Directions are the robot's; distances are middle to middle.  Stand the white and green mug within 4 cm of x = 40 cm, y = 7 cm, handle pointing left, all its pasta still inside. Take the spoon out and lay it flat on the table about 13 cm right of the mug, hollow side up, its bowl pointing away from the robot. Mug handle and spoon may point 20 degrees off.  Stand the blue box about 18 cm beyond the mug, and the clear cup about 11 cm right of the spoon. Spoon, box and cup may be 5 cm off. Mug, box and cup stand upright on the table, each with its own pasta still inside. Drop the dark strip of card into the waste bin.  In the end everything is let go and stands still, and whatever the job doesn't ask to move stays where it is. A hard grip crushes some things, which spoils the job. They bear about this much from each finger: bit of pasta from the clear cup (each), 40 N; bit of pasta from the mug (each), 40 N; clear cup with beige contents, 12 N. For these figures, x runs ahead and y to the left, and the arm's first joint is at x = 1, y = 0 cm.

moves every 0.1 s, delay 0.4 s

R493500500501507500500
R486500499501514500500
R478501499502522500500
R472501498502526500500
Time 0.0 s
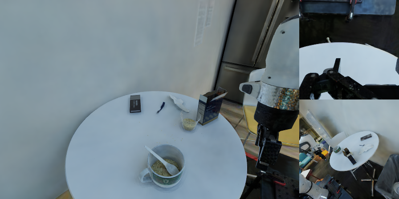C533 R574599311503599485448489415088e678506271

R469500499502529500500
R467499500502530500500
R467498500502530500460
R467498500501530500460
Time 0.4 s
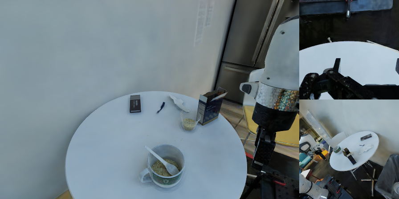C533 R571600310501599486435490425088e677506271

R466498500501530499460
R466498500501530499461
R466499499501530499470
R466499499501530499479
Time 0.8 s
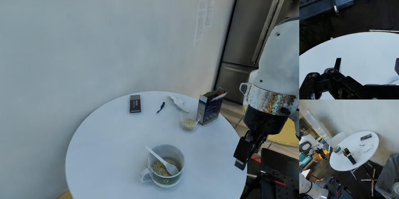C533 R563600310497599489417492446076e672504270

R466499499501530499489
R465499499501531499500
R465499499500531499500
R465499499500530499500
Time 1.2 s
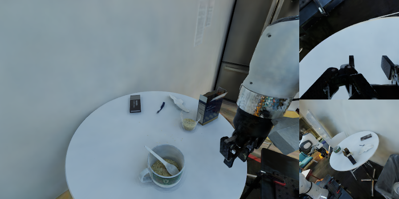C533 R555601309496600492404494471039e665503270

R465499499500530499500
R465499499500530499500
R465499499500530499500
R466499500500530498500
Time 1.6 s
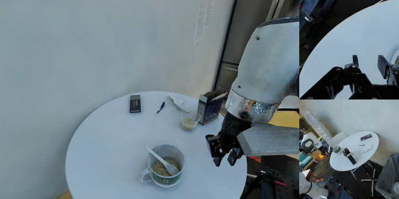C533 R548601309495600496400495500037e659501270

R466499501501530498500
R466499502501530497500
R466499502501529497500
R466499502501529498500
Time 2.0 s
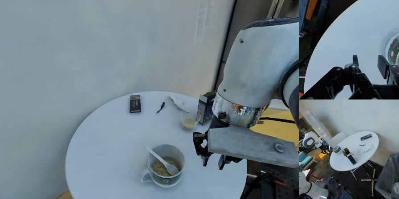C533 R539601308495600497404496529037e651500272

R466499502501529497500
R466499502500529497500
R474499502500521498500
R477499501499520498500
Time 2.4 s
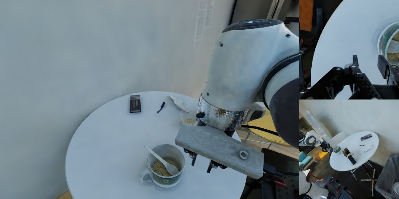C533 R531601307496600499417497555037e644500275

R480498502500519497500
R481497501500518497500
R485497501500513497500
R486497501500512498500
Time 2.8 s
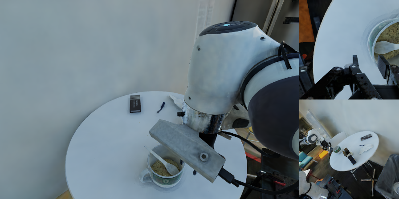C533 R524602307497600500432498573037e637500280

R488497501500511498500
R488497501500512498500
R488497501500512497500
R488497501500512497500
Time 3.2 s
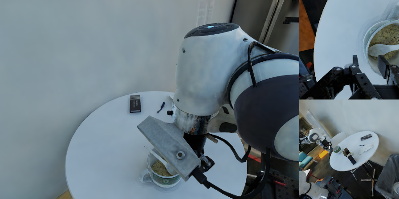C533 R520602307498600500443499582037e633500283

R490497501500509497500
R493497501500506498500
R495497502500504498500
R497496502500503498500
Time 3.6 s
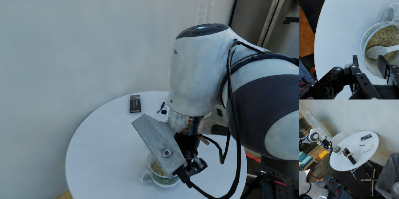C533 R517602307499600500452499588037e631500286

R498496502
R498496502
R498496501
R499498501
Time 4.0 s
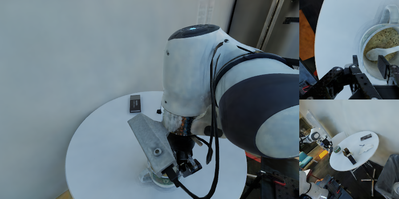C533 R515602307499600499456500590037e629501288

hold
hold
hold
hold
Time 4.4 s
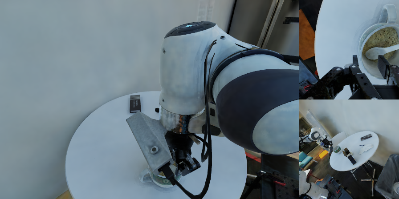C533 R515601307501600500457501590037e628501288

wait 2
R503512498500498501500
R506524496500496501500
R506534497500496501500
R505540498501496501500
R502536499501496501500
R500530499500497502500
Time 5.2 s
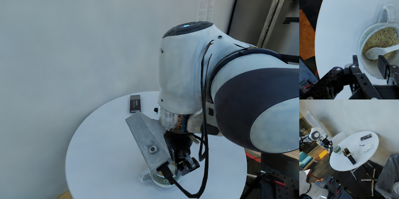C533 R515603307502600499457501590037e628501289

R499521499
R499515499
R499510500
R500506500
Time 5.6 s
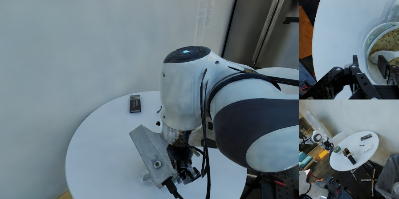C533 R517612306503600499455502589037e626501291

R500505500501500502464
R500504500501500502464
R500504500501500502466
R500504500501500502476
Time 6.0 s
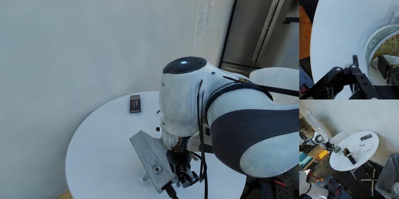C533 R517615306503600498454503589037e624502293

R500504500501500502485
R501503500501500501493
R502503499501500501494
R503503499500500501494
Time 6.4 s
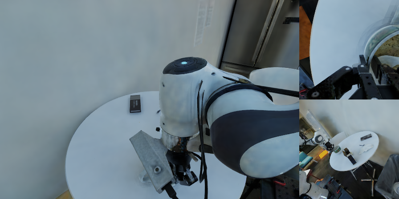C533 R516615306502600499454502589007e624502293

R503503499
R503503499
R502503499
R502503499
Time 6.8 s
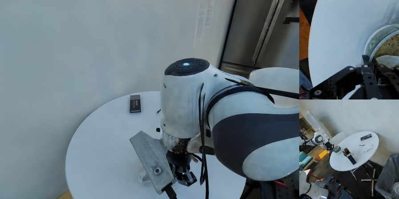C533 R516615306501600500454500589006e625502292

R502496499
R502489499
R502479499
R503468499
R503470498
R501471498
R500474499
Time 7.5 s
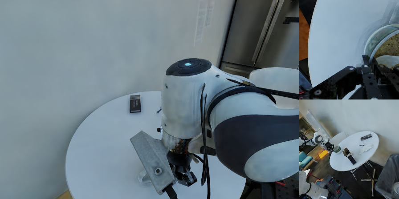C533 R516615307500600501454499589006e625502292

R500477498
R499479499
R499480499
R499481500
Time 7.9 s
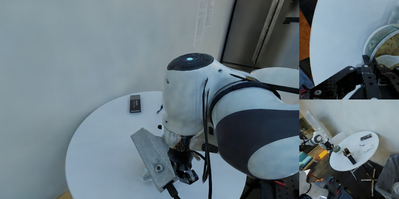C533 R517613306501600501455500589006e626501291

R499486500
R500493499
hold
R501503500
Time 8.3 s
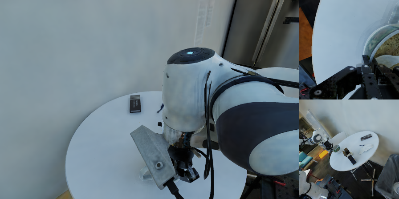C533 R517609306501600500455501589006e627501289

R500505501
R500505501
R500505500
R500505500
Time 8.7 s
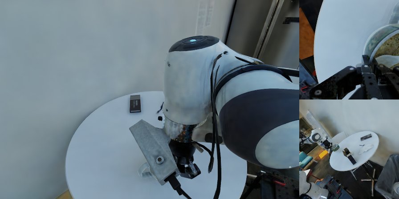C533 R517606306500600500454500589006e629501288

R499504500
R499503500
R498501500
R498500500
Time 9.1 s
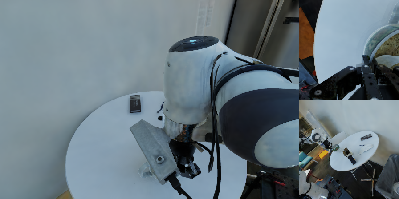C533 R517607306500600500454501589006e629501288

R498500501
R498499501
R510498503501496501495
R523497506501492500495
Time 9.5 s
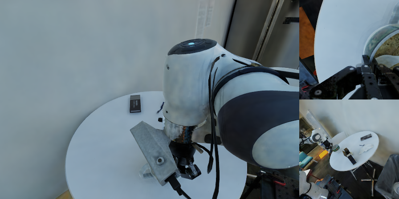C533 R517608306501600499454501589006e629501288

R537495510501489500495
R548493513502487501495
R555491514502486501495
R558490513503486501495
R560490511503486501495
R560491510503486501495
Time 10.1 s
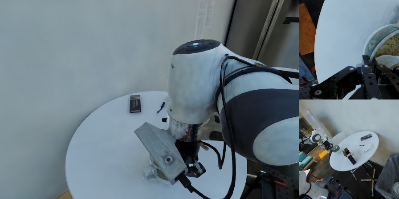C533 R522608308502600497446503584006e632500285

R560493509503486501495
R561494508502486500495
R560497508502485500495
R558499507501486500495
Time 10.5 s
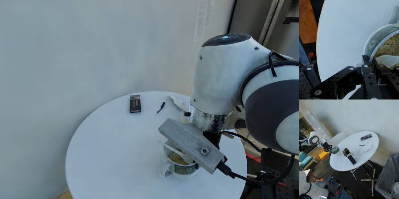C533 R536607312501600498434502575006e642500277

R545499503501490500495
R539504502500491500495
R532507500500491500495
R529509500500492500495
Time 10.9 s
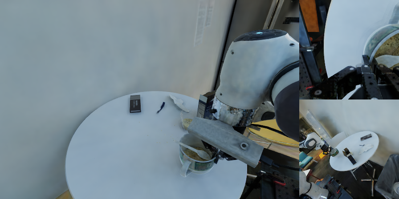C533 R551607316501600500423501564006e653501269

R524509500500493500495
R517509500500495501495
R511509500501496502495
R507509500501497502495
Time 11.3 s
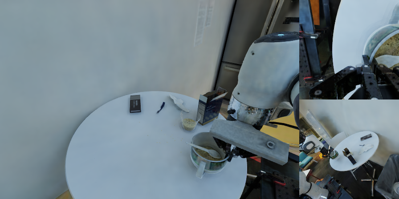C533 R560609318502600500418502557006e659503265

R506509499
R505508499
R504508499
R503508499
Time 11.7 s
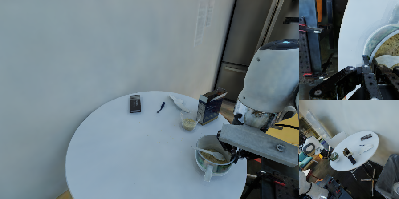C533 R564612318502600500415502553006e661503265

R502505499
R501503498
R501502498
R501502498
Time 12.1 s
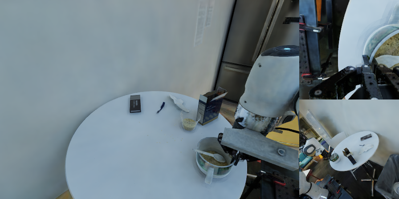C533 R565615318501600500415501552006e661503265

R501502498
R501502498
R502502498
R502502498
R503502498
R503502499
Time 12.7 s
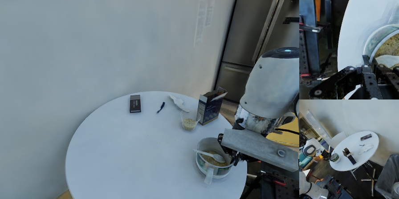C533 R565615318501600500415500552006e661503265

R503501499
R502501499
R502501499
R502501499
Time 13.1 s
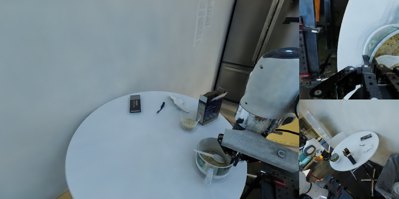C533 R564615318500600500415500552006e662503264

R502501499
R502501499
R502501499
R502501499
R502501499
R502501499
R502501499
R502501499
R502501499
R502501499
R502501499
R502501499499500499531
R502501499499500499531
R500501500500500500529
R496498502501499501520
R495497503501499501511
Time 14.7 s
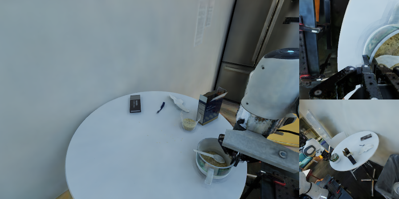C533 R565615318500600500415500552008e662503264

R495497503
R495497503
R495497503
R495497503
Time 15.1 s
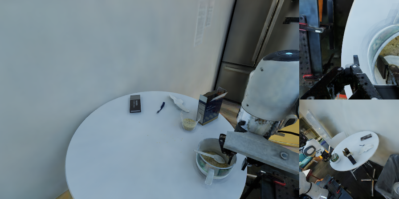C533 R566616317502600499414502552037e662503264

R497499502
R498500502
hold
hold
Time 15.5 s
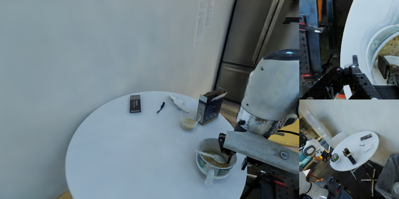C533 R566615317501600500414501551037e662503264

R500488501
R500475501
R500461501499503500500
R501451501498506501500
R498454502495512503500
R494462502493518504500
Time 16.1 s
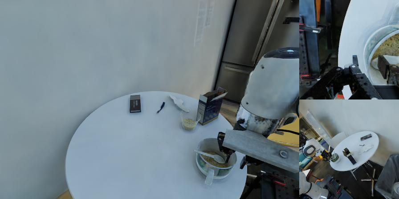C533 R564614318500600500414500551037e663504264

R487475501490523505500
R481485501489525506500
R477493501489526506500
R472497502489526507500
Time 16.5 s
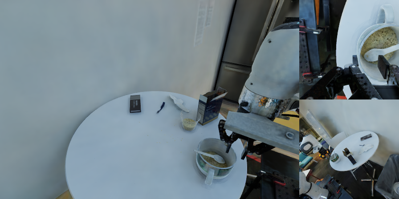C533 R562601319495600497418498557037e665505262

R468501504489527508500
R467504506490527508500
R466506506490527509500
R466507506491526509500
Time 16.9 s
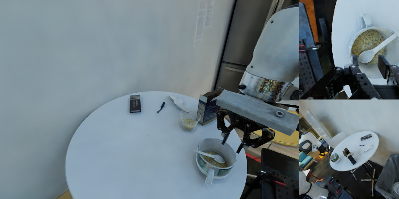C533 R556596319486599490433497574037e665504262

R467508506492526510500
R468510505493527510500
R471516504494526509500
R475520502495524508500
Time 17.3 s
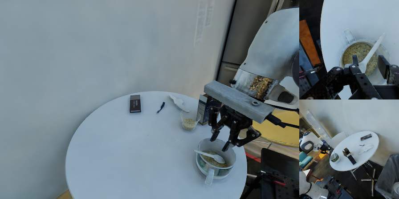C533 R547596321472595487452498588037e661503265

R481520500496519506500
R488521498497513504500
R493520497498509502500
R497519496498507501500
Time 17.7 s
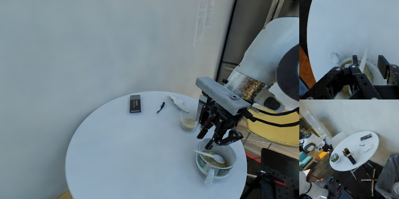C533 R537598324459590490473499596037e658502267

R498518496498505500500
R499517495498505500500
R498516495498504500500
R498516495498504500500
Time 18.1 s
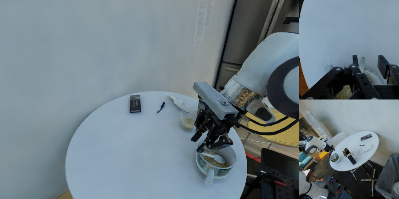C533 R534602325454589493482499598037e655501269

R499514495499503500500
R499512495
R500509495
R500507495
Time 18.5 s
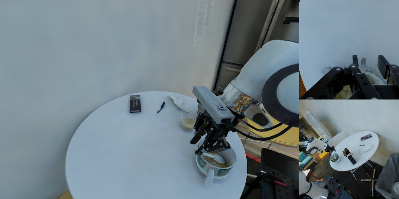C533 R534606325454589493484499599037e653500271

R500506495
R500505495
R501505496
R501504497
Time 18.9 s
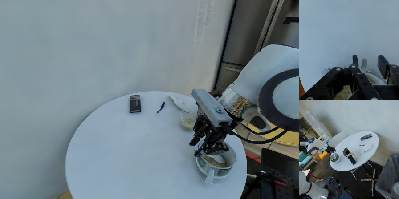C533 R533607325454589493485499599037e652500272

R501502499
hold
hold
hold
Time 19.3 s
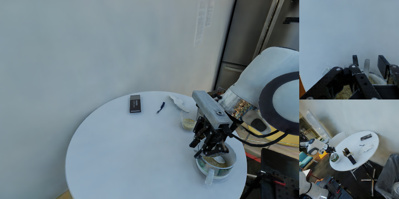C533 R534608323454588493486500599037e652500272

R499499500499501500464
R499499500499500500464
R499499500499500500466
R499499500500500500476
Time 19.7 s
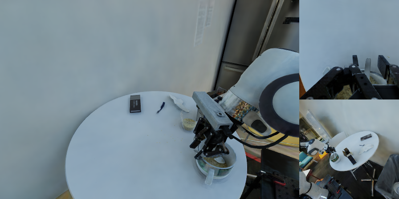C533 R534609323454589494486500599037e652500272

R499499500499500500485
R499499500499500500492
R499499500500500500492
R499499500500500500492
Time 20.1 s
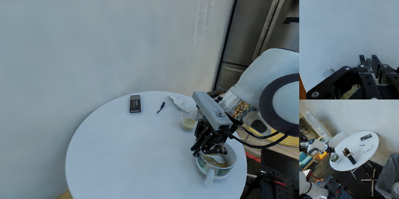C533 R534609323454588494486500599009e652500272

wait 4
R500493500
R500487500
R501476500
R503466500
R506449501
R508436503
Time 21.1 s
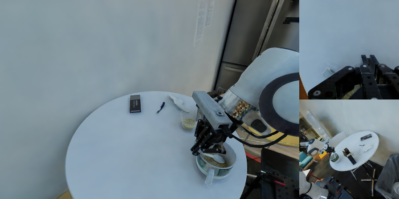C533 R533608323453588494487500599009e653500272

R510432503
R511433503
R512455503
R512476504501501497492
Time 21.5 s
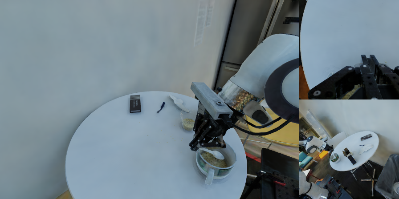C533 R531596323453588492486502599009e656501268

R511494504501501497492
R510502505501500496492
R510503505501500496492
R509503505501500497492
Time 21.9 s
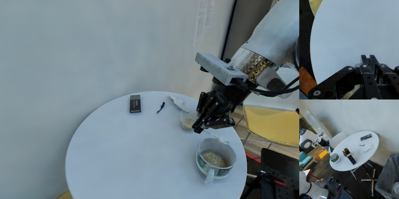C533 R531579322451587492486501599009e661503263

R507501504
R504500502
R503499500
R502499499
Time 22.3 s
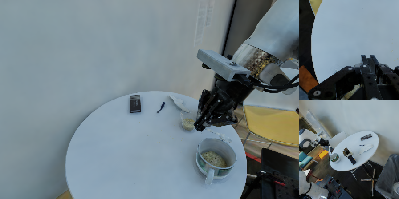C533 R532580323453588493486501599009e661504262

R501498499
hold
hold
hold
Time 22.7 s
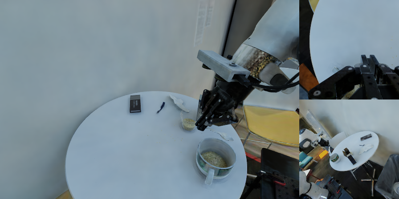C533 R533580324454588493486501599009e661504262

hold
hold
hold
hold
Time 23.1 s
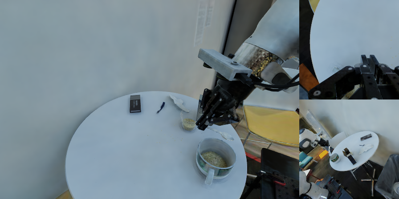C533 R534580323454588493486501599009e662504261

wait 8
R506501495501493498492
R513501491501487497492
R521501487502479495492
R525499485502475495492
R527499485502472496492
R527499485502471496492
R527501486503470496492
R526502487503470496492
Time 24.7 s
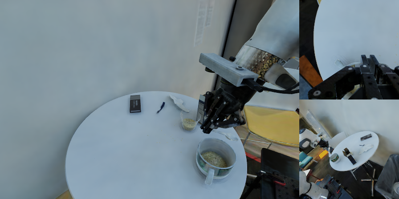C533 R539582321460591488473501596009e663504262

R526504489503470497492
R526505491504470497492
R527507494504470498492
R527509495504469498492
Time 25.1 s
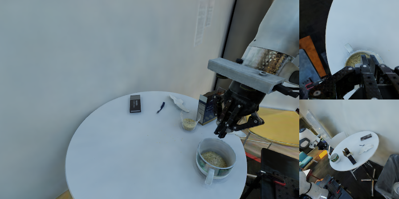C533 R548583317470594481449501586009e666505262

R527512497504469498492
R527514499505469498492
R526516501505470498492
R525517503505470499492
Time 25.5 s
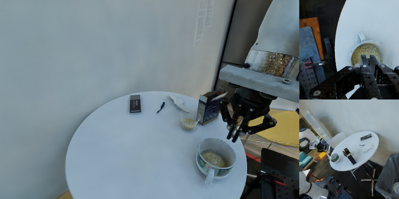C533 R556585316481596478428501570009e668505264

R524518505505470499492
R523518507505469500492
R521519509505469500492
R519519510505469500492
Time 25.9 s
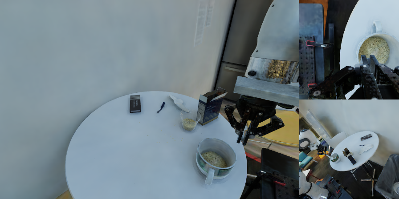C533 R564590318491597479412502548009e669505265

R516520512506469501492
R513521514506469502492
R510522516506469503492
R509523517506469503492
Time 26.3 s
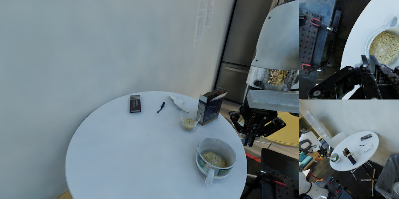C533 R572596321499599483403503523009e670505266

R507524518506469504492
R506524518506469504492
R504524519506469504492
R503524519506469504492
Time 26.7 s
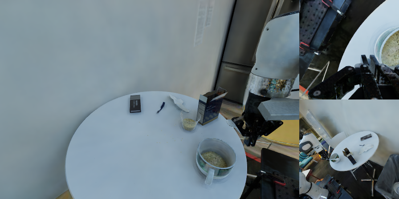C533 R577602326503599489400503496009e671505267

R502525520506469505492
R501526520505469505492
R500526520505469505492
R499526519505468505492
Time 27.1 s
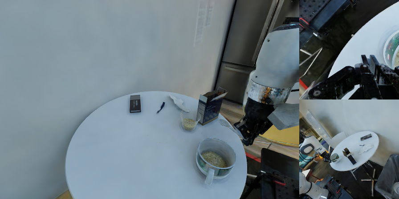C533 R580608332504600496405502470009e672505269

R497526519505468505492
R497527519504468506492
R496527516504470506492
R495525514503473505492
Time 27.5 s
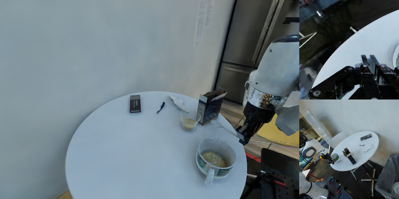C533 R582615339500600503416502445009e672504271

R495522510503477505492
R494515506502483503492
R493513504502487503492
R493511503502490502492
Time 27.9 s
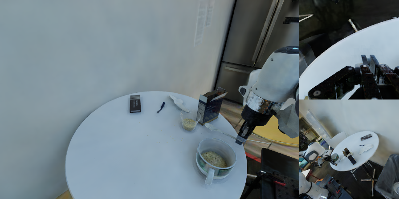C533 R583622344495600506433501425009e671503275

R493512503502491502492
R494513503501492502492
R494511502501492502492
R494511502501493502492
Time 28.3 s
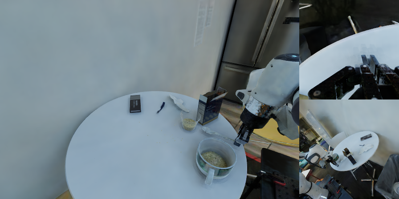C533 R583625345492599506442501419009e669502278

R494510502501494502492
R494508501501495502492
R495506501501495502492
R495504501501496502492
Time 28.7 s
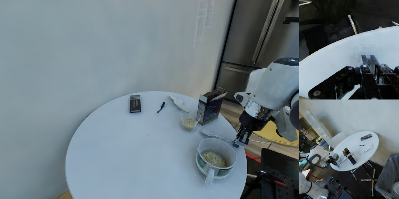C533 R583628346491599506445501417009e668502279

R495503501501496502492
R494503501501496501492
R494503501501496501492
R495503501500496501492
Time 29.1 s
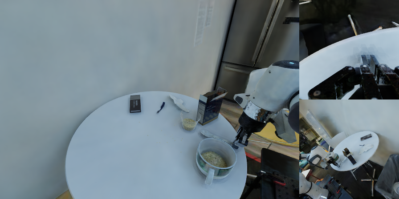C533 R583629346491599506445500416009e667501280

R497502501
R499501501
hold
hold
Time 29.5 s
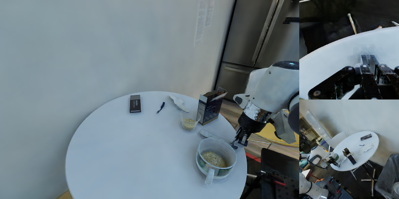C533 R582630346490599507447501415009e666501281

R499498501
R499498501
R499498501
R499498501
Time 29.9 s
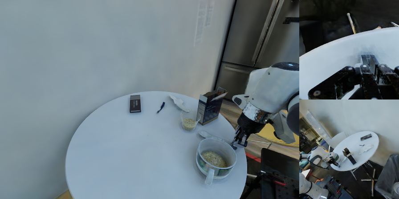C533 R582630346490599506449500414009e666501282

hold
hold
hold
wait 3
R501500499500500500516
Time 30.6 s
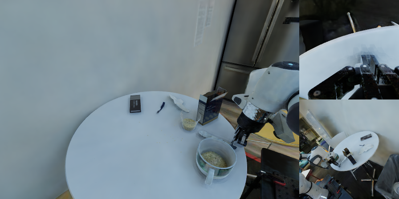C533 R581630346489599507449500414009e666501282

R501500499500500500516
R501500499500500500515
R501500499500500500506
hold
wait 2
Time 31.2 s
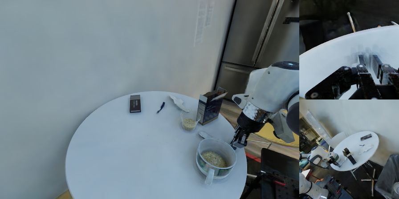C533 R581630346489599507449500414025e666501282

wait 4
R501488500500502500500
R501475500500504499500
R502465504500513499500
R502459507501521499500
R503459511501527499500
R505462512500529499500
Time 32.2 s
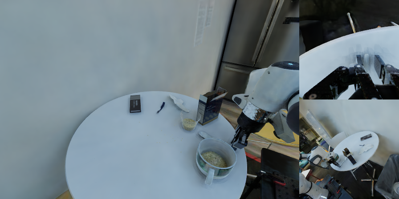C533 R582629346490599506449500414025e667501280

R505464514500530499500
R504465515499531499500
R503466516499531499500
R502467516499531499500
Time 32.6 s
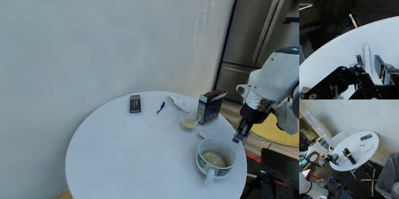C533 R583618348493599508432501426025e671503275

R501468517499531499500
R500468518498531499500
R499469519498531499500
R498470520498531499500
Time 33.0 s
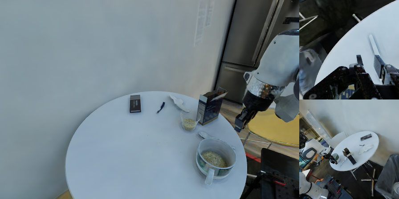C533 R585608353496600509414502448025e671504271

R496472522497531499500
R494474523497531499500
R492476525496532498540
R490477526496532498540
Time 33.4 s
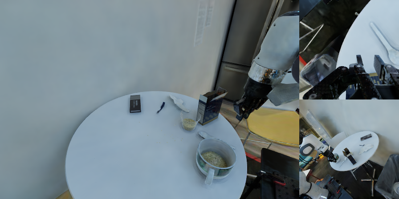C533 R587599357499600509403502475025e669504268

R487479528496531499540
R485480529496531499540
R483482530496531499540
R481484531496531499534
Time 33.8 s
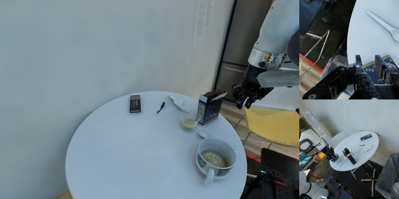C533 R588590363502600508400502504036e665503269

R477488532496531500526
R475491533495531500517
R472497532495531500508
R469501532495531500500
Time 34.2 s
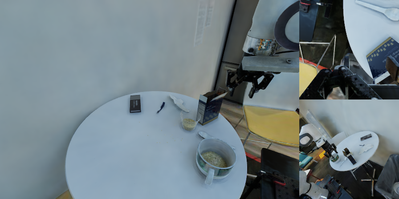C533 R586583371504600506405502532071e658500274

R474504524496523500500
R474507521496521500500
R476508518496520500500
R477507516496520501500
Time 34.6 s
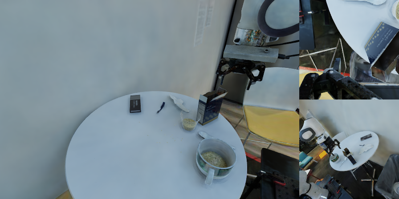C533 R581580379504600503418502558088e651499281

R480506513497515501500
R482507511497513501500
R483507509497512501500
R483508508497512501500
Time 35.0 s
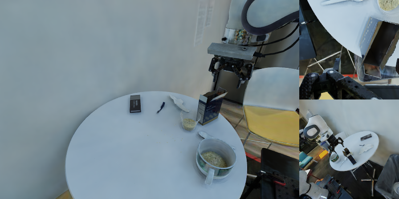C533 R576581384504600500430503571088e646499288

R484508508497512501500
R484509508497512501500
R484509508498512501500
R485508507498510501500
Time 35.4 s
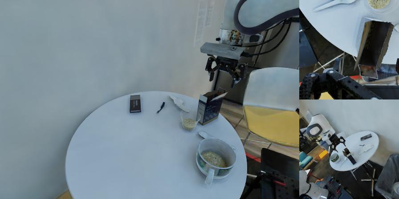C533 R573582386504600499437503578088e643499291

R486507506498507501500
R488506505498505501500
R490505505498504501500
R491504504498504501500
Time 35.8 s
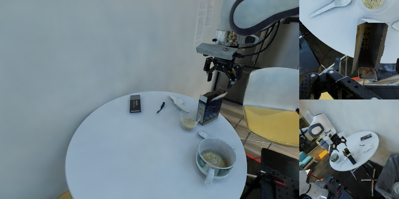C533 R571584387504600498444504583088e641499293

R491504504498504501500
R492504503499503501500
R494503502
R497502501
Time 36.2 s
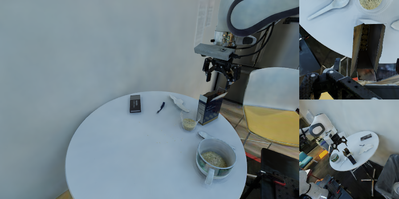C533 R570584387504600498446504584088e640499295

hold
hold
hold
hold
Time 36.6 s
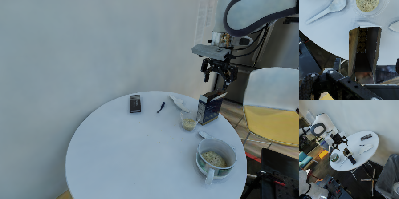C533 R568585388503600496448505585088e639499296

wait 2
R505512500500501500500
R509524501500502500500
R508538502
R505549503
R502550503
R501547503
R501536502
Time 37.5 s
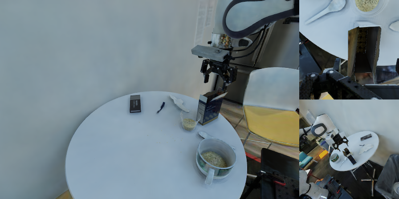C533 R569588389503600496449505586088e639500297

R501527502
R501518502
R502513501
R502509501
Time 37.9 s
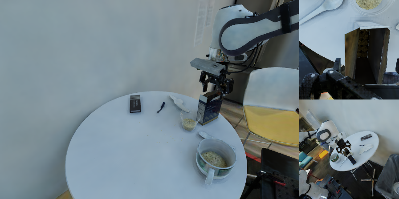C533 R569602389503600495450506586088e637500300

R502507500
R502506500501500500460
R502506500501500500460
R502506500501500500460
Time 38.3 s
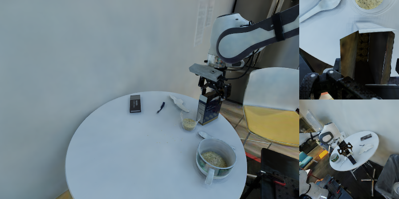C533 R569605390503600495450506586088e636501302

R503505500501500500460
R502504500501500500460
R502502500501500500460
R501500500500500500460
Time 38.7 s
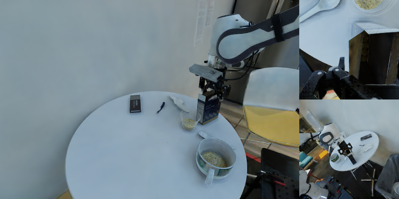C533 R569606390503600496450505586067e636501302

R501499500500500500460
R501499499500500500460
R501499499500500500460
hold
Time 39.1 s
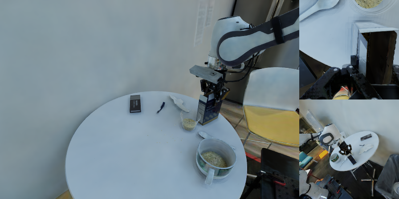C533 R570607390502600496450505587043e636501302

hold
hold
hold
R501489499
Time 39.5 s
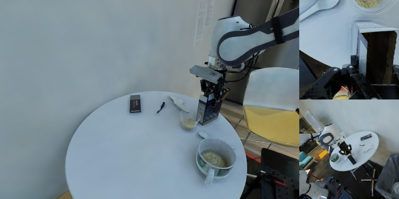C533 R570607390502600496450505587043e636500301

R501479499
R500459499
R500440498
R499430499
R499428499
R499449499
R498470500
R498488500
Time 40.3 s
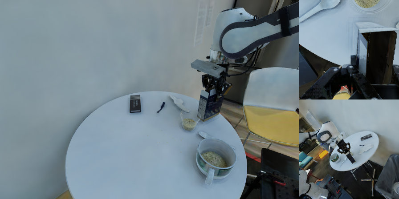C533 R570596390502600497450504587043e638500298

R497496500498499498490
R497497501
R497497501
R497497502
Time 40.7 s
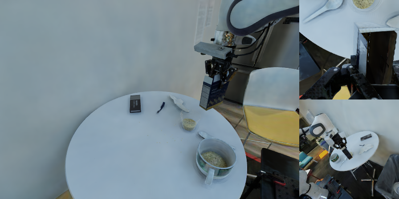C533 R570584390501600498450502587043e640499295

R497497503
R498498503
R499499503
hold
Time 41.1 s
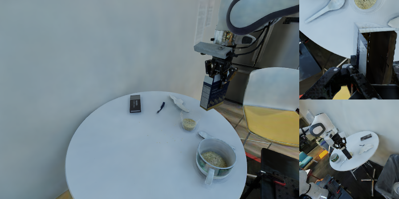C533 R570583389502600497450504587043e640499295

hold
hold
hold
hold
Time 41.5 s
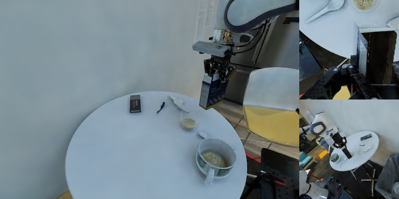C533 R569583390503600496450505586043e639499297

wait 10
R497495488
R492489478
R486485467
R481483460
R478485457
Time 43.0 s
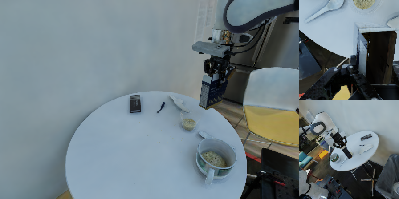C533 R569583390503600496450505586043e639499296

R476487456
R474491458499503502490
R471493459498503502490
R468497461498503502490
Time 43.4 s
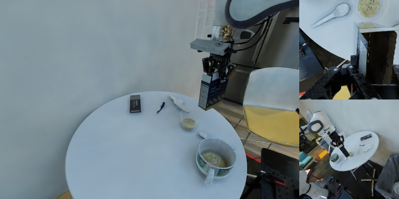C533 R564578381504600497448504585043e640499293

R465499462498503502490
R462501464497503502490
R460503466497503502490
R457505470497502502490
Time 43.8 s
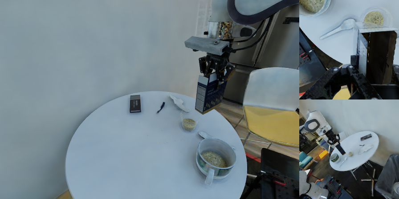C533 R557574370505600499448504585043e641499289

R454508474497502502490
R450513478496503503490
R448517482496503503490
R446522486497503503490
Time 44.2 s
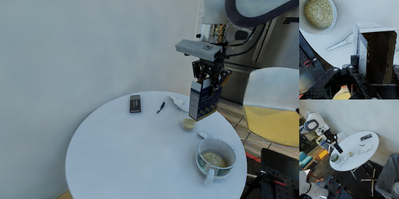C533 R548575359505600499448503585043e640499288

R446526488497503503490
R448530491497503503490
R450533494498502502490
R455537497498502502490
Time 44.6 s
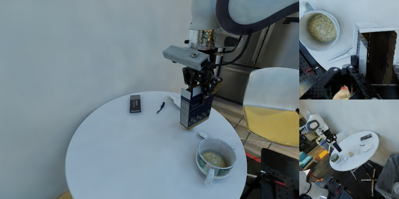C533 R537578352505600499448504585043e636499291

R459539500
R468531502
R474529503
R478526504
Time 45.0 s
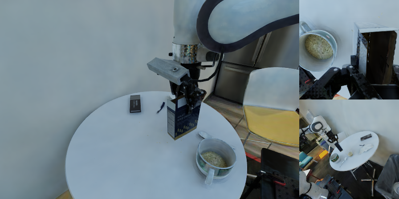C533 R526586348504600497448505585043e630501296

R481525503
R483523503
R485521502
R488519502
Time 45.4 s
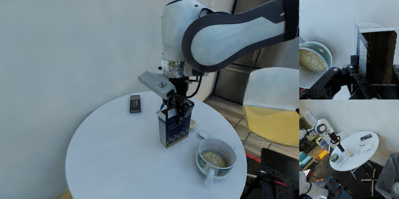C533 R520595348504600496448505585043e624503300

R490517502
R491517502
R492516501
R493516501
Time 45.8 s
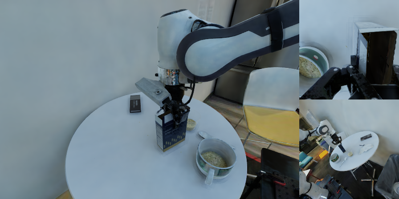C533 R518600348504600496448506585043e622504302

R493516500
R494514501
R494511501
R494509501
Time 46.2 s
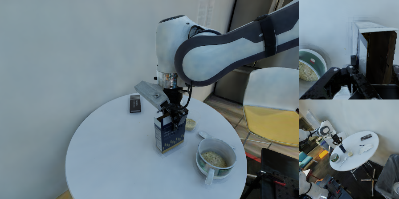C533 R517603348504600496448506585043e621505303

R494508501
R494507501
R494507501
R496507501
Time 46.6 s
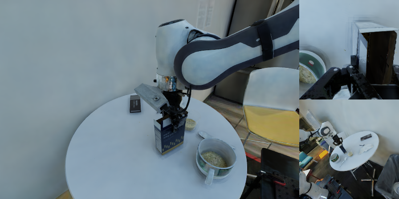C533 R517604348504600496448506585043e620505304

R497505501
R499503501
hold
hold
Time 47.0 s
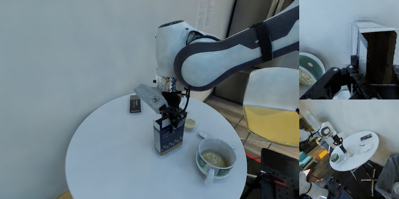C533 R516606348503600496449505586043e620505304

R501498501
hold
hold
hold
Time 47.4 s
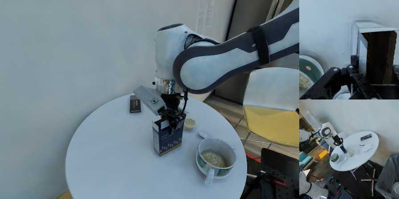C533 R515607348502600496450505586043e619505304

hold
hold
hold
hold
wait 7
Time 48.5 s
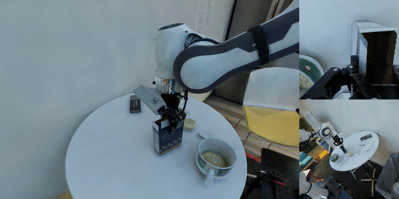C533 R515606349502600496450504586043e619505304

R501501499500500499530
R501501499500500499530
R501501499500500499530
R501501499500500499522
R501501500500500499513
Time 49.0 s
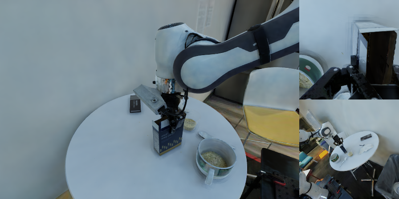C533 R515606349502600496450504586043e619505304

hold
hold
hold
hold
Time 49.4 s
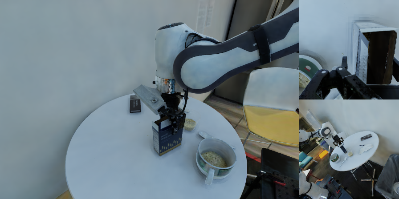C533 R515606348502600496450504586073e619505304

hold
hold
hold
hold
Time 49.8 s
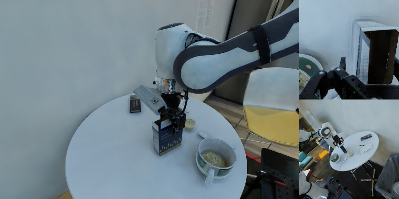C533 R516606348503600496450505586073e620505304

R499486500
R499473500
R499452500
R499435500
R505438507497496506500
R511448515494492511500
R519470523491488514500
R526487531489486515500
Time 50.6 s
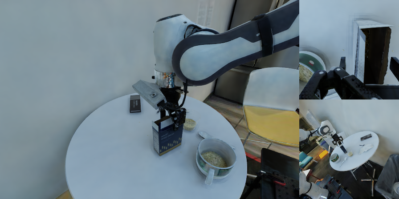C533 R516597349504600497450505586073e621504303

R529502533488485515500
R529510533488485516500
R526513532488485517500
R524514531489486517500
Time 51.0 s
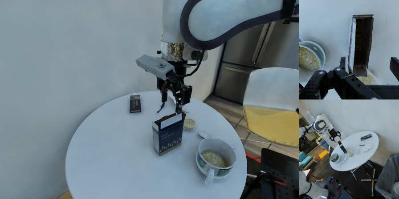C533 R519583356495600492443504582073e626503301

R522515531489486517500
R521516531489486516500
R520518531487486516515
R519519532486486515515
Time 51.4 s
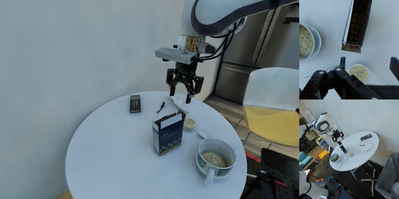C533 R529585367485596478432506573073e629502304

R517520534486486515513
R515519536485486515500
R513521537485486515500
R511523537485486514500
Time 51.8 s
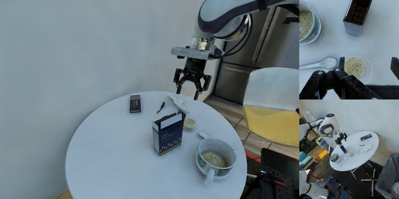C533 R538590376477591465423505564084e629504310

R504517529489490512500
R501518526489491511500
R499516522490491510500
R500515520490491510500
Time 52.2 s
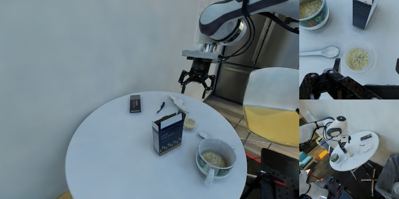C533 R546596384474582450415505553088e626509320

R498511518493494509500
R497511516493495509500
R496510513494496509500
R495509511494496508500
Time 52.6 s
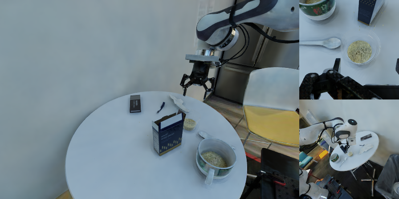C533 R549602389475575439411505544088e624515331

R495509510495497508500
R495508510495497508500
R495508509495497508500
R495507509495498508500
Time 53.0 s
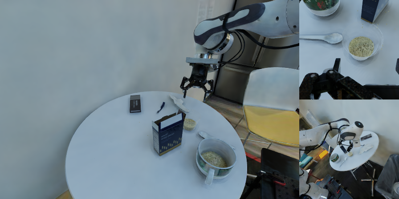C533 R550606392475571434408505540088e622521338

R495506509496498507500
R495503508497499507500
R494501507498500507500
R494499507498500507500
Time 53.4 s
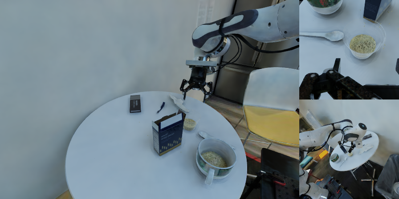C533 R550609393477568431407505536088e621525341

R494497506498500506500
R494497505498500506500
R494498505498501506500
R496499505499501505500
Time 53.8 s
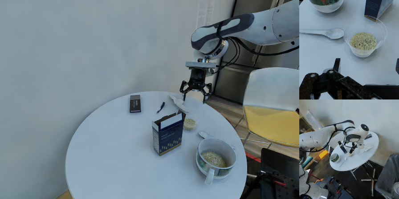C533 R550611393477567429407505535088e620527343

R498500503499501504500
R498500502
hold
hold
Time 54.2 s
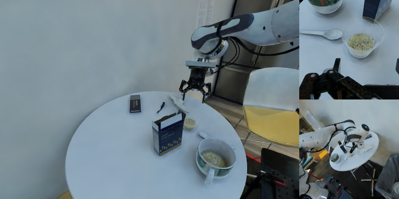C533 R549610394474565429407502536088e621528344

hold
hold
hold
hold
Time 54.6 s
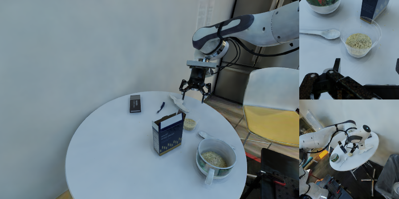C533 R549610395472564428407500536088e621528345

R501508491
R500515483
R497523474
R494529467
R493528465
R494523466
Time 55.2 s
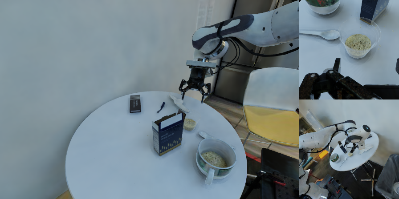C533 R549611394473564428407500536088e621528345

R497514473
R500510477
R501507481503501500500
R502506483503501500500
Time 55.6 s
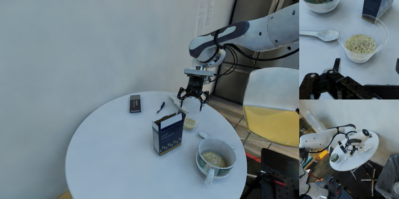C533 R545620387474563427406501535088e619528343

R501505485
R501505485
R501505487
R501505487
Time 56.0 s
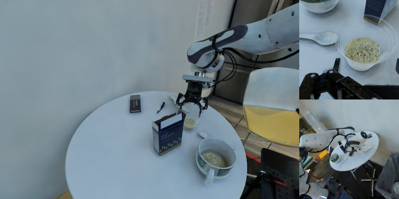C533 R544623382474563427406502535088e619526342

R501504488
R501503488
R501503489
R502501491
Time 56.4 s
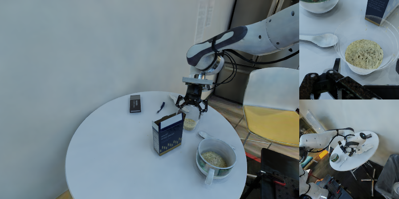C533 R543625380474563427406502535088e618526341

R503500492
R503499493
R503499494
R503499494
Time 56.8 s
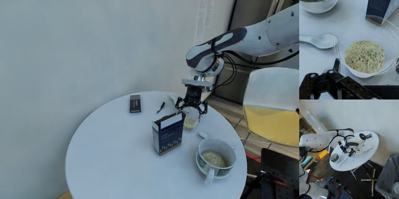C533 R543626378474563427406502535088e618525340

R503499494
R503500494
R503501496
R502502498
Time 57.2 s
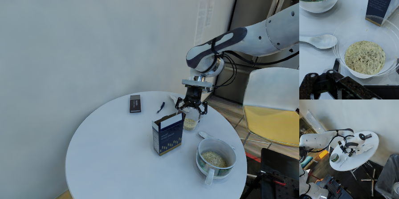C533 R543626378473564428406501535088e618524340

R501502500
R500502502
R500501502
R499501502
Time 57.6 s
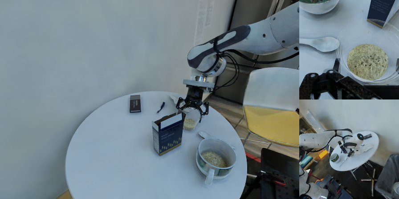C533 R544626376473565429407500536088e619522338

R499500502
R499500502
R499500501
R499500501
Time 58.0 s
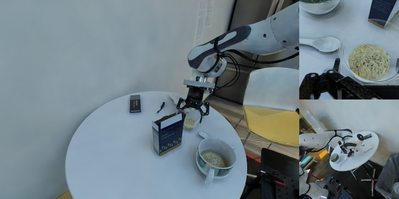C533 R544626376473565429407501536088e619522338

R499500501
R499500502
R499500502
R499500502
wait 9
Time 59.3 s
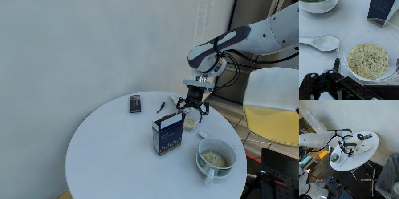C533 R544626377473565429407500536088e619522338

hold
hold
hold
R501500500500500500495
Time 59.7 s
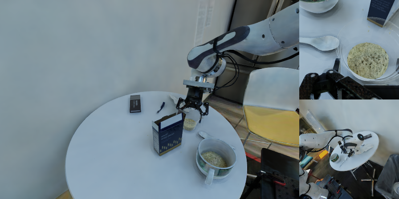C533 R543626377473565429407500536088e619523338

R501500500500500500495
hold
hold
hold
hold
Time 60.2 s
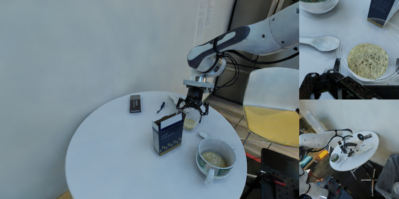C533 R544626377473564428407500536083e619523338

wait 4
R500495499
R500490500
R500484500
R500478500
R501466500
R501455499
R501462499
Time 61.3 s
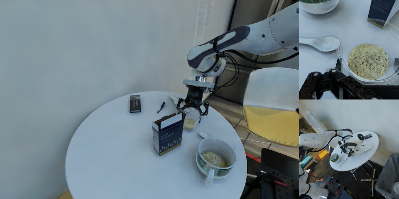C533 R543625377473564428406500535083e619522338

R501472499
R501485498500503498500
R501493498499503498500
R501497498499502498500
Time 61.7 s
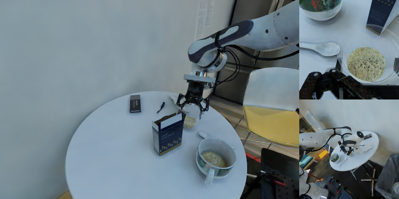C533 R543617377474564428406499534083e620521336

R501497498
R501497498
R501497498
R501497498
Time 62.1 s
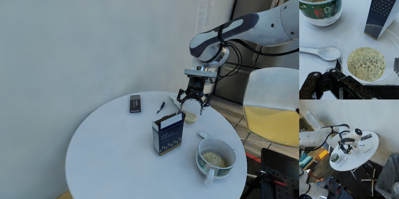C533 R543614377473564428406499534083e620519335

R501497499
R500498498
R500499498
R500500498
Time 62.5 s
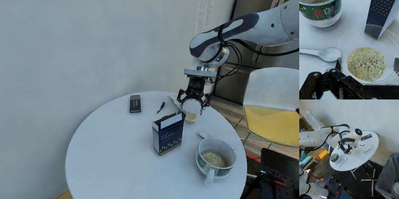C533 R543613377474564428406501535083e621519335

hold
hold
hold
hold
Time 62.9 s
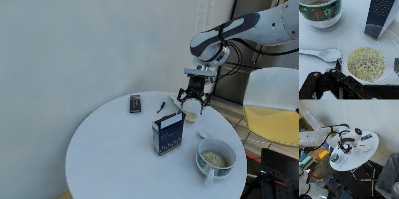C533 R544613377473564428406501535083e621519335

hold
hold
hold
R511500502
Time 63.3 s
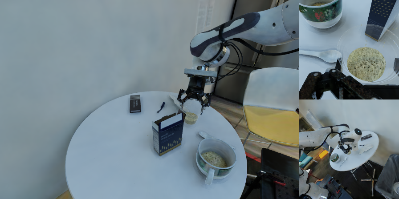C533 R544613377473564428407501535083e621518334

R522500502
R535500503
R544500502
R550501502
R552502500502497500500
R552504499502497500500
R552505498501496500500
R551508498501496500500
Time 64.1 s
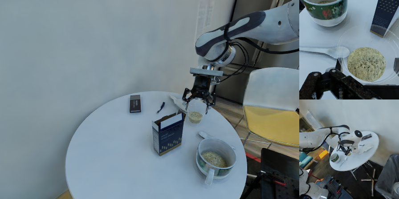C533 R553613378471563428408501538083e625516333

R548510499501496500500
R536509499501496500500
R529512498501496500500
R523515498501495500500
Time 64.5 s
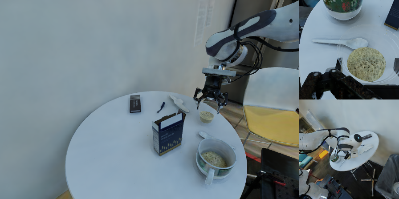C533 R566614379470564429408501539083e629514331

R521517499502495499500
R518517501502496499500
R514517503503496499500
R511517504503496500500
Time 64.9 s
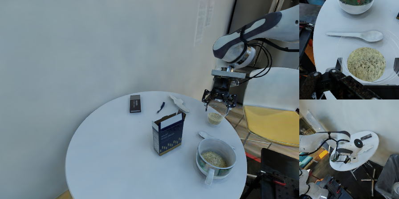C533 R575617378470563428408501539083e631513331

R509517505503496500500
R509517506502496500500
R508515506502496499500
R508516507502496499500
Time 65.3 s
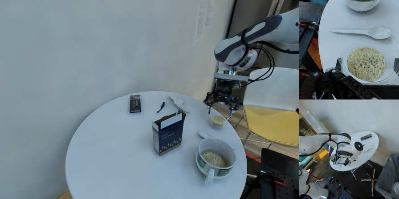C533 R577620377471563428408501539083e631513331

R507516507502496499500
R507515507502496500500
R506513507502496500500
R506511507502496500500
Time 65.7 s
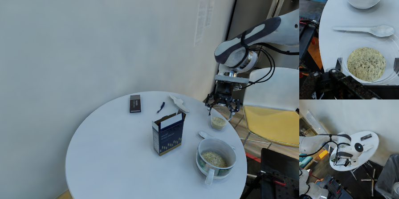C533 R578622377471563428408501539083e631513332

R506510507502497500500
R506510507502497499500
R506510507502497499500
R505509506502497499500
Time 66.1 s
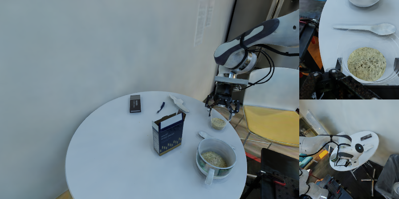C533 R578623377471563428408501538083e631514332

R503506505501497500500
R500503504
R499501503
R498499502
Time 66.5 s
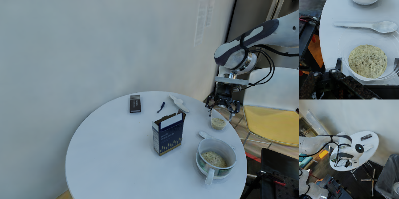C533 R579625378472564428407501537083e631514333

R499498501
R500498500
R501498499
R501498499
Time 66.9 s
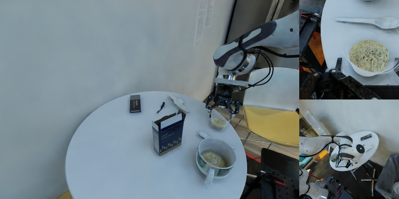C533 R580626379473564428407500536083e630515334

R501498498
R500498498
R500499498
hold
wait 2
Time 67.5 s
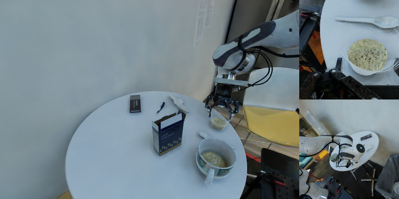C533 R580626379473564428406500535083e630515334

R500499500500501500505
R500500500500501500505
hold
hold
hold
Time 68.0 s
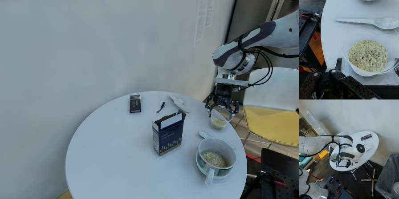C533 R580626379473564428406500535084e630515334

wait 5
R503492509
R506484517
R509474527501500499500
R510468534
R502468536505500497500
R493470536509501495500
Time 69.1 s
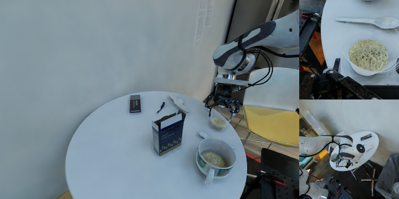C533 R580625380473564428407500536088e631515334

R480476531511501493500
R471478526513501492500
R463482523514501491500
R459485522516501491500
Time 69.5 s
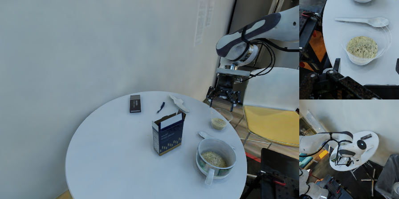C533 R581615390471567432408498538088e631515334

R457488521516501492460
R458490521516501492460
R458493521516502492460
R458495521516502492465
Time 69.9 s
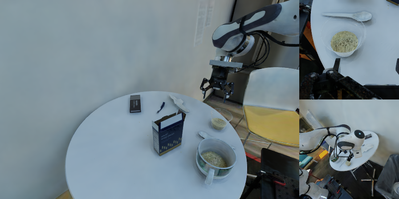C533 R572610397474576441408500540088e629515333

R457498521516502492474
R455500521516502492484
R454504522515502492493
R453507523515502492500
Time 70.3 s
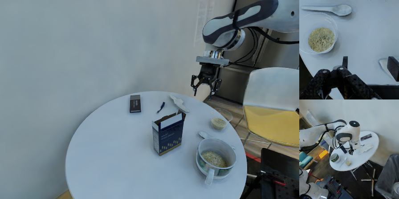C533 R559607402478586453409500542057e625515331

R453511524515503492500
R452513524515503492500
R452514524515502492500
R452515524515502492500
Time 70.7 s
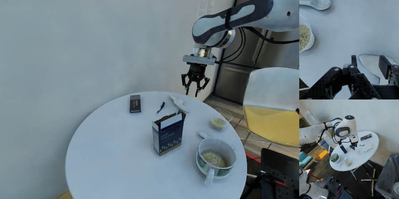C533 R547606406484593467410500545041e620516329

R464511520511501494500
R467512519510501494500
R471511520510502494500
R472511520510502495500
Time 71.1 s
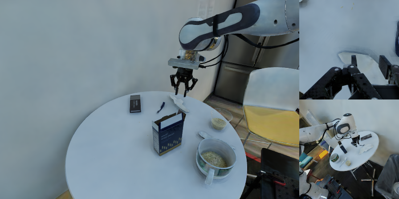C533 R534609411490597480412500547041e613520330

R477509516508501496500
R479509513507500496500
R482508513507500496500
R483508513507500497500
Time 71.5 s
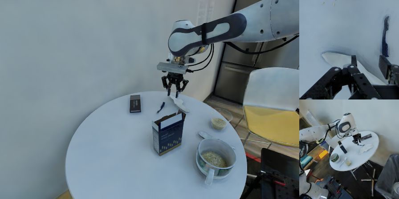C533 R526612414495599488413501549041e607524332

R484508511507500497500
R485507510506500497500
R486507510506500497500
R486506510506500498500
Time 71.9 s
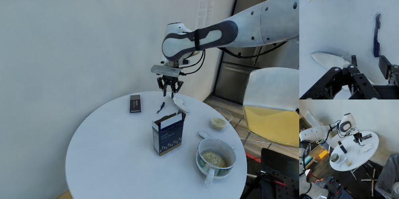C533 R522614416497600493413501550041e604528332

R486506509505500498500
R489505508505499498500
R491504507504499498500
R493503506503499499500
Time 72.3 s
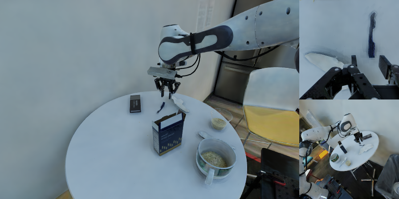C533 R519615417499600496414501551041e601530333

R494502506503499499500
R495502505503499499500
R495502505
R495502504
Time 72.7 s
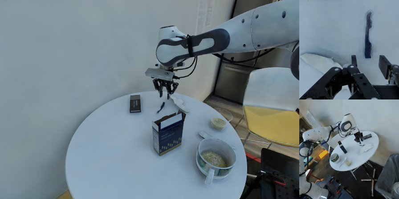C533 R518616418500600498414501551041e600532333

R496502503
R498502502
hold
hold
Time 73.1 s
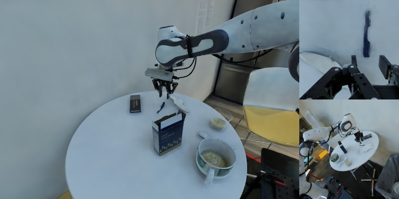C533 R517616419501600499414501550041e599532333

hold
hold
hold
hold
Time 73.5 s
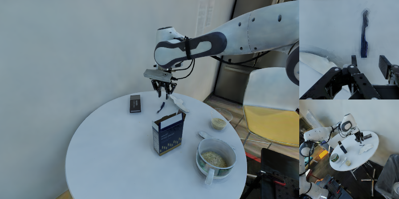C533 R516617419501600500413501550041e599533333

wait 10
R500512497499502500500
R499525496499504500500
R498535497500503500500
R496541498
R496536498
R496529499
R497519499
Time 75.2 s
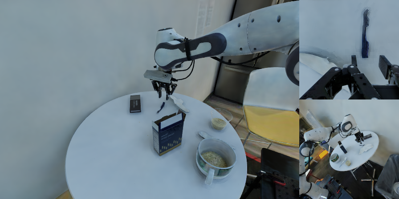C533 R517620419501600500415501552041e598534333

R497513500
R497508500
R498505499
R498504499499501501460
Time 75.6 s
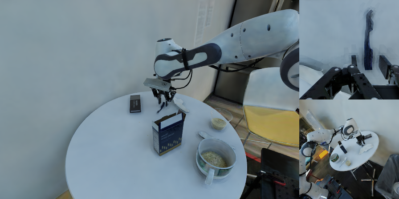C533 R516629419502600500415501552041e597536334

R498504499499501501460
R498504499499501501463
R498504499499501501472
R498504499499501501481
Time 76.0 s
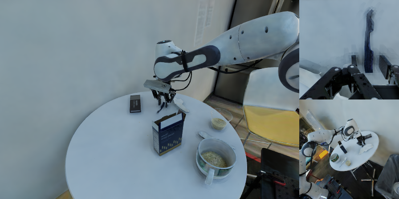C533 R516630419501600501415501552038e597536334

R498504499499501501486
R498504499499501501486
R498504499499500501486
R499504499
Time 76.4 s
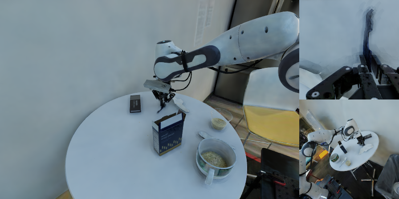C533 R516630419501600501415501553015e597536334

R500504500
R500503500
R500503500
R500496500
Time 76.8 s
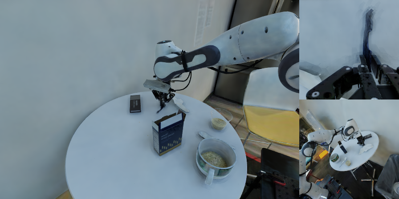C533 R515630419501600500415500553015e597536334

R500489500
R500476500
R500462500
R501451500
R502443498
R504453498
R505466497
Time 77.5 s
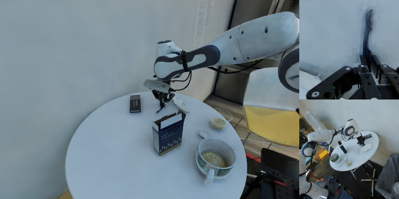C533 R515629419500600500415500553015e597536334

R506478498
R507486498
R506487498
R506487498
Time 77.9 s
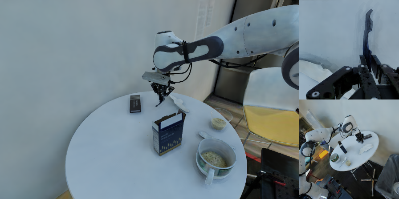C533 R514619419499600500415499553015e598535334

R505487499
R504489499
R502493499
R501497499
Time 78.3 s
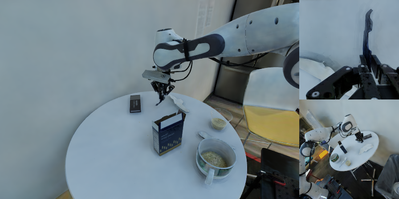C533 R514618419500600500415500553014e598534333

hold
R500502500
R500503500
R500503500
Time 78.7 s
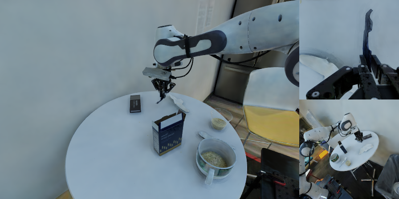C533 R515614419500600499415500553014e598533333

R500503500
R501503500
R501503501
R501502501
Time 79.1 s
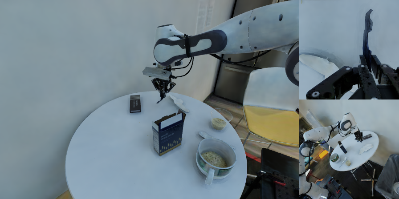C533 R515614419500600499415500553014e598533333

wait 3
R509497509502500500490
R518494517
R528491525503500501490
R534489529503500501490
R538488530503500502490
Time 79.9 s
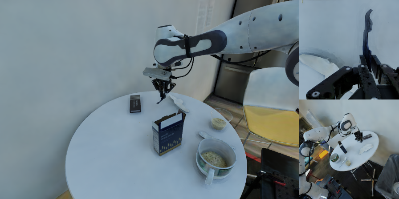C533 R516615419501600499415501553014e599533333

R539488529503500502490
R539489527503500503490
R538490526503500503490
R537492525503500503490
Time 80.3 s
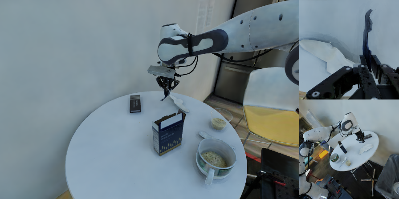C533 R524614427501600502415500553014e601532335

R537494524503500503490
R536495524503500503490
R536496524503499503490
R536497525503499503490
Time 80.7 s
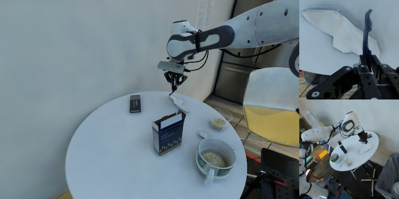C533 R536612437500600505415498553014e605530336

R535498525503499503490
R535500525503500503490
R534501525502500504490
R533502525502500504490
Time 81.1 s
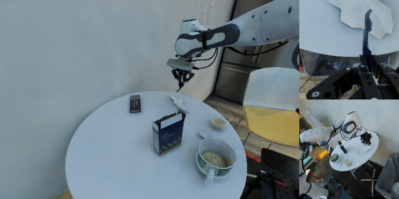C533 R548612446500600509415495553014e609529338

R532503526502500504490
R532505528503500504490
R531508529503499504490
R530511530503499504490
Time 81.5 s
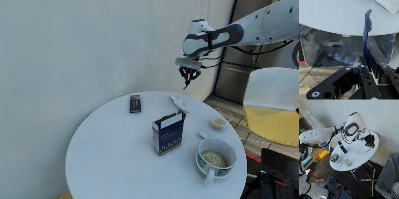C533 R559613455500599511415494552014e613529340

R530513531503499504490
R519510523502500504490
R516510522503500504490
R512508522503500503490
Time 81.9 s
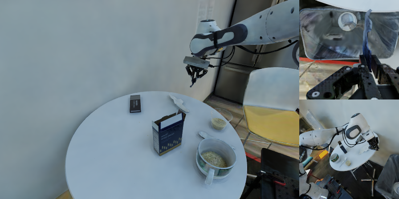C533 R571614463498599514415491552014e616529343

R511508522503500503490
R508506518502500503490
R507506517502500503490
R505504517502500503490
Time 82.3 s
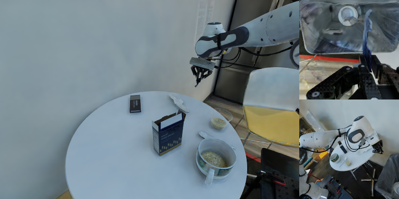C533 R579617468497599516415489551014e618531346

R504504517502500503490
R503503517502500503490
R502503516502499503490
R502503516502499503490
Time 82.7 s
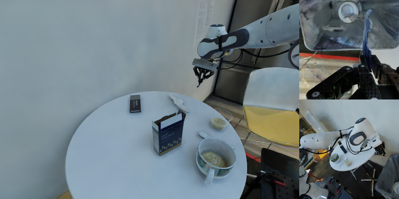C533 R583620471497599517415489551014e620532347

R502503516502500503490
R501503515502500503490
R499502514501500503490
R497501512501500503490
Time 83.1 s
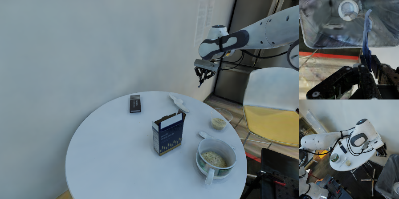C533 R586621473497598518415488551014e620533348

R496500511501500503490
R495499509501500503490
R495499509501500503490
R495499508501500503490
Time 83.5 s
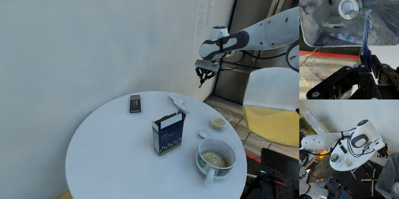C533 R587622475497598518415488551014e621534349

R496499507
R497500505
R497501503
R498501501
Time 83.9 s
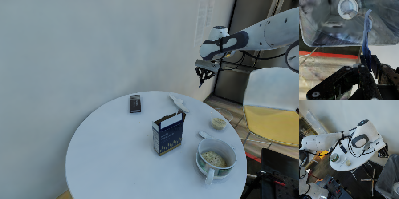C533 R587622476496598519415487551014e621534350

R498500500
hold
hold
hold
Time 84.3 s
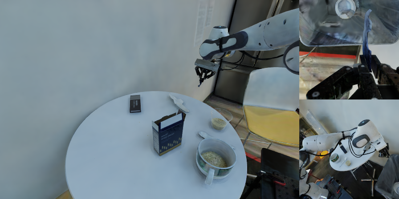C533 R586622477495598519415485551014e621535351

hold
hold
R501500499500500500540
R501500499500500500540
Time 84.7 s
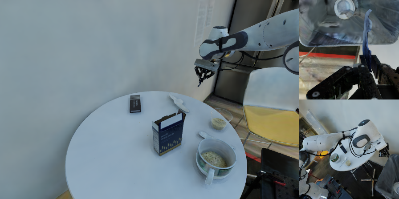C533 R586622477494598519415485551014e621536351

R501500499500500500540
R501500499500500500540
R501500499500500500540
R500500499500500500540
R500500498500500500537
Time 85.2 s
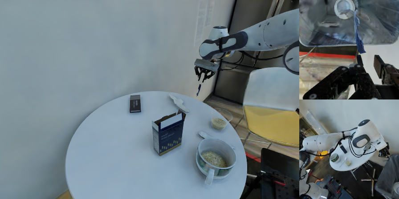C533 R586622477494598519415485551033e621536351

R500500498500500500529
R500500498500500500520
R500500498500500500511
R500500498
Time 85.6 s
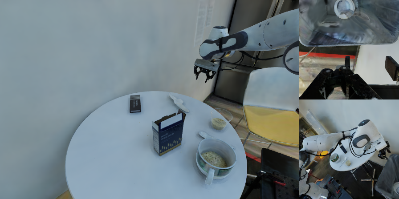C533 R586622477494598519415485551068e621536351

R500500498
R500500498
R500499498
R500499498
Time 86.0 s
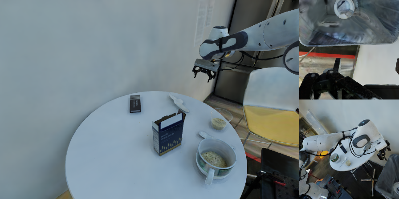C533 R586622478494598519415485551088e621536351

R500498498
R500498498
R500498498
hold
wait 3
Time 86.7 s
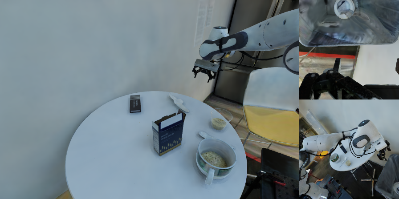C533 R586622477494598519415485551088e621535351

hold
hold
hold
hold
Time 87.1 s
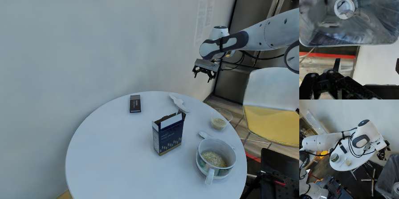C533 R586622477494598519415485551088e621535350

hold
hold
hold
hold
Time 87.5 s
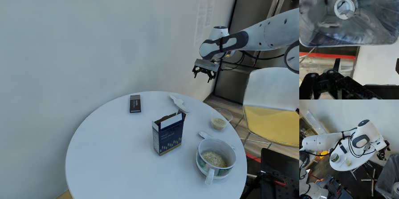C533 R586622477494598519415485551088e621535350

hold
hold
hold
hold
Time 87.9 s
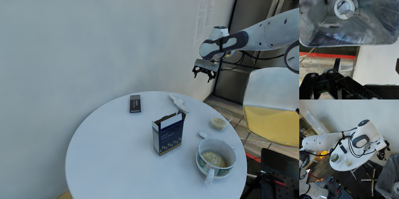C533 R586622477494598519415485551088e621535350

hold
hold
hold
hold
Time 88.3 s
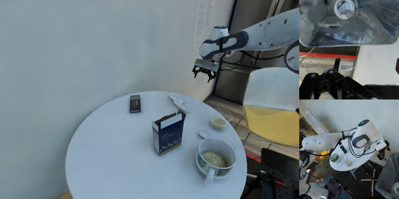C533 R586622477494598519415485551088e621535350

done
